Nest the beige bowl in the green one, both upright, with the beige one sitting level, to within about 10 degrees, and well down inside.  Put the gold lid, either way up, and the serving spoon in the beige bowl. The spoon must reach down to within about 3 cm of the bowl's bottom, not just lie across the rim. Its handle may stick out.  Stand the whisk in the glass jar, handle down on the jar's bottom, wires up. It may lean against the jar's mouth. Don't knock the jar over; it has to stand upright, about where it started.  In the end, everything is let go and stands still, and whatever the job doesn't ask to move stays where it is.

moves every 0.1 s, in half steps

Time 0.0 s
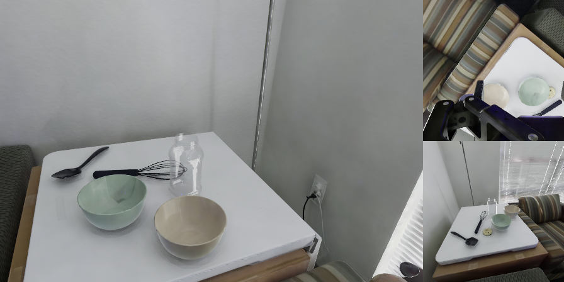C527 R457486305495600498413497550088e381424217

R506524516500498498492
R510550534499494496492
R511552536499494496494
R513566545499492496495
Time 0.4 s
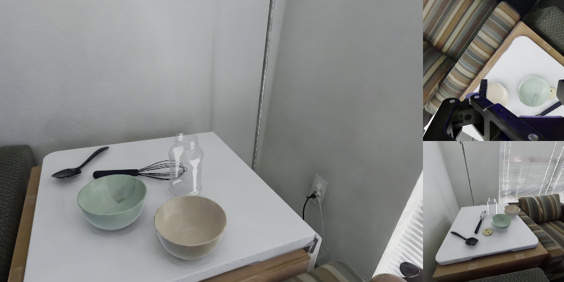C527 R458491308495600497413497549080e383424219

R517572548500490494495
R520580552500490492495
R517562539500492494500
R517564537500490492495
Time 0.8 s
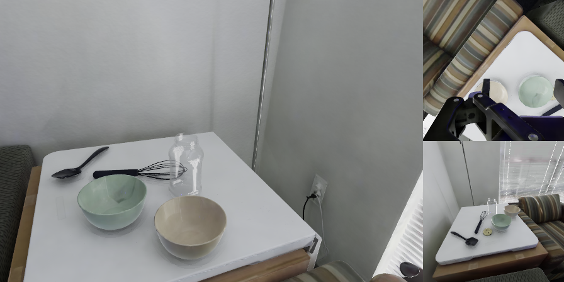C527 R459502315497600496411499546075e386424224

R521564540500490492495
R522574545501488490500
R518558535500490492500
R519564538498490491500
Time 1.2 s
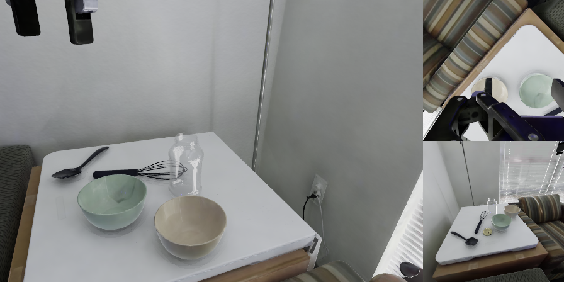C527 R461511320499600497410500543070e388424229

R521566540500488492500
R523576547501488490500
R518560535500490492500
R517564537498490491492
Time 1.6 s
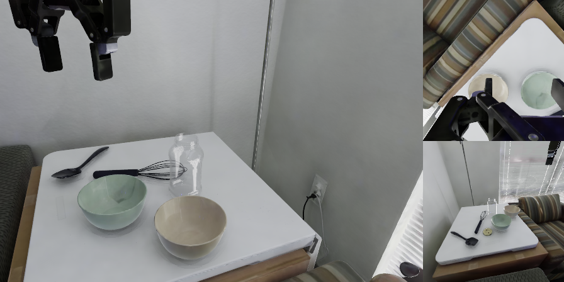C527 R463522326502600496408503540069e392424236

R521566540498488491492
R521574547501488490494
R519560538500490492500
R519564538500490492500
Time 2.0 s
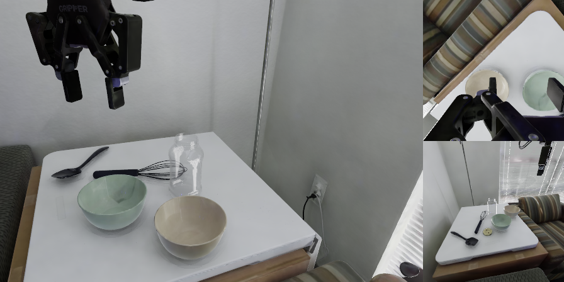C527 R464532332504600496407505536062e395425242

R520566542500490492500
R523574549500488492500
R519558540500490494500
R520562542498490493492
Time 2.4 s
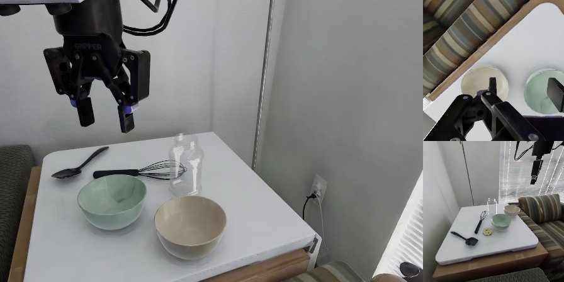C527 R465542337506600496406507533061e399427249

R525564548498488491492
R527572554499488489494
R523556547500490492500
R523562549500490492500
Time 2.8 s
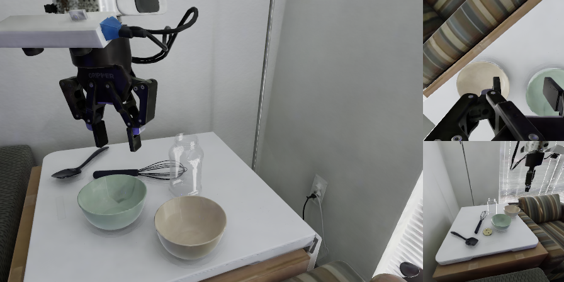C527 R467552342509599496405510528054e403430257

R526564552500490492500
R527574556500490492500
R523558547500492494500
R525564550500492492492
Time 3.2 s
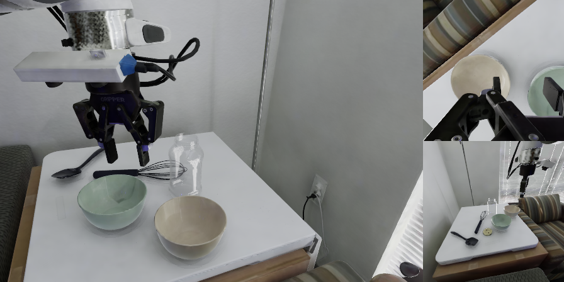C527 R469561347511599496404512525053e406435265

R526568552500492492492
R527576556501490490494
R523560547500492492500
R525564550500494492500
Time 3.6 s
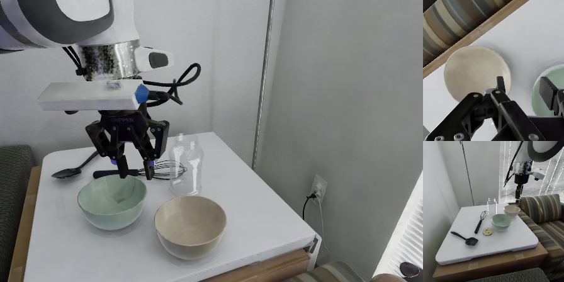C527 R470571353514599496403514520046e410440272

R526566552500494492500
R528568553500494492500
R525562548500494492500
R525558541502494492500
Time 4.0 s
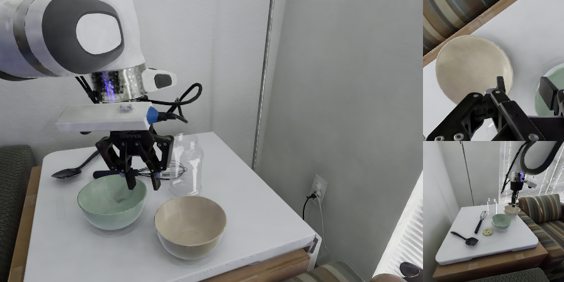C527 R472581358516599496403516517046e412446279

R522548536502496492500
R521540530502496492500
R520532528502498492500
R519526523502498492500
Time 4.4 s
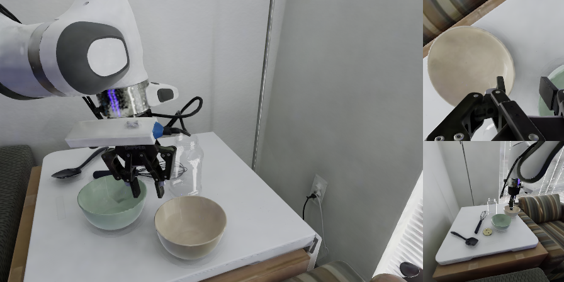C527 R473587361517598496403517515046e414451283

R519522521501498494500
R518518519501498494500
R518518519501498494500
R518518519501498494500
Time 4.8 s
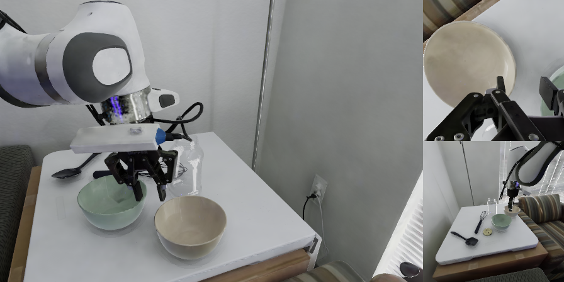C527 R474590362517598497403518514046e415453284

R516516517501498494500
R515510514501498494500
R514506512501500494500
R514500512501500494500
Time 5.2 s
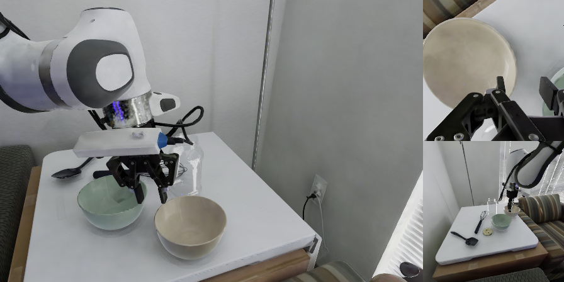C527 R474592363518598497403518513046e416455286

R514498510
R512498509
R512500509
R513500507
R513500507
R513500507
R510500509
R510500509
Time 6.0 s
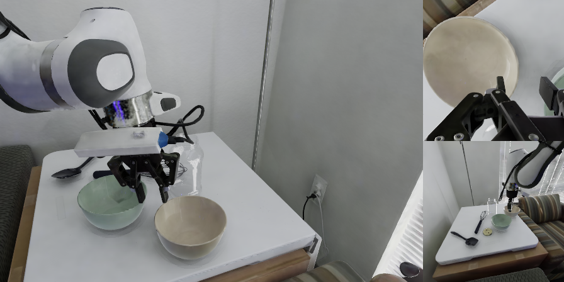C527 R475592363519598497403519513046e415455286

R508500508
R509500506
R509500506
R507500504
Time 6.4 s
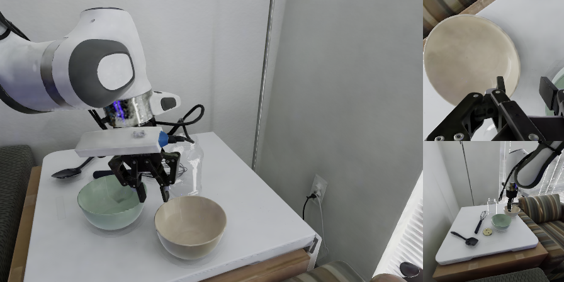C527 R475592364519598497403520513046e415455286

R505500503
R505500503
R503500503
R503500503
R503500503
R503500503
R503500503
R503500503
hold
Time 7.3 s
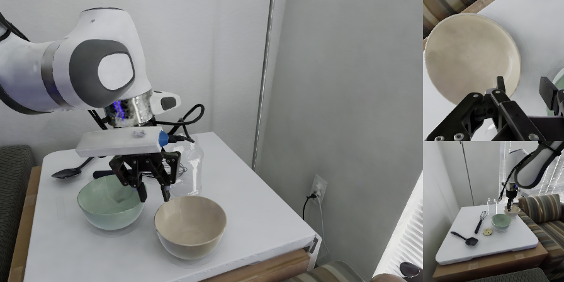C527 R476592364520598497403520513046e415456286

hold
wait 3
R501524494
R501548490
R503562488
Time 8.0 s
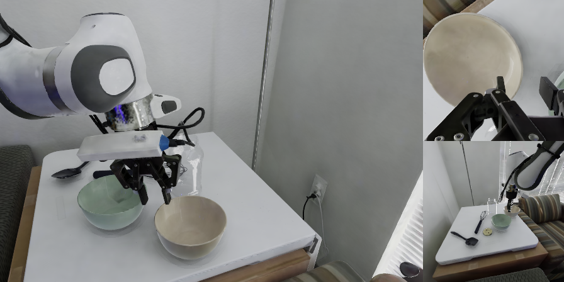C527 R476595364520598497403521513046e416457287

R506566491
R507552496
R508536500
R508518502
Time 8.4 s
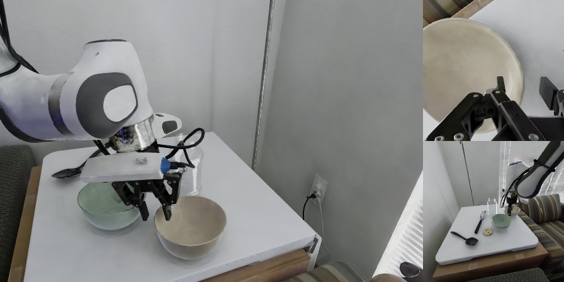C527 R477603362520598497403521513046e417462290

R505506503
R503500503500500500460
R502498500500500500460
R502498500500500500460
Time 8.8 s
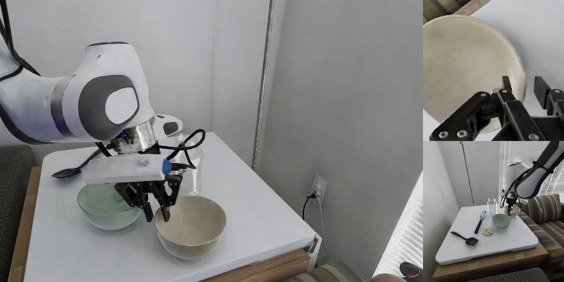C527 R477603363521598497403521513029e418462291

R500500498500500500467
R500500498500500500477
R500500498500500502486
R500500498500500502495
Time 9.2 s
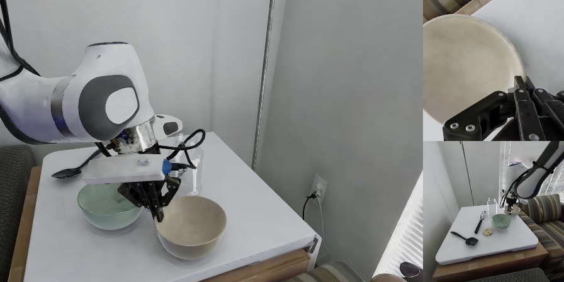C527 R477603363521598497403521513004e418462291

hold
hold
hold
hold
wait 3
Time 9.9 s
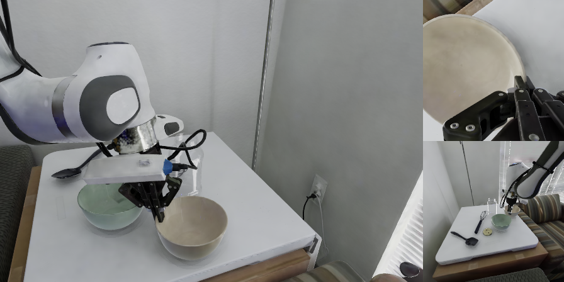C527 R478603363521598497403521513004e418462290

R489466495
R480430491
R460396496
R438368499
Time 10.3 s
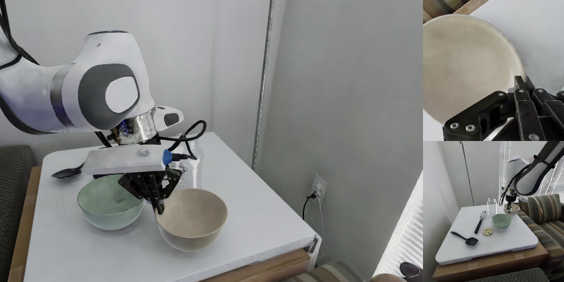C527 R477597365521598498403521514004e416459289

R410362504
R391368507498502501496
R374386509
R367404512
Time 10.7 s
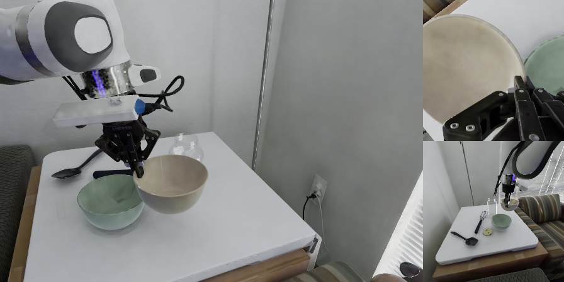C527 R464580371520598499403520513004e409449283

R376426510
R386444508
R402458506
R409478508
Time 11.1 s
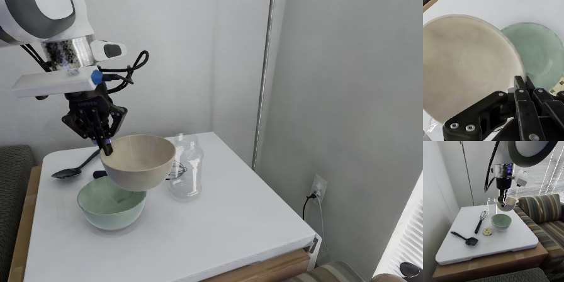C527 R448572376520598499403520513004e402445281

R410494512
R416504514497504497496
R431532513497504497496
R447558513497504497496
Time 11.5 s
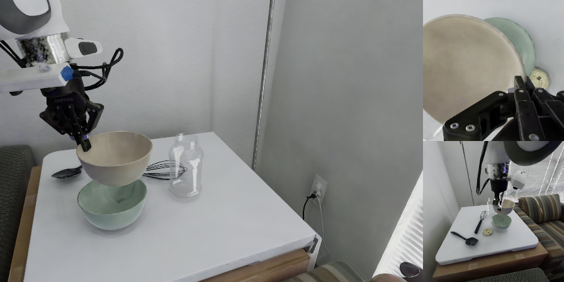C527 R435573379519598498403519513004e399446283

R464576511
R482586512
R493582513
R499570512
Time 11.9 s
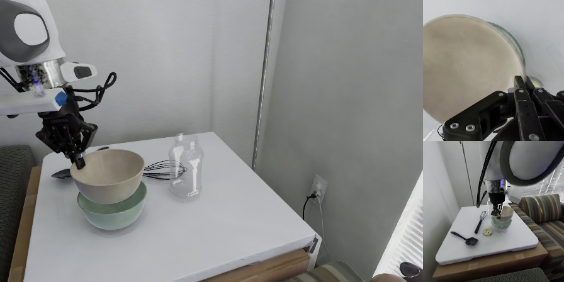C527 R432585379519598496403519514004e398451288

R501556513
R501542511
R501532511
R504526509
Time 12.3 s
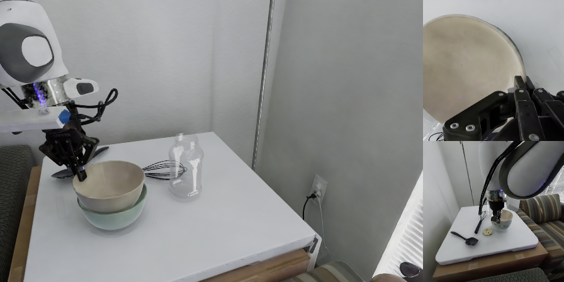C527 R431592379519598495403519514004e399455292

R504522507
R504520507
R502520507
R502520507
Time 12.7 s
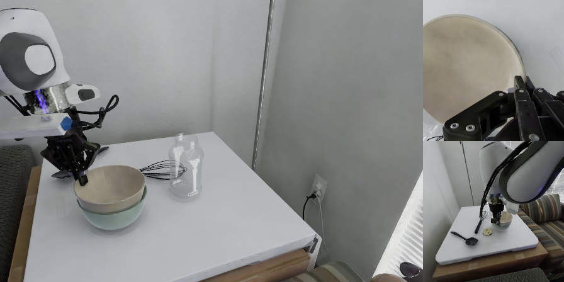C527 R432596380519598496403519514004e400457293

R502516507
R503510505
R503504505
R503500505
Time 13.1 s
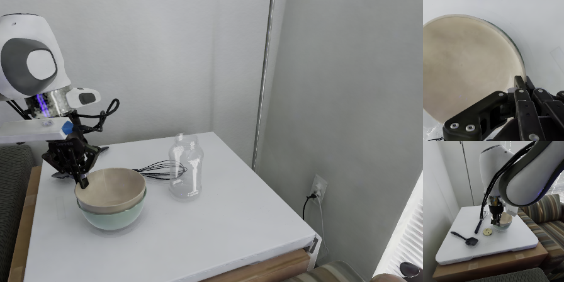C527 R432597380519598496403519514004e400458294

R501500504
hold
hold
hold
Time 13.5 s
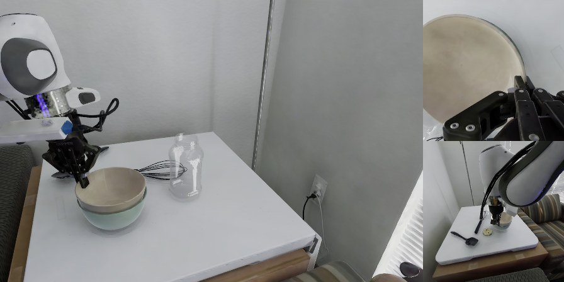C527 R432597380519598496403520514004e399458294

hold
hold
R500500498500500498523
R500500498500500500523
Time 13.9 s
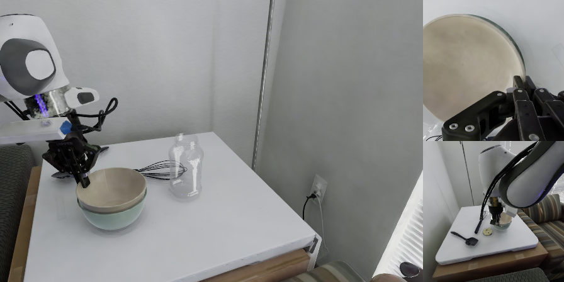C527 R432597381520598497403521514006e399458294

R501500496500500500520
R501500496500500500511
hold
R499500496
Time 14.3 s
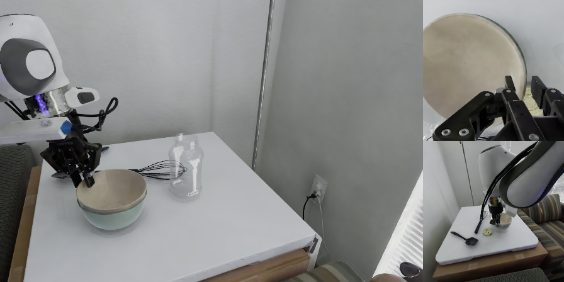C527 R432597381521598497403521514027e398458294

R497500495
R497500495
R499500496
R499500496
R499500496
R499500496
R492468498500498502504
R485438500497494503500
R478418531494480509525
R470406554488466515522
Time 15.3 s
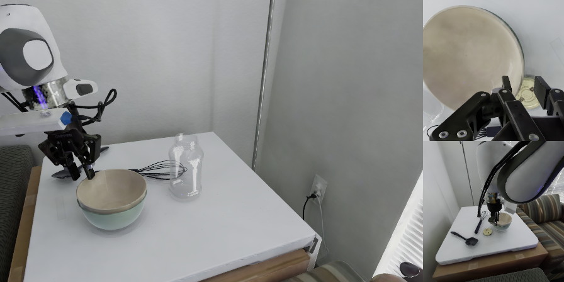C527 R431592384521598498403521510038e398457293

R473438574485460519540
R483478584484458521531
R490512578484464521523
R498558565484466523524
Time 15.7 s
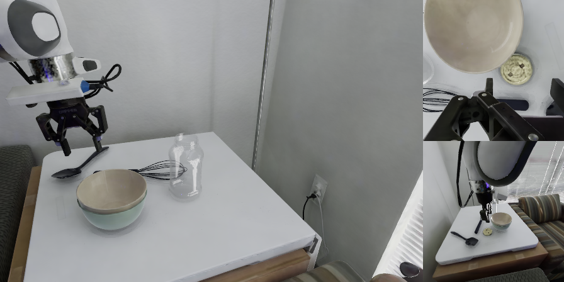C527 R429585394517598496402517490073e401460295

R501582554484468523515
R501588544486470521508
R500568533489478520500
R496554524491480518500
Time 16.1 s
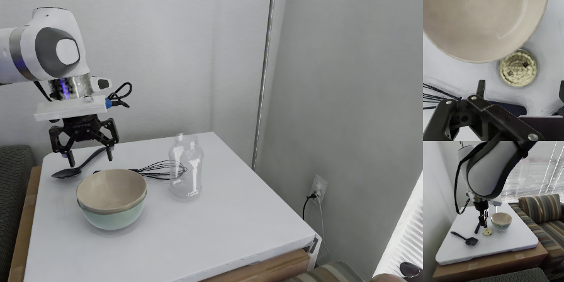C527 R431597399513599492404511476085e404472301

R494540515491482518500
R491532510494484517500
R490528506494486517500
R491524504494488515500
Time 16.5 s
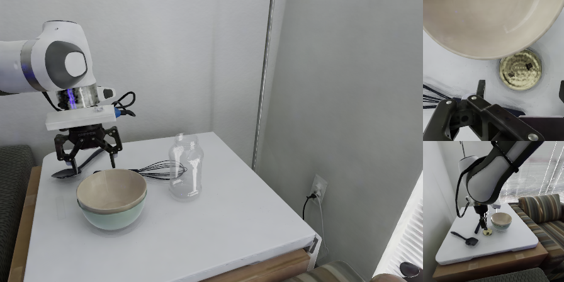C527 R431602400512599491405508468085e406478303

R489520503494490515500
R489518501494492515500
R489516501494492515500
R491518502494492515500
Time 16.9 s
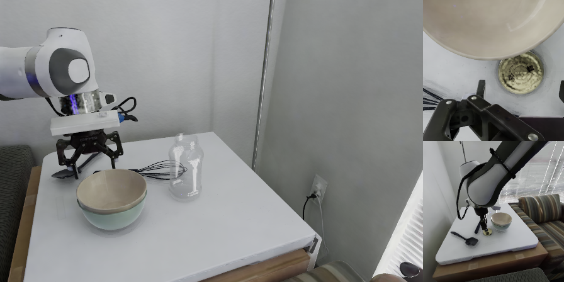C527 R431605400510599490407506465085e407481304

R491512502495494513500
R491506502495496513500
R489502501497496514500
R489498501497498512500
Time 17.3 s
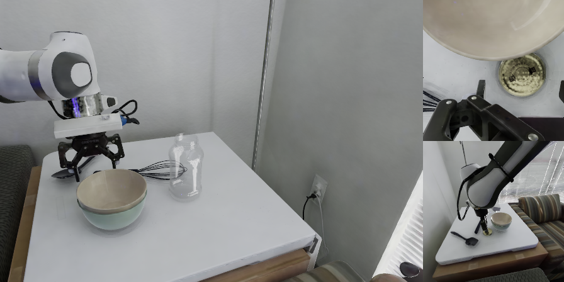C527 R432607400510599489407505463085e407483304

R487496501497498512500
R487496501497498512500
R487496501497498512500
R490496499497498512500
R490496499497500512500
R490498499497500512500
R490498499497500512500
R488498499497500512500
R488498499497500512500
R488498499497500512500
R488498499497500512500
R488498499497500512500
R492498500498498510500
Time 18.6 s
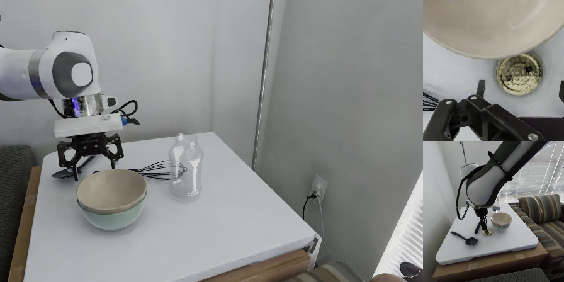C527 R430607400507599489407502463085e408483304

R496498501498498508500
hold
hold
hold
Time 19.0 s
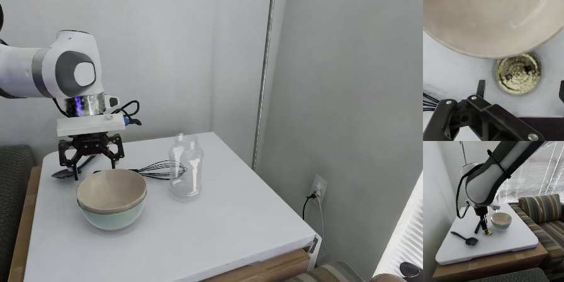C527 R430607400505599488407500462085e408483304

R496500501
hold
hold
hold
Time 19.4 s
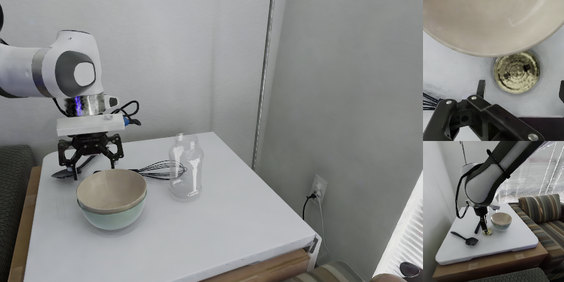C527 R430607400505599488407500462085e408484304

hold
R501528496
R502554492
R504570491
R507576496
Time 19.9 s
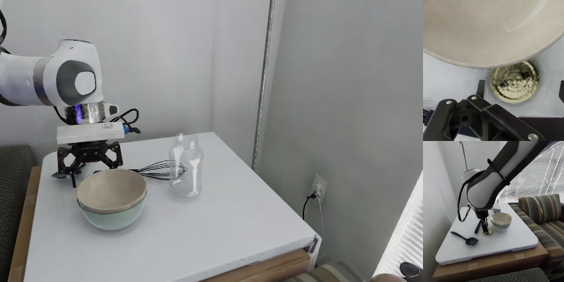C527 R429613398504599486407498462085e409487305

R510562502
R510546509505500497500
R512526511505500495500
R511510513505500495500
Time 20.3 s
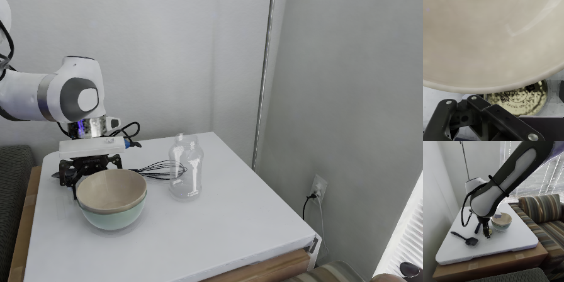C527 R429619397503599485407497463085e409491306

R511502513505500495460
R510502511505498495460
R508504508505498495460
R501510502503498497460
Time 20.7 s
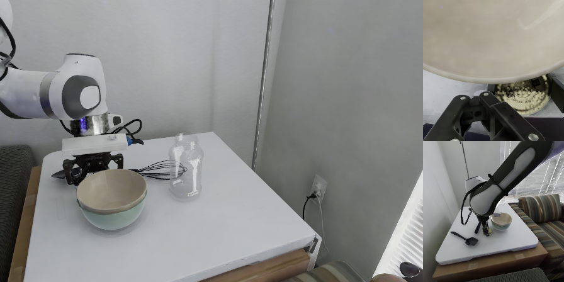C527 R431618398503599487407498463066e409492306

R498512500503498497460
R498512500503498497460
R498512500503498497460
R498512500
R498512500
R498512500
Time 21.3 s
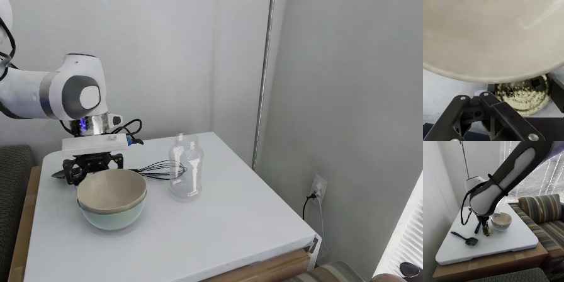C527 R431618399504599487407498463066e409492306

R498512500
R490480499
R481446501
R473406508504496499490
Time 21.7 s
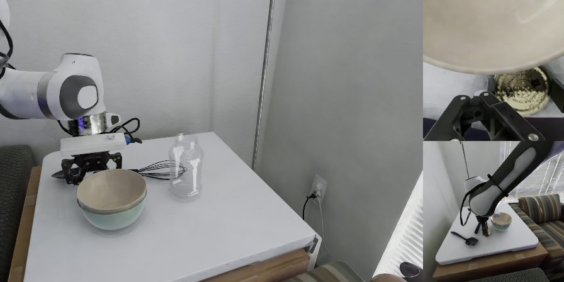C527 R429617400504599488408499462066e408490306

R470368513504494501490
R476340506506494501490
R482328491503492503490
R501334457501492504490
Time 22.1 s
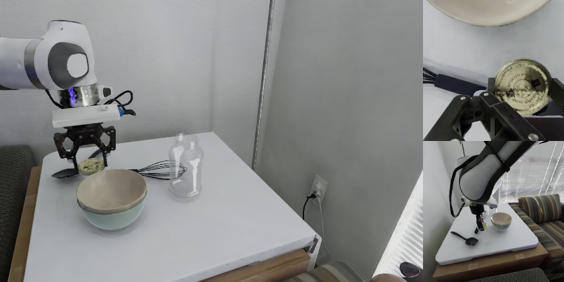C527 R426599405505600494409502458066e407480303

R516344430499492506490
R539382405499492506490
R552414392499494506490
R552442394499494506490
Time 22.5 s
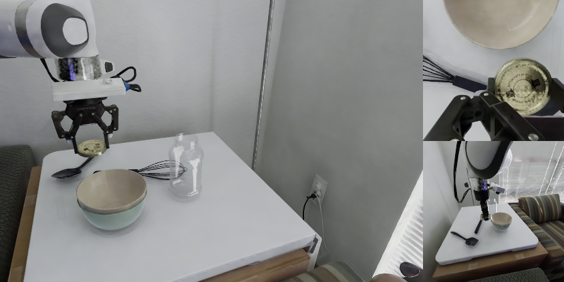C527 R432584397504600495411501454066e409465296

R552474402503494505490
R552494410505494505490
R547504419505494505490
R545518429505494505490
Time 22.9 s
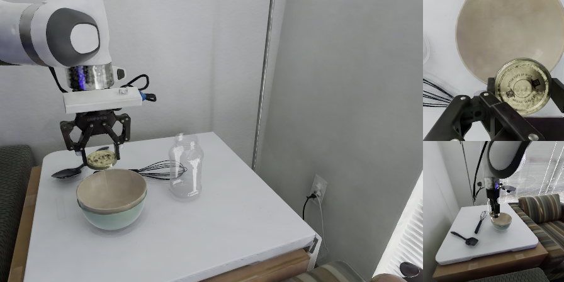C527 R442587386502600496412500452066e414459290

R542530439505494503490
R538534448505494503490
R524542461505494503490
R517546475505494503490
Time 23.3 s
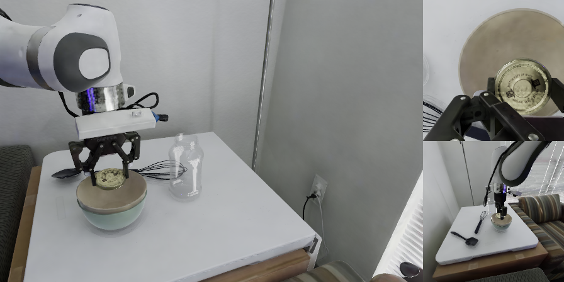C527 R448594379501600498414500449066e418460289

R507546487505496503490
R505540495
R504530499
R506522501
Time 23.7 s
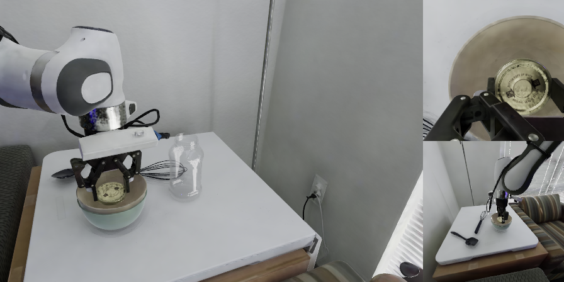C527 R448601377500600499414499448066e420463290

R507514504
R509510504
R511508507
R511508507
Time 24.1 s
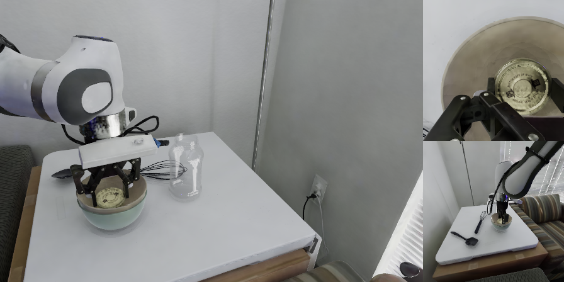C527 R447605376499600499414499448066e420465291

R511508507
R512506509
R512500509
R512494509
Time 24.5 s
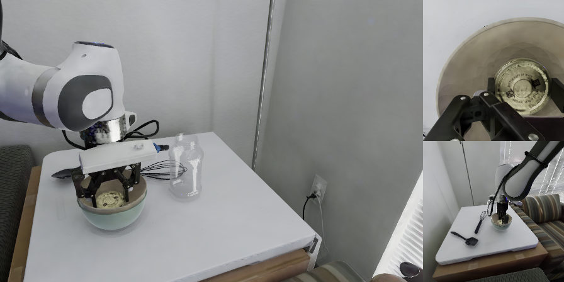C527 R447607376499600499414498448066e421466291

R512490509
R512490509
R512490509
R512490509
R512490509
R512490509
R511492507
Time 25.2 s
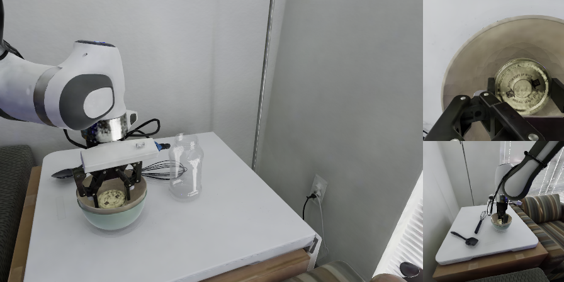C527 R448607377499600500414499448066e421466291

R507494504
R504498499
hold
hold
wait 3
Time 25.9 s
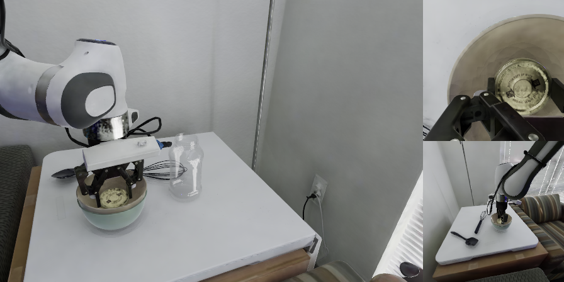C527 R449606378500600500415500448066e421466291

hold
hold
hold
hold
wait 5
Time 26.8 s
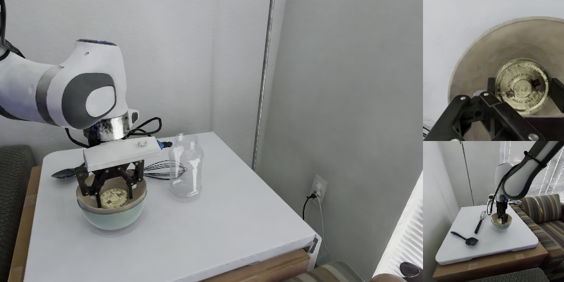C527 R449606378500600500415500448066e421466291

R496498499500500500514
R498498500500500500509
R498498500500500500509
hold
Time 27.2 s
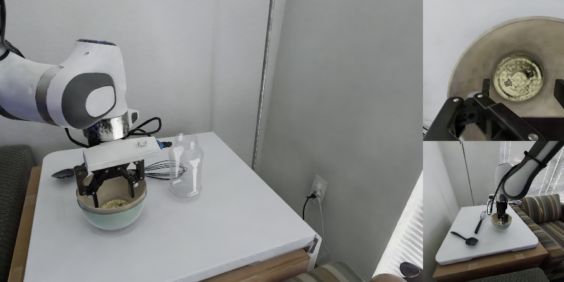C527 R449606378500600500415500448075e421466291

hold
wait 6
R499464498
R499428498
R485392519506512501492
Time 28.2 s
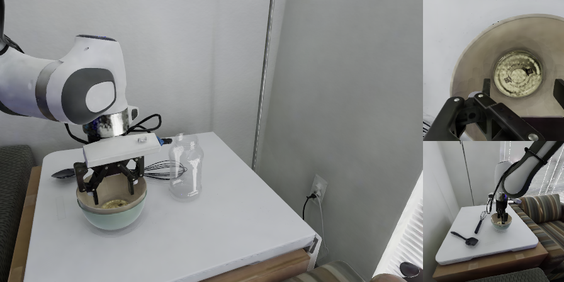C527 R449603379500600500415500448074e420464290

R472368536512524501492
R452392552516530504487
R438424558515532506494
R430458563515530506495
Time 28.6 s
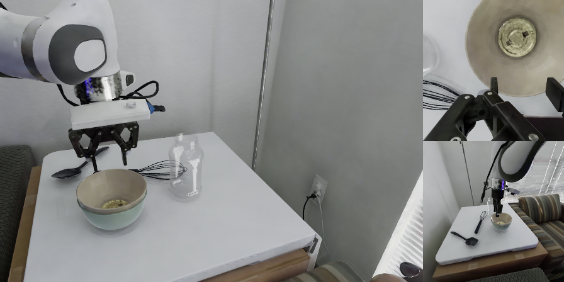C527 R445587387500600507409503459060e417458287

R444484550511524505500
R447496561513524505495
R452502575516526504495
R451506589519530505500
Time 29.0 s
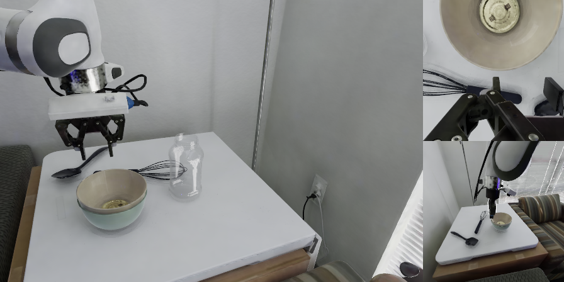C527 R436585394500599512405503469055e413458289

R461510579517524504500
R458520582517524504495
R459524587518526503495
R455528596520530503500
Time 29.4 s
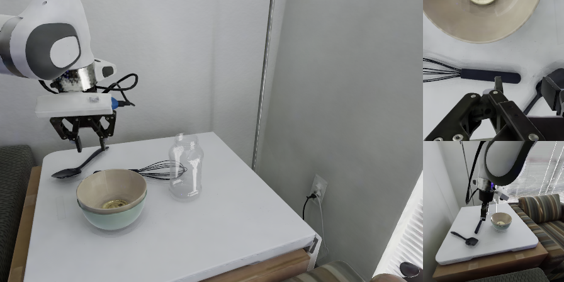C527 R429586403500598518402503480050e410461293

R462526583516524502500
R460530585516524502495
R459532589518526503495
R457536596520528503500
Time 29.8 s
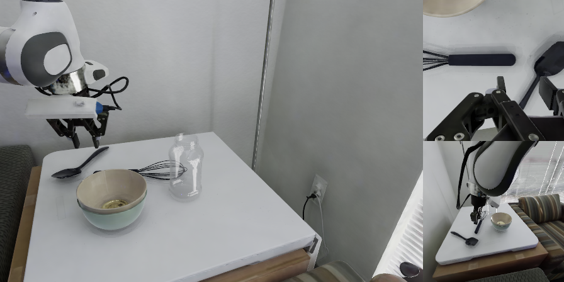C527 R422589412501597524400503492045e406466298

R465532582518522503500
R462540583518524503500
R464544586518526503500
R463546590520526503500
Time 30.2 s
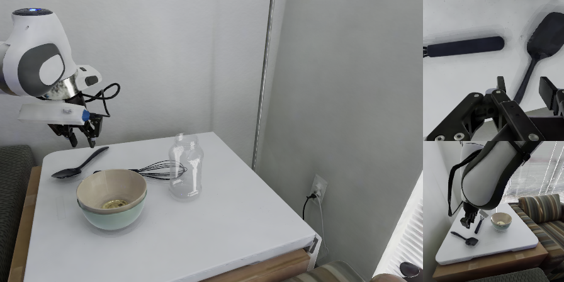C527 R417593420503596528400502502045e402472302

R467542582518522501500
R473542574516520500500
R482538563515518500500
R487534559515516500500
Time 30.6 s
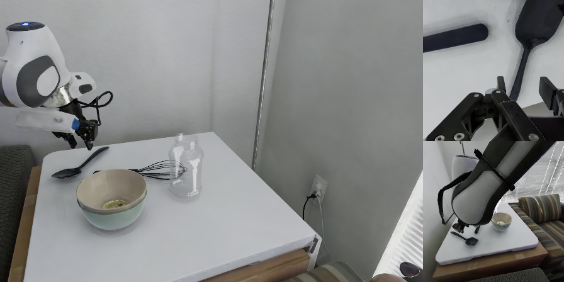C527 R411599428505594533401501513045e397482306

R491530553515514500500
R492526548512510501500
R492524541512508501500
R492520539510508501500
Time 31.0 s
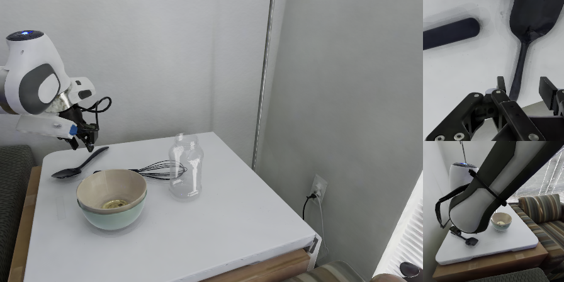C527 R410602432506593535401500517045e396487308

R493518537511508499500
R491518537511508499500
R490516532511506499500
R491512529510504501500
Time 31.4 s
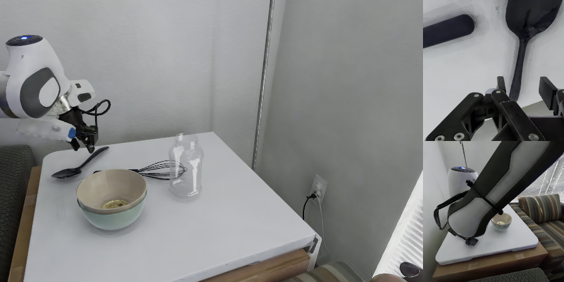C527 R410604434507593537402500520045e394490309

R494508525508504500500
R497506522508502500500
R495504519506502500500
R496504517506502500500
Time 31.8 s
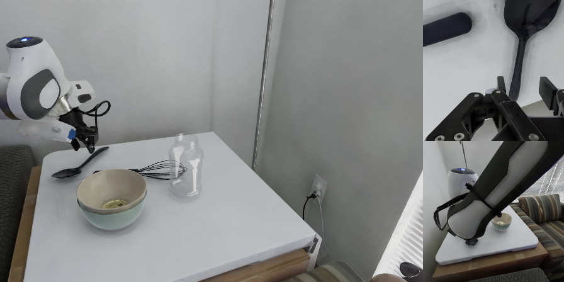C527 R410605435507592537402500521045e394491309

R494504517506502500500
R494504515506502500500
R494504515506502500500
R494504515506502500500
R494504515506500500500
R494504515506500500500
R494504515
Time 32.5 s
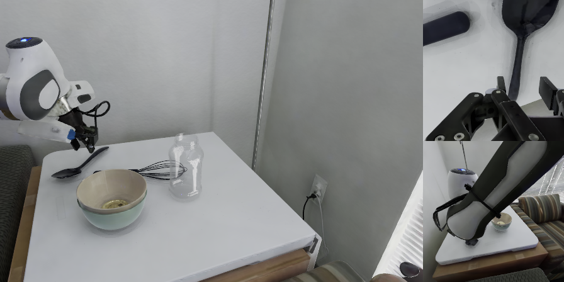C527 R409605436507592538402499522045e394492309

R497504514
R499504512
R499502512
R497502512
R497502512
R498502510
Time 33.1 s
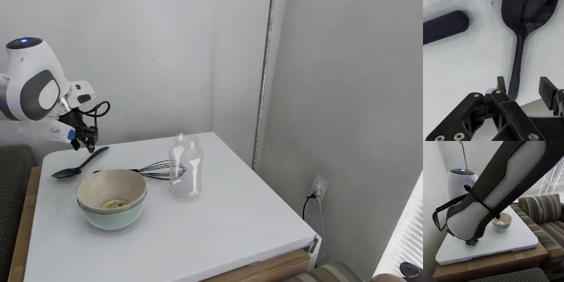C527 R409605436507592538402499522045e394492309

R498504510
R498504510
R498502508
R498502508
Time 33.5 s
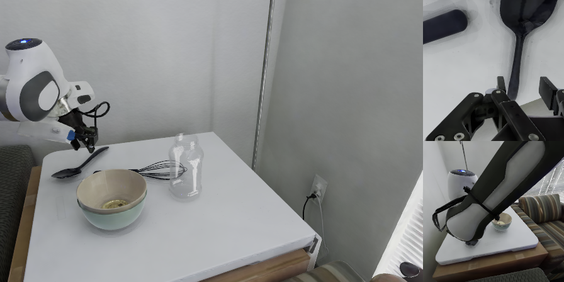C527 R409605436507592539402499522045e393493309

R499502506
R499502506
R499502506
R500528515
R502554523
R505570530
R506574533
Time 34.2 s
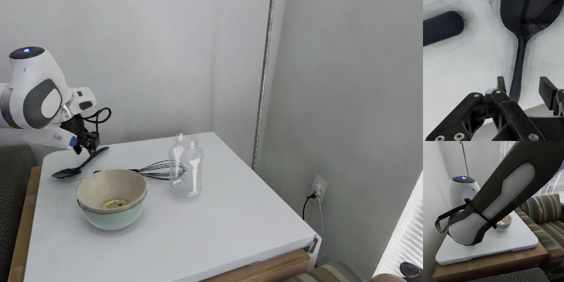C527 R409611438508592540402499522045e393499310

R507562531
R505546528
R503524521
R502510515
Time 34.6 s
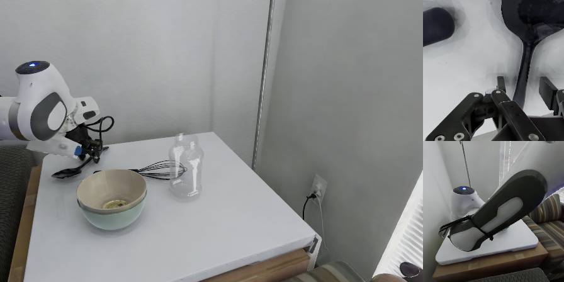C527 R410617441508591541402499522045e394510310

R502510507496500499460
R502510500496500499460
R500510498496500499460
R499512496496500501468
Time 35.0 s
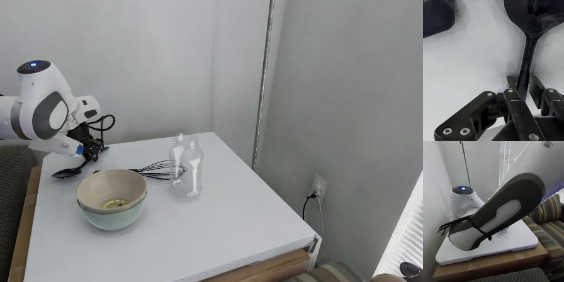C527 R411616443509590542402499522019e394512310

R498514493496500501477
R496514493496500501486
R496514493496500501486
R496514493496500501486
R496514493
R496514493
R496514493
R496514491
R498476483496506499490
R501440473497512495490
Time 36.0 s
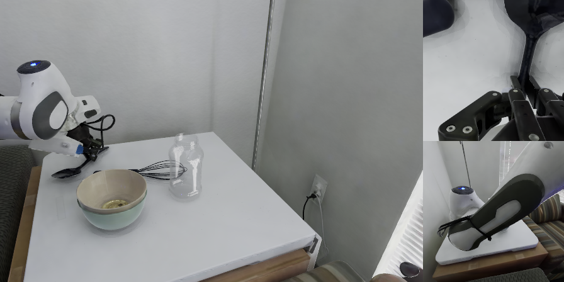C527 R411616443509590542403500523014e393510310

R514406462501528490490
R526376453503540486490
R543368437506550485490
R555370421506554485490
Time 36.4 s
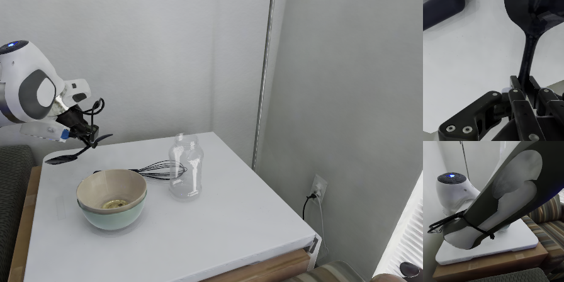C527 R414602442524588542408506538014e385498310

R567384406506556485490
R572396395508556485490
R576410387508556485490
R575420383508556485490
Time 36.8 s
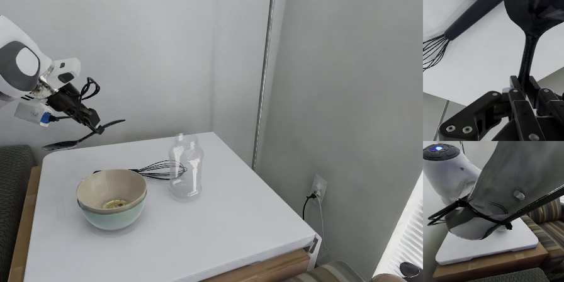C527 R424586433543582538422513561014e373484307

R572432386507552487490
R567442389507550489490
R554456400504542493490
R554460402504542493490
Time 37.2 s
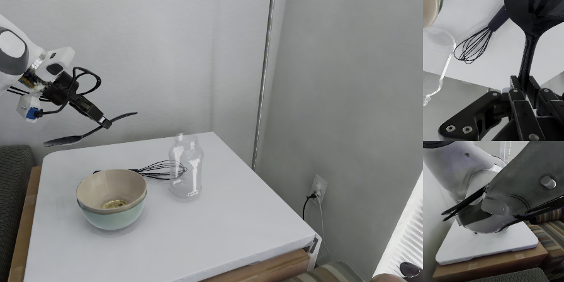C527 R434577422558575532438515577014e363479303

R556464403504542493490
R552468410503538495490
R554470409504538493490
R557472405504540493490
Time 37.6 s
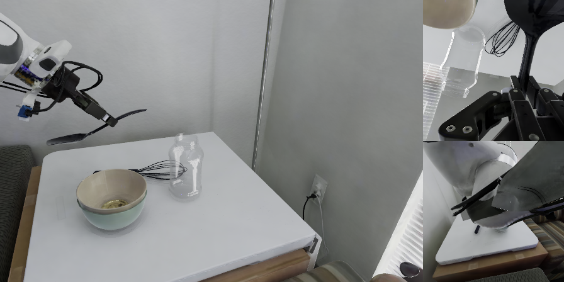C527 R442571413567571524454514587014e357478300

R554478410504538493490
R557480407504540491490
R561484406504542491490
R558488411504538491490
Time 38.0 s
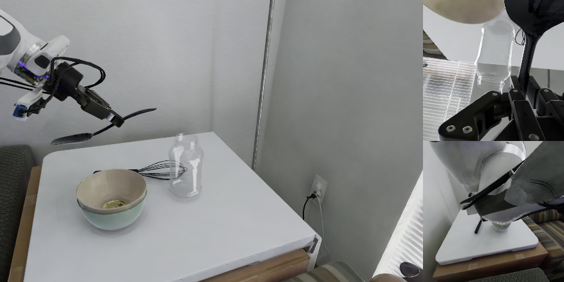C527 R450567403573567513471513595014e353477298

R560492410505538489490
R563494407505540489490
R558496411503538488490
R559498408505538489490
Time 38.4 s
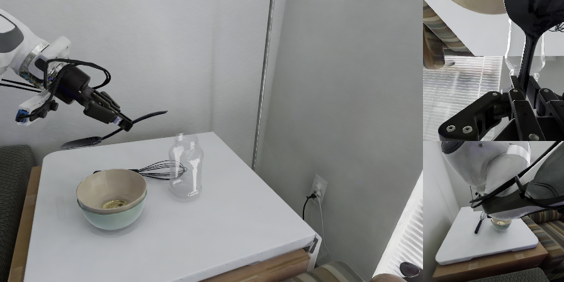C527 R458565393579562502488511599014e350480298

R562502404505540487490
R556504409505538489490
R557512405505540487490
R558518403505540487490
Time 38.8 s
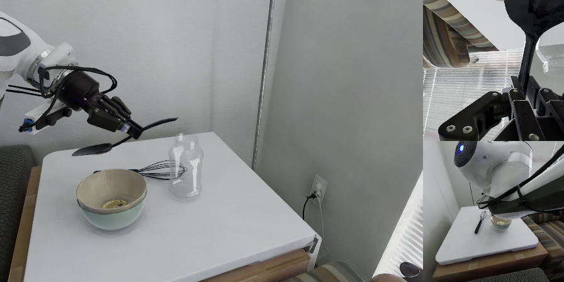C527 R466565383582557491506508600014e349484299

R554520410505538489490
R547538413505540487490
R544556418505542487490
R537558429505538489490
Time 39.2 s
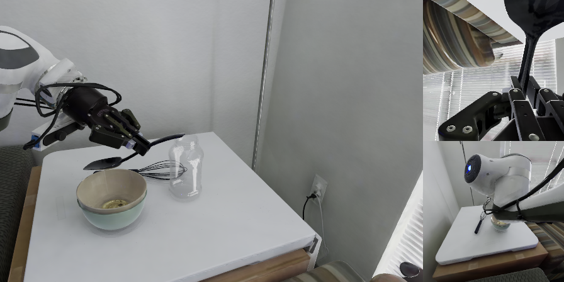C527 R471569372583551478524503597014e348490300

R524570453502532490490
R511574472501526494490
R502574486501522496490
R499566489502520499490
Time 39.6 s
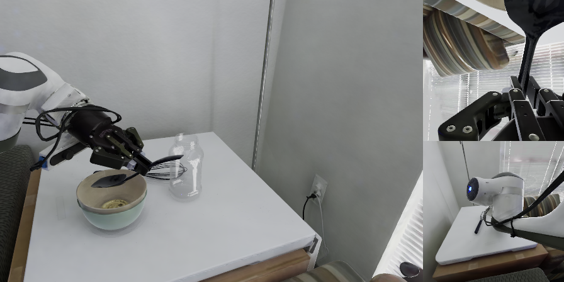C527 R472577369583548471533500594014e349497302

R501552490502516499490
R502542490500514500490
R505536489500510502490
R505532489499510504490
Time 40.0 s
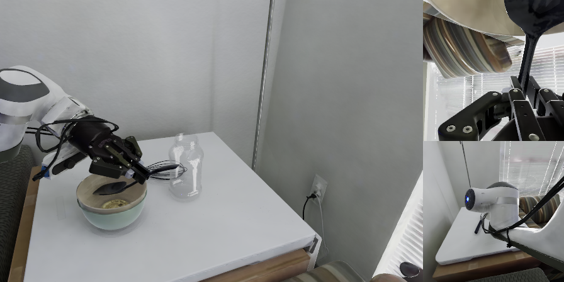C527 R470583370583546468536498593014e351503303

R505530487499510506490
R503530486499510506490
R503530486500508506490
R503528486501508504490e526488511
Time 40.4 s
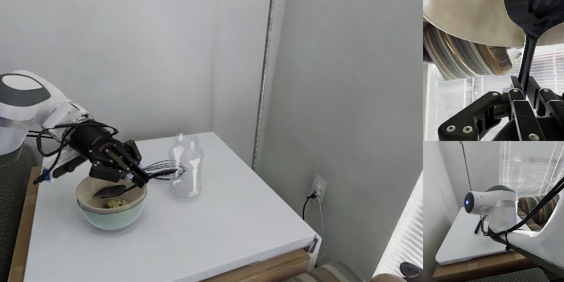C527 R470585370583546468537499593014e351504303

R504524483499508504490e524484510
R508518484499508504490
R510508484497506503490
R512502485497506503490
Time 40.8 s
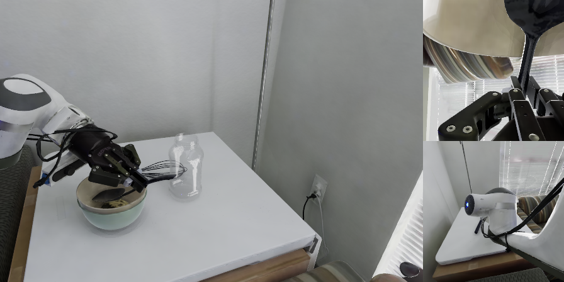C527 R469588370582547468538498593014e352505303

R510500484497506503490
R510500484497506503490
R510502484497506503490
R510502484497506503490
R510502484497506503520
R510502484497506503520
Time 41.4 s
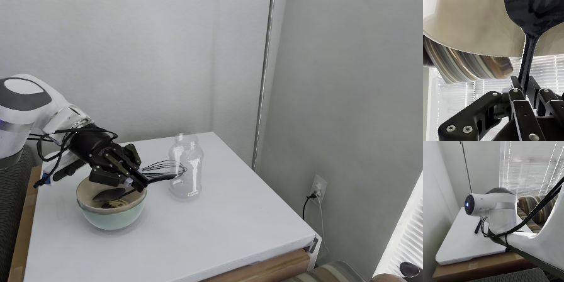C527 R469588370582547468538498593019e353505304

R510502484497506503520
R506502485497506503511
R502500490499504504500
R495498495
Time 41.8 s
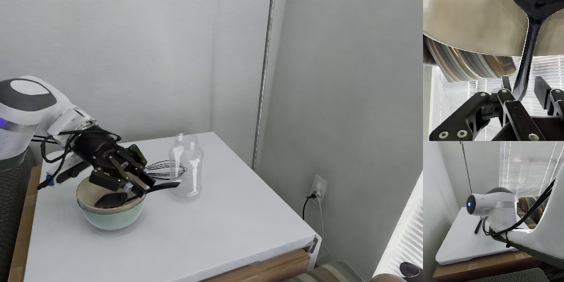C527 R471588369581547466539499592034e355504304

R493498496
R491500496
R493500494
R493500494
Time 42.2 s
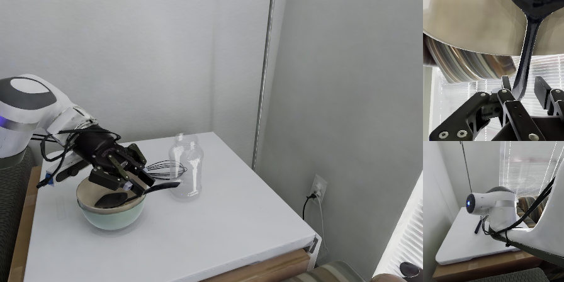C527 R471588369581547466539499592034e355503304

R495500495
R497498495
R474484506501500504500
R452470517502498507500
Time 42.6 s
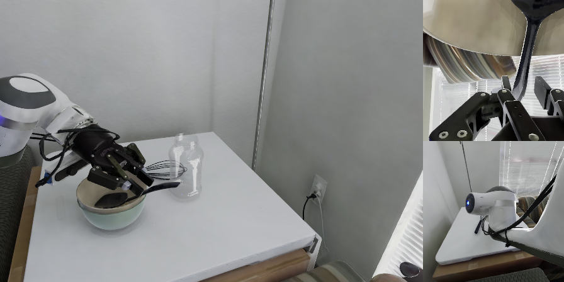C527 R470588369581548466539499592034e354502304

R448470518502498507500
R436464531506490518500
R434462541508484527500
R447470532505484528500
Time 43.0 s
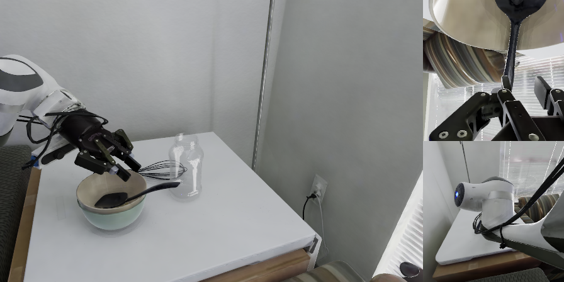C527 R462582376579554470536498593034e353495303

R446474540510480535507
R445480548512476540507
R452490542511478536505
R448496549512478540500
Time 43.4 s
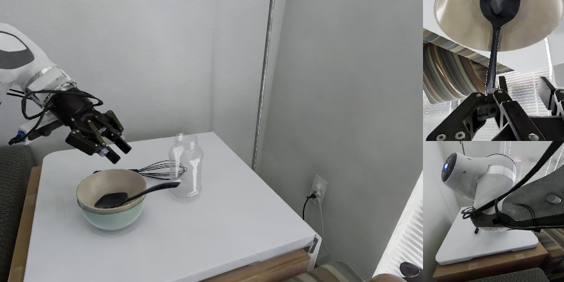C527 R455578383574564479529498596042e353486301

R446502557511478544500
R456508551511480538500
R456512559512478540506
R453516571514476543506
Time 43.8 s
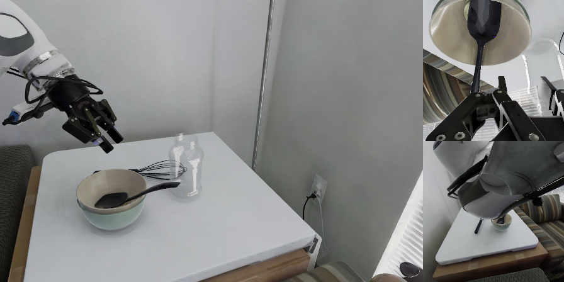C527 R448576392562578490519497598045e359477300

R458520561511478536500
R458528566513478538500
R457540572515476539500
R462544560512478534500
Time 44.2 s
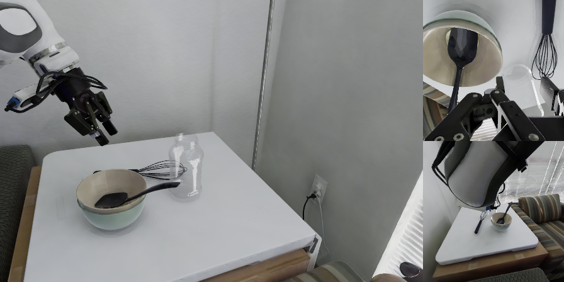C527 R442577402547588501510493599047e367473301

R467560558512478534505
R467574556513476536505
R472574545511480532500
R480584538511480532500
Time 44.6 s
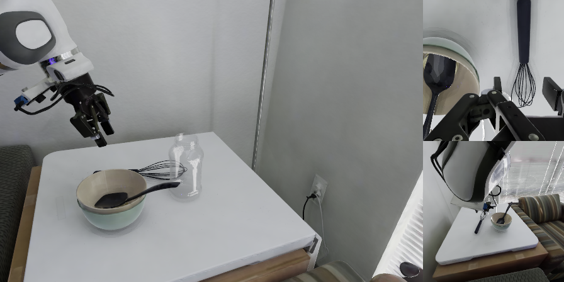C527 R437582410533594509503489599052e374473303

R486588531511480532500
R487594528511480530500
R494582515509484521500
R499582510506488518500
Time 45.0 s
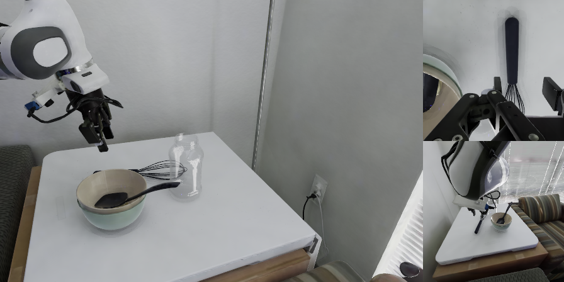C527 R435589415517597517496483599052e384474304

R499582506504488516500
R497584505505490514500
R500584502505490512500
R502582499504492509500
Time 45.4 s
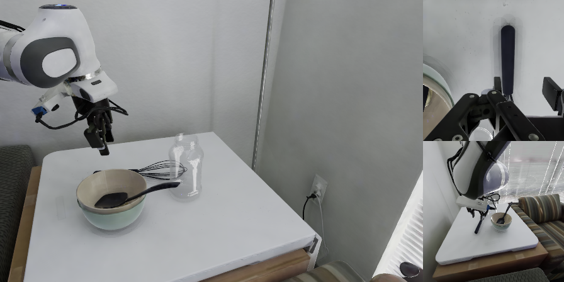C527 R434592417509597520493480598052e389476305

R503580497504492509500
R503578497502494507500
R503578497502494507500
R501576494502496507500
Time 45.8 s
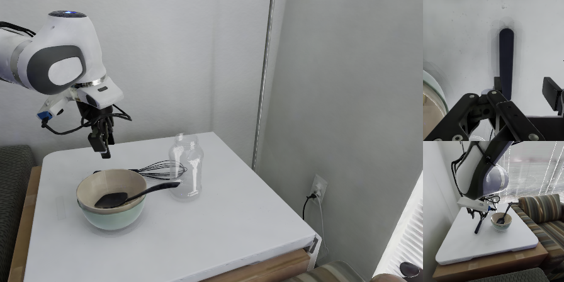C527 R434595418504597522491478597052e392478306

R502572492501496504500
R502568490
R503564488
R501564488
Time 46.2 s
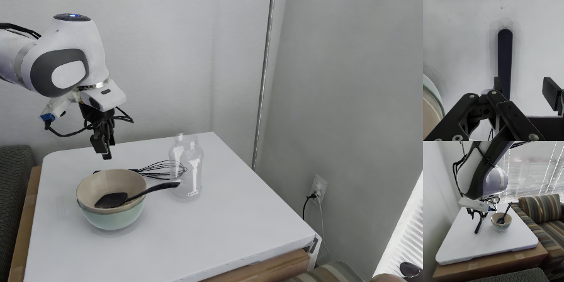C527 R434596419503597523490477597052e393479306

R500564485
R500564485
R502564484
R502564484
R502564484
R502564484
R502562484
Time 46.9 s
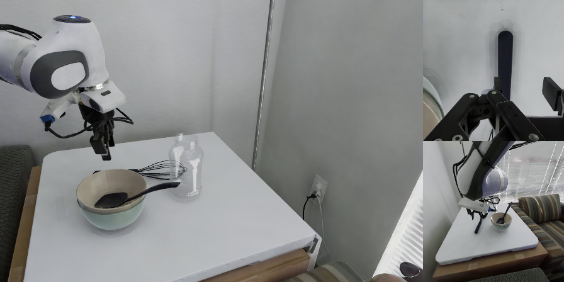C527 R434596418502597523490477597052e393479306

R503558486
R504542491
R503524495
R501514496
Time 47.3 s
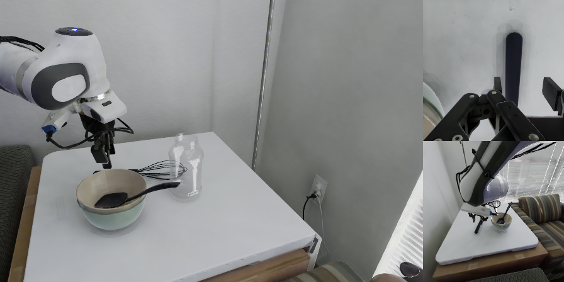C527 R434602417502597523490478597052e393482307

R501512496
R501514494
R502516492
R502516492
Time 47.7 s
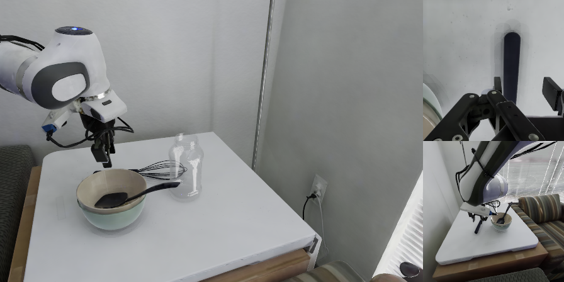C527 R434602418502597523490477597052e393482307

R502516492
R502514492
R502512492
R503510495
R503510495
R503510495
R504536501
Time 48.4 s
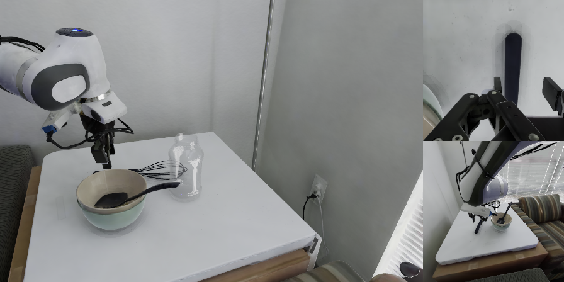C527 R434602417502597523490477597052e393483307

R503562505
R504576509
R505580514
R506568516
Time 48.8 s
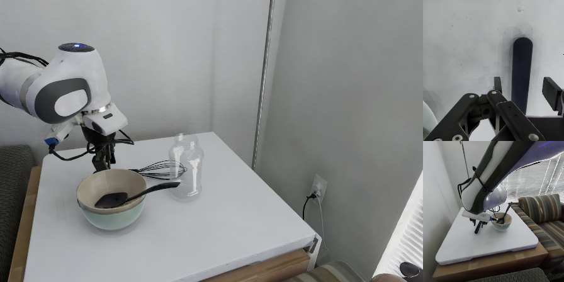C527 R434611417502598522489478597052e394489308

R506552518
R506530516
R505516514
R502508509501504502460
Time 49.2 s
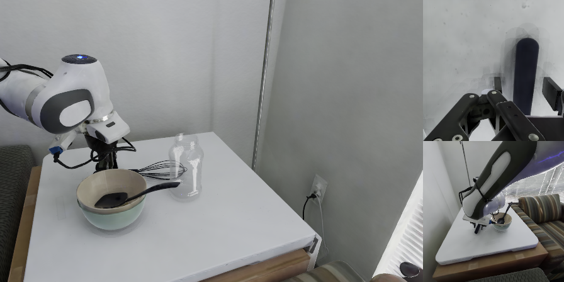C527 R434616419503597522488478597051e394495309

R501504504501504502460
R500506502500504502460
R498506500500504502461
R498508500500504502470
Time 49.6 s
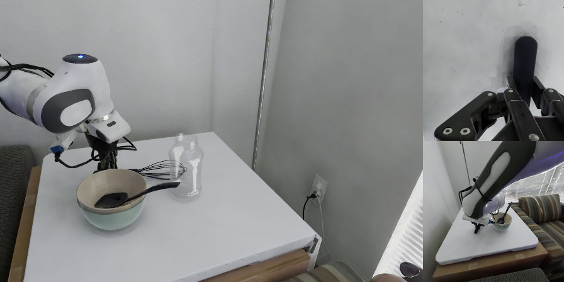C527 R435615420503597523489477597023e394495309

R499508498500504502478
R499508498500504502478
R499508498500504502478
R499508498
R499508498
R499508498
R499508498
R483484502500508502490
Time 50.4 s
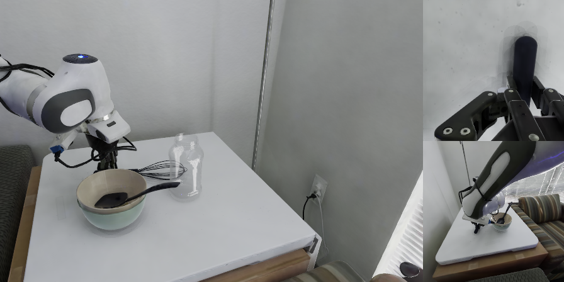C527 R435615420503597523490477597022e394495309

R467460506500514502490
R442454518498520501490
R420450529498524500490
R411452533497526497490
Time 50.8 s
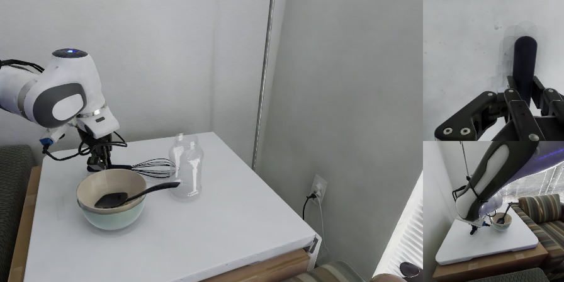C527 R427613424503597524501476597022e390495310

R405460532497528497490
R410466529495530497490
R417474526495530497490
R426488522495528497490
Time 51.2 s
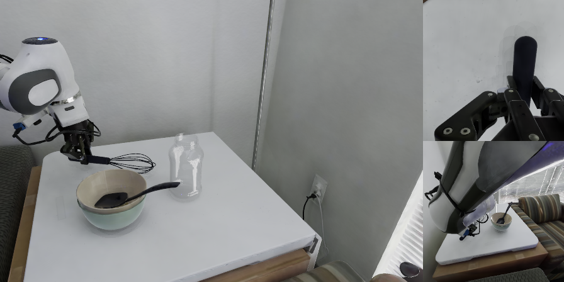C527 R413609428505597523514476596022e382495310

R438500517495526495490
R451506512496522493490
R462506511498518493490
R473502508498514493490
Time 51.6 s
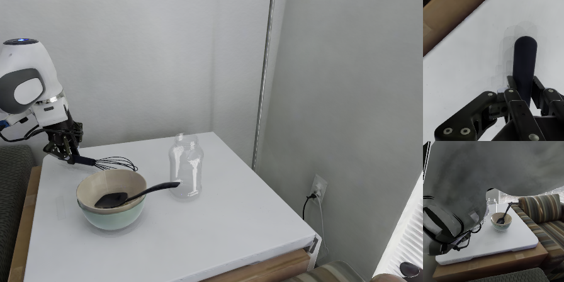C527 R402611430508597522528477593022e376500310

R488504507498508493490
R499504504495504495490
R505506503495502495490
R508506502495502495490
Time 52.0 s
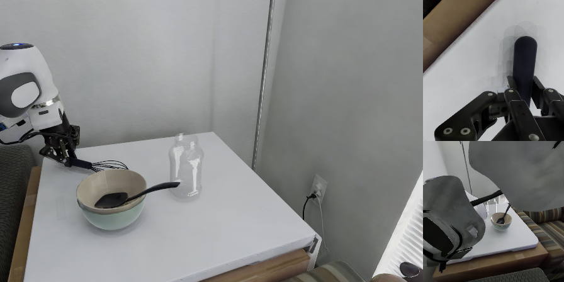C527 R400614431509597521531477592022e375503310

R507506504497502495490
R507506504497502495490
R508506502
R508502502
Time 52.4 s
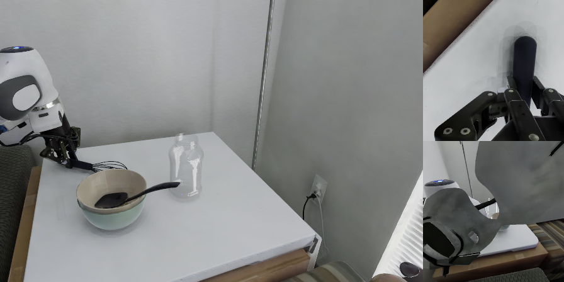C527 R400615431510597522532476592022e376505310

R506502500495498495490
R507502498495498495490
R507502496495498495490
R507502496495498495490
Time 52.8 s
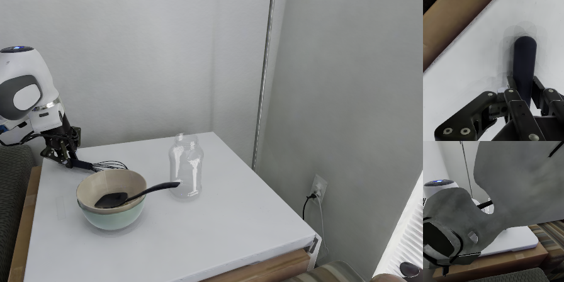C527 R400615432510597521532476592022e376506310

R507502496495498497490
R507500496495498497490
R507500496
R507500496
R507500496
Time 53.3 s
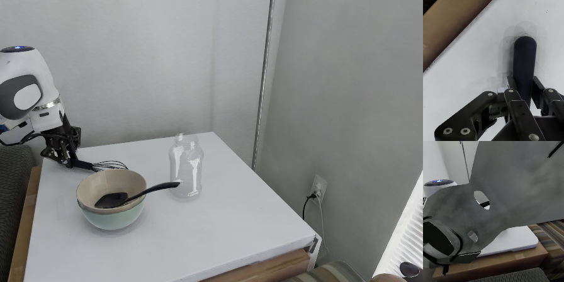C527 R400615432510597521532477592022e376506310

R507500496497498495533
R507500496497498495533
R507500496497498495533
R505498497497498495524
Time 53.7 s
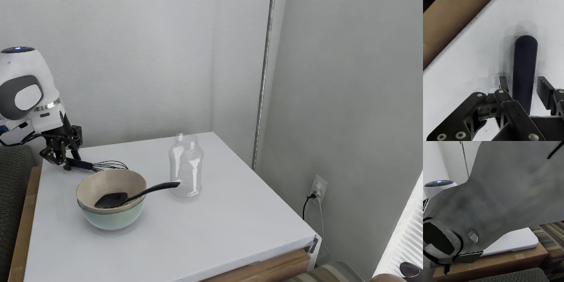C527 R401616432510597521532477592044e376507310

R505498495497498495515
R503498495497500497507
R503496495
R503496495
R503496497
R503496497
R503496497
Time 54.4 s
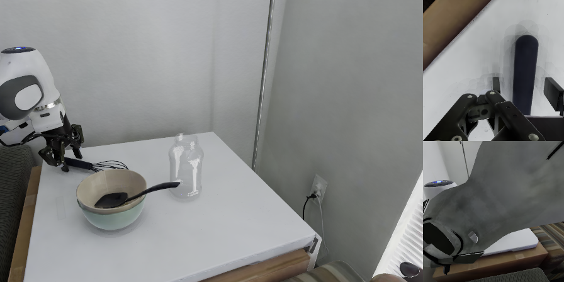C527 R401616432510597520532477592055e376507310

R503496497
R503496497
R532478489501498504518
R557460486502496515518
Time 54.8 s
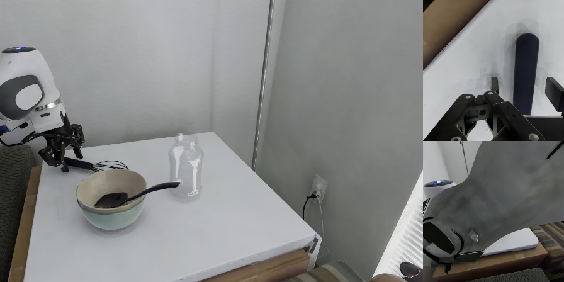C527 R402616431510598520532478592063e378507310

R584458478504494526524
R591458474505492536515
R586460470508492541507
R571474464508492541506
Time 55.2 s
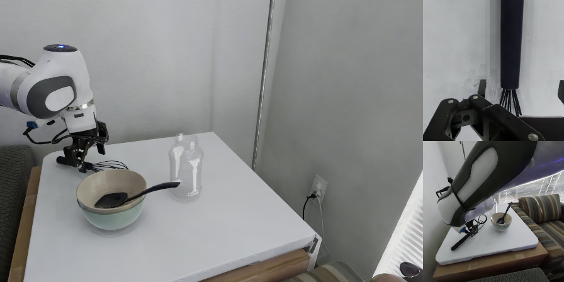C527 R419613429498598521534481592083e389503310

R549484461507492539506
R530492464506490534506
R516492471505492530500
R504490476506492524500
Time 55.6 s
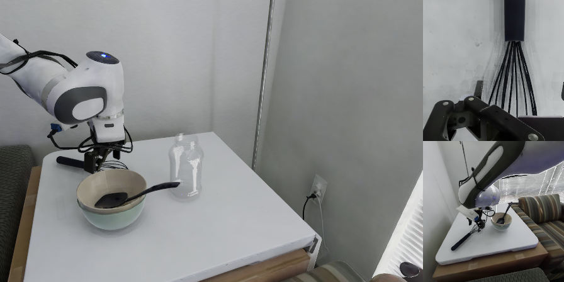C527 R429615424483596522534485593089e400501309

R498490485505494520500
R494490490506494516500
R494492492505496514500
R493492496505496512500
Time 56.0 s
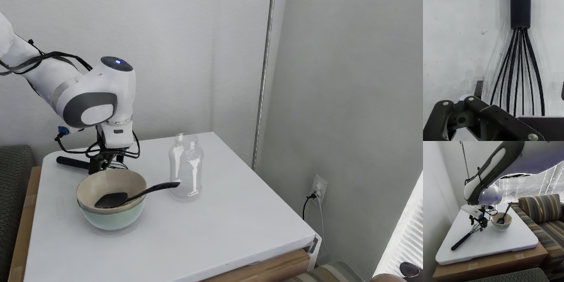C527 R431616421478595522534486593089e403501308

R495494497506496510500
R497496497506496510500
R498498500506496510500
R496498501506496510500
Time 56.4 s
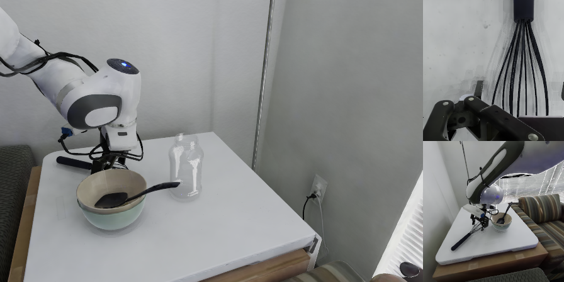C527 R433616420476594522534487593089e405501308

R493496504506496508500
R488494507507498506500
R485494509507498506500
R485494511507498506500
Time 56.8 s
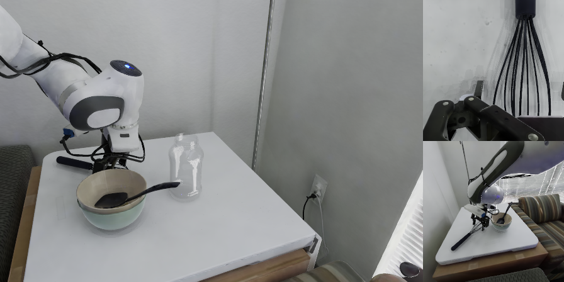C527 R433617420475594522534487593089e406502308

R485494509507498506500
R487492509505498503500
R487492509505498503500
R487492509505498503500
R488492507505498503500
R488494507505498503500
R490494508505498503500
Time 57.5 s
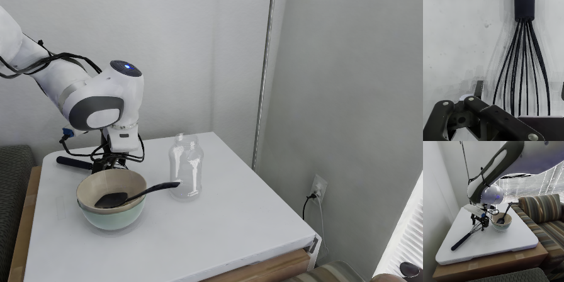C527 R433616420474594523534487593089e406502308

R490494506505498503500
R490494506505498503500
R492494506
R493494504
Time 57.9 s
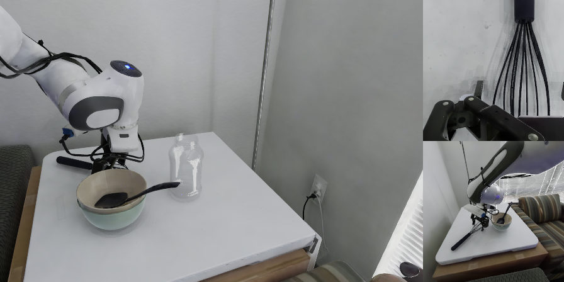C527 R432616420474594523534487593089e406502308

R493494504
R493494504
R493494504
R493494504
R495496503
R498496501
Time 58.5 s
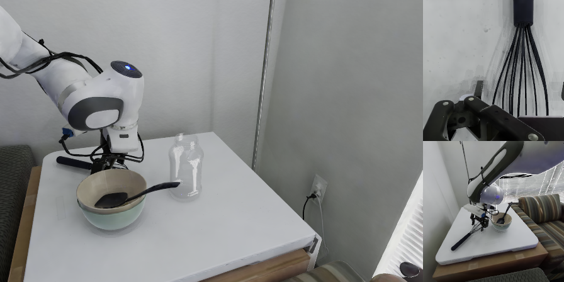C527 R432616421472593524533486593089e406502308

hold
hold
hold
R500498500500500500460
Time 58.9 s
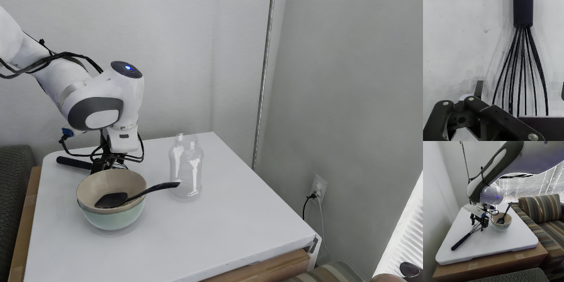C527 R431616421472593524533486593087e406502308

R500498500500500500460
R500498500500500498460
R500498500500500498460
R502498499500500498460
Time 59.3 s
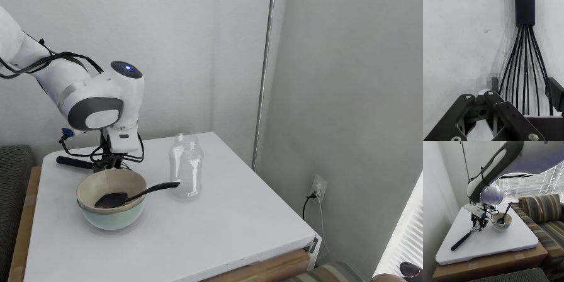C527 R431616421472593524533486593058e406502308

R502498499500500498460
R500498498500500498460
R500498498500500500460
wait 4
R499466487500500494490
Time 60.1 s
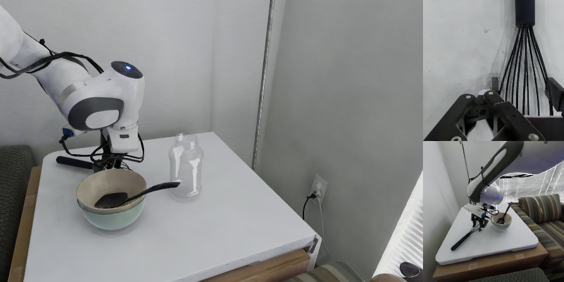C527 R432616421472593524533485593058e405500308

R498436477499498489490
R502396469496496474490
R506366460491492461490
R518352455488490450490
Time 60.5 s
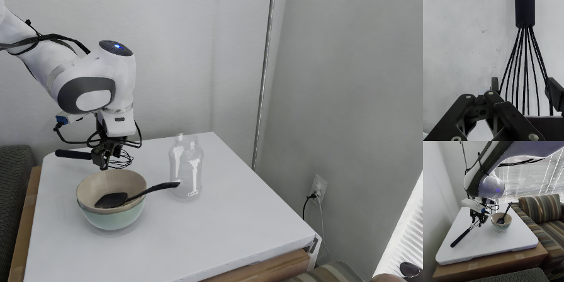C527 R433604421481595524528481594058e401490307

R525348451487492445490
R540354450485494445490
R550360451488496443490
R561364456488496443490
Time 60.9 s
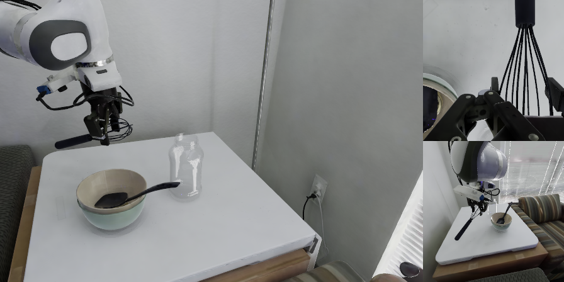C527 R438582417505598519517480597058e389474304

R565366463490494444490
R568366470492494444490
R569366474492494444490
R572366477492492442490
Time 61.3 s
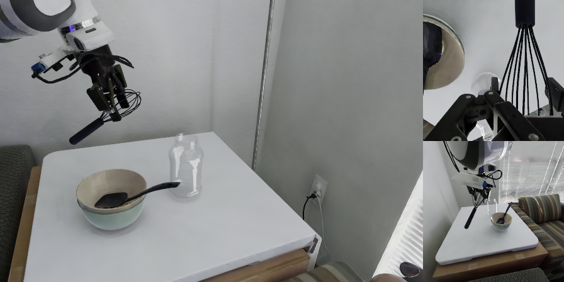C527 R448563413530594515507482598058e380466300

R573366479492492442490
R575366482492492442490
R578366487494492443490
R581368490494490443490e467482483
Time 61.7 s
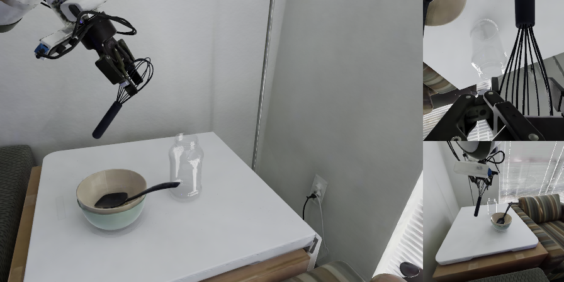C527 R460546410553584513498486599058e374463298

R582368492496490443490e470486486
R588372494496488443490
R590372494496488443490
R597380494496488441490
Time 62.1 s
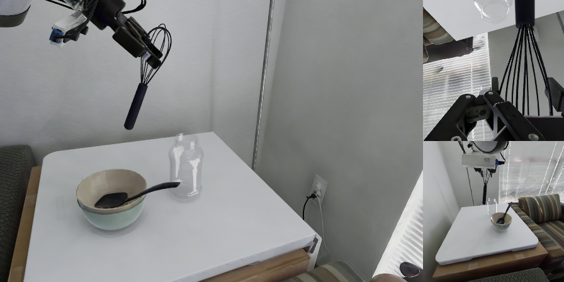C527 R474529407572568513490492599058e372462296

R602388497497488439490
R580428504497488448490
R553462509498490458490
R529486518498492467490
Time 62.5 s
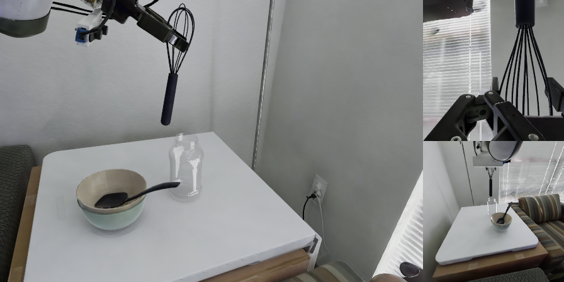C527 R488521404583554514485497599058e370464298

R511490521501492471490
R506486524500492475490
R505482522502492478490
R505480522502492478490
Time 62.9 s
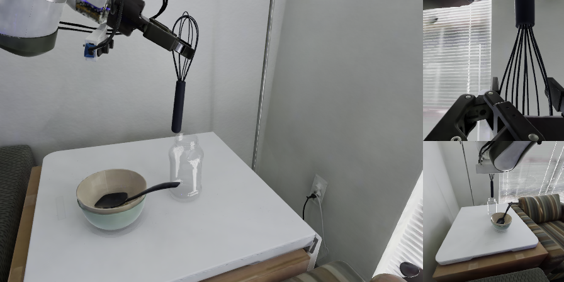C527 R490524404587548515483500599058e369469300

R505480520502494478490
R501478521503494482490
R496476524502494484490
R491472527503494486490
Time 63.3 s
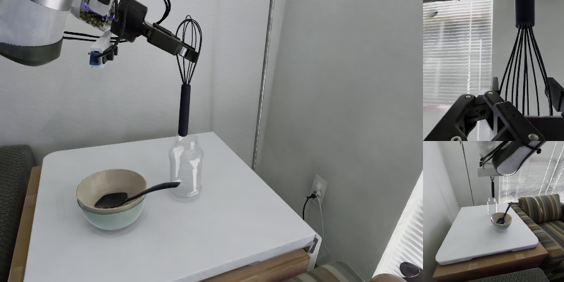C527 R492526403588545514483501599058e368472301

R489470526503494488490
R487468526503494488490
R487468526503494488490
R487468526503494488490
R487470526503494488490
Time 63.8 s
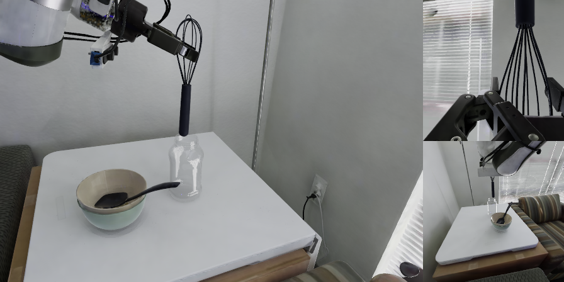C527 R493525403589544514483501599058e368472301

R487472526503494488490
R487472526503494488490
R487472526502494490490
R487470526502494490490
R487470526502494490490
R487470526502494490490
R487470526502494490490
R490474522504494491490
R493482519504496493490
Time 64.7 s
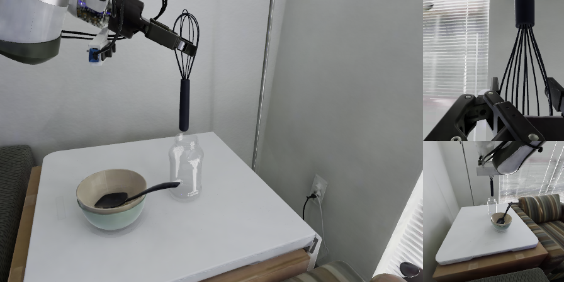C527 R491522405589541517481501598058e367472301

R499490512
R502496507
R503498505
R503498505
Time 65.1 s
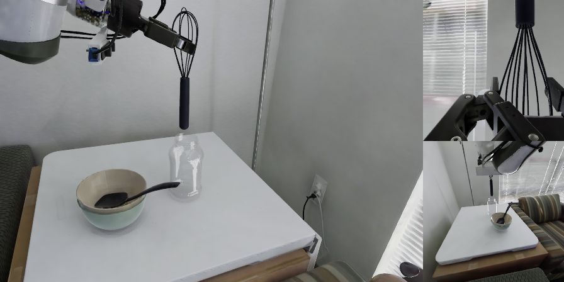C527 R491522406590540517481500598058e366472301

R503498505
R503498505
R503498505
R501498504
R501498504
R501498504
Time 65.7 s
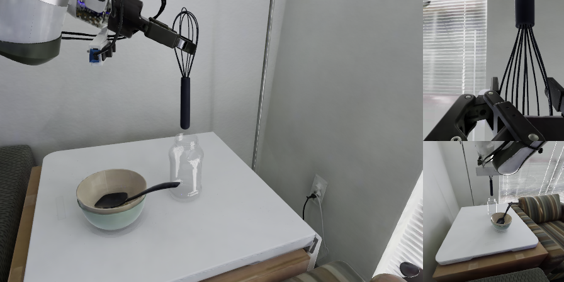C527 R491522406590540518481500598058e366473301

R501498504
hold
R501520502498500501490
R500542502
R501572502
R501594502
R503588503
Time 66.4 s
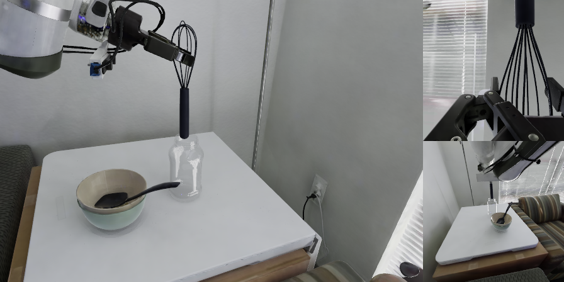C527 R490528406590539517481501598058e366476303

R506590501
R506592501
R505576503
R505582505
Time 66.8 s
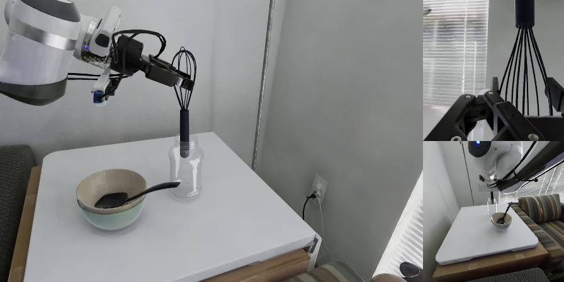C527 R490542405591539517480502598058e366484305

R505588505
R504578507
R504578507
R506572508
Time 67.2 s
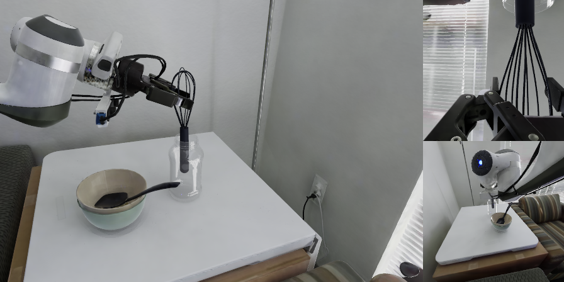C527 R490553405591539517480503598058e366490307

R506566510503502505490
R506558508503502505490
R504544507503502505490
R504538507502502507490
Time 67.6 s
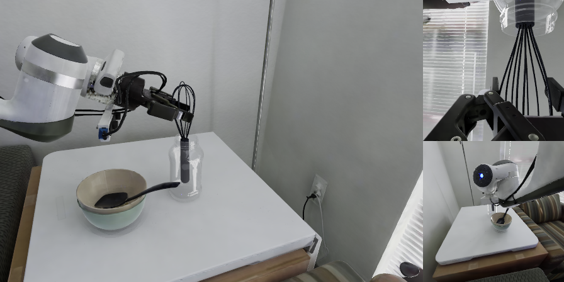C527 R491560405591538517480503598058e367495308

R504532507504502507490
R504532507504502507490
R505530505502502507490
R503532505502502507490
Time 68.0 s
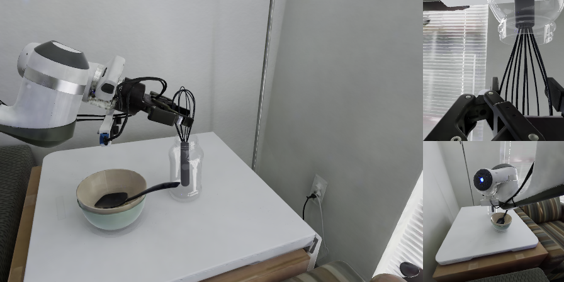C527 R491563406591538517480503598058e367497308

R503532503502502507490
R503530503502502507490
R503526503502502507490
R503520503502502507490
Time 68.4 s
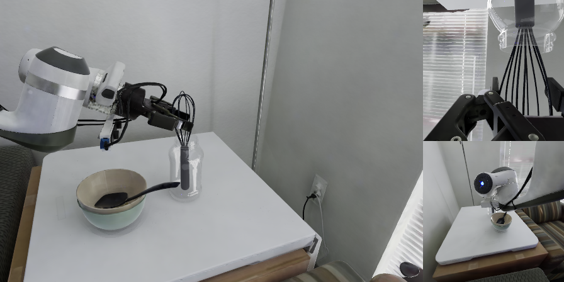C527 R491566406591538517480503598058e367499308

R503514505504502507490
R503512505504502507490
R503512503504502507490
R503512503502502507490
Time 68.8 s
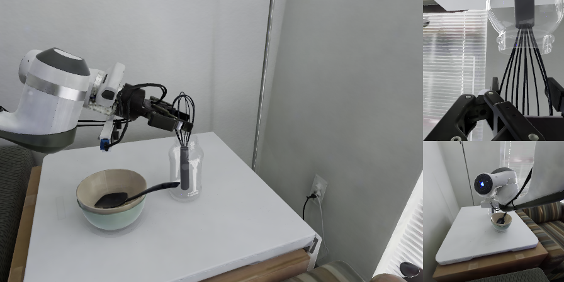C527 R491566406591538518480503598058e367499308

R503512503502502507490
R503512503502502507490
R503510503502502507531
R504512501502502507531
R504510501500502506531
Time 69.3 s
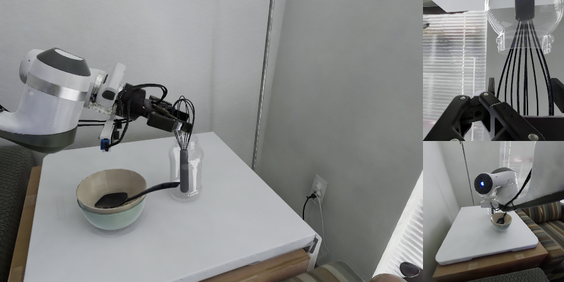C527 R491566406591538518480501598070e368499308

R504510501500500506523
R501510502500500506514
R502510500499500506505
R500510500
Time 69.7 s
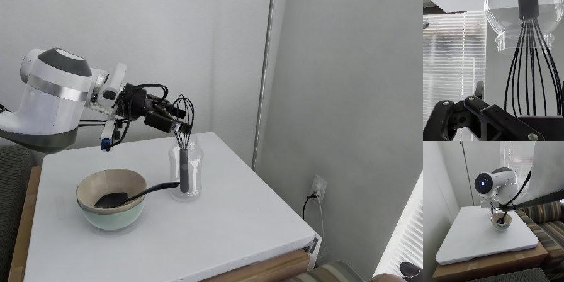C527 R491566406591538518480501598088e368499308

R500510500
R500510500
R500510500
R500510500
R500508500
R500506500
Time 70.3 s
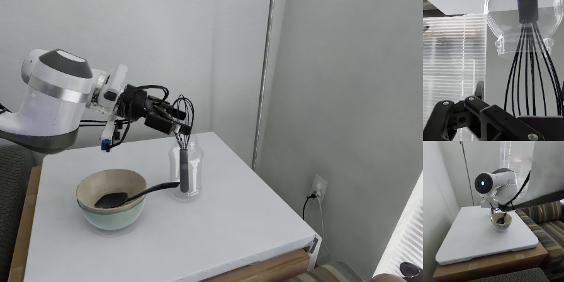C527 R491567406590540518480501598088e368499308

R474484496
R449462489
R420432484
R400404472
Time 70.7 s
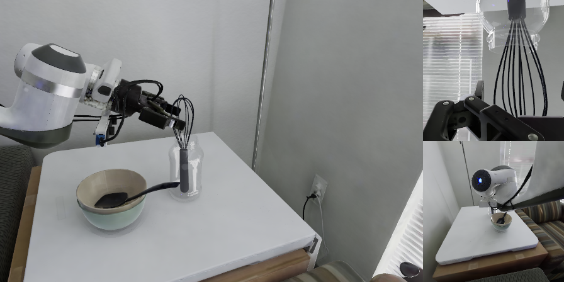C527 R486563408589540520478500598088e365496307

R410376463
R431360454498508501500
R460352453498508501500
R481352454497508503500
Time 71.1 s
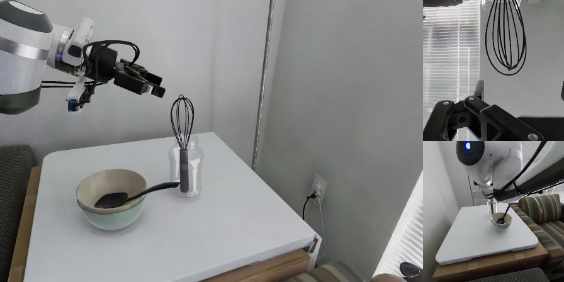C527 R476543408590539521478500598088e356485302

R492396459497506503500
R495442462495506503500
R492480465495506503500
R491498469494506500500
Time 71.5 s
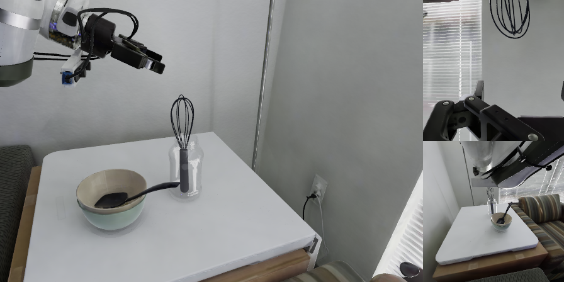C527 R476533407589540520479499598088e356478300

R488502472494504499500
R488500474494504499500
R490496475496504499500
R492496475496504499500
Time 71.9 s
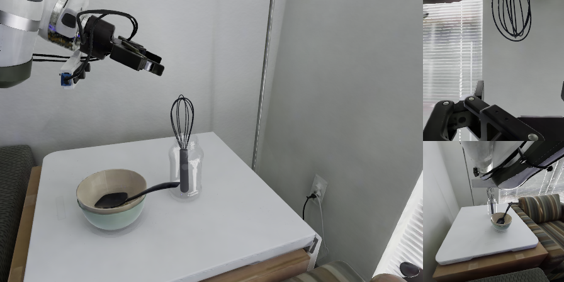C527 R476534406589541520479499598088e356478300

R492494475496504499500
R491494477496504499500
R491494477
R491494477
R491494477
R491494477
R491494477
R491494479
R492494483
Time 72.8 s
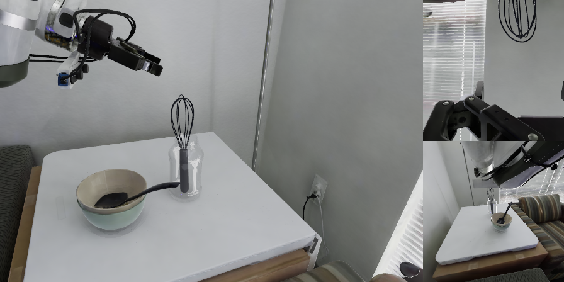C527 R475534404590541518479502598088e355477299

R496494491
R499496496
R502498499
R504498501
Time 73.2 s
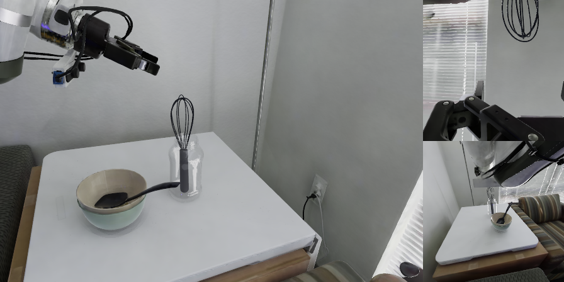C527 R474533403589541517480502598088e354475298

R506500501
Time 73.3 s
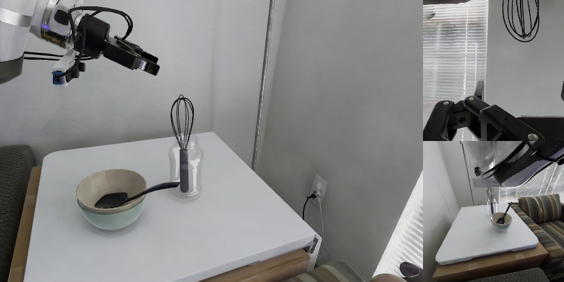C527 R474533403589541517480502598088e354475298

done
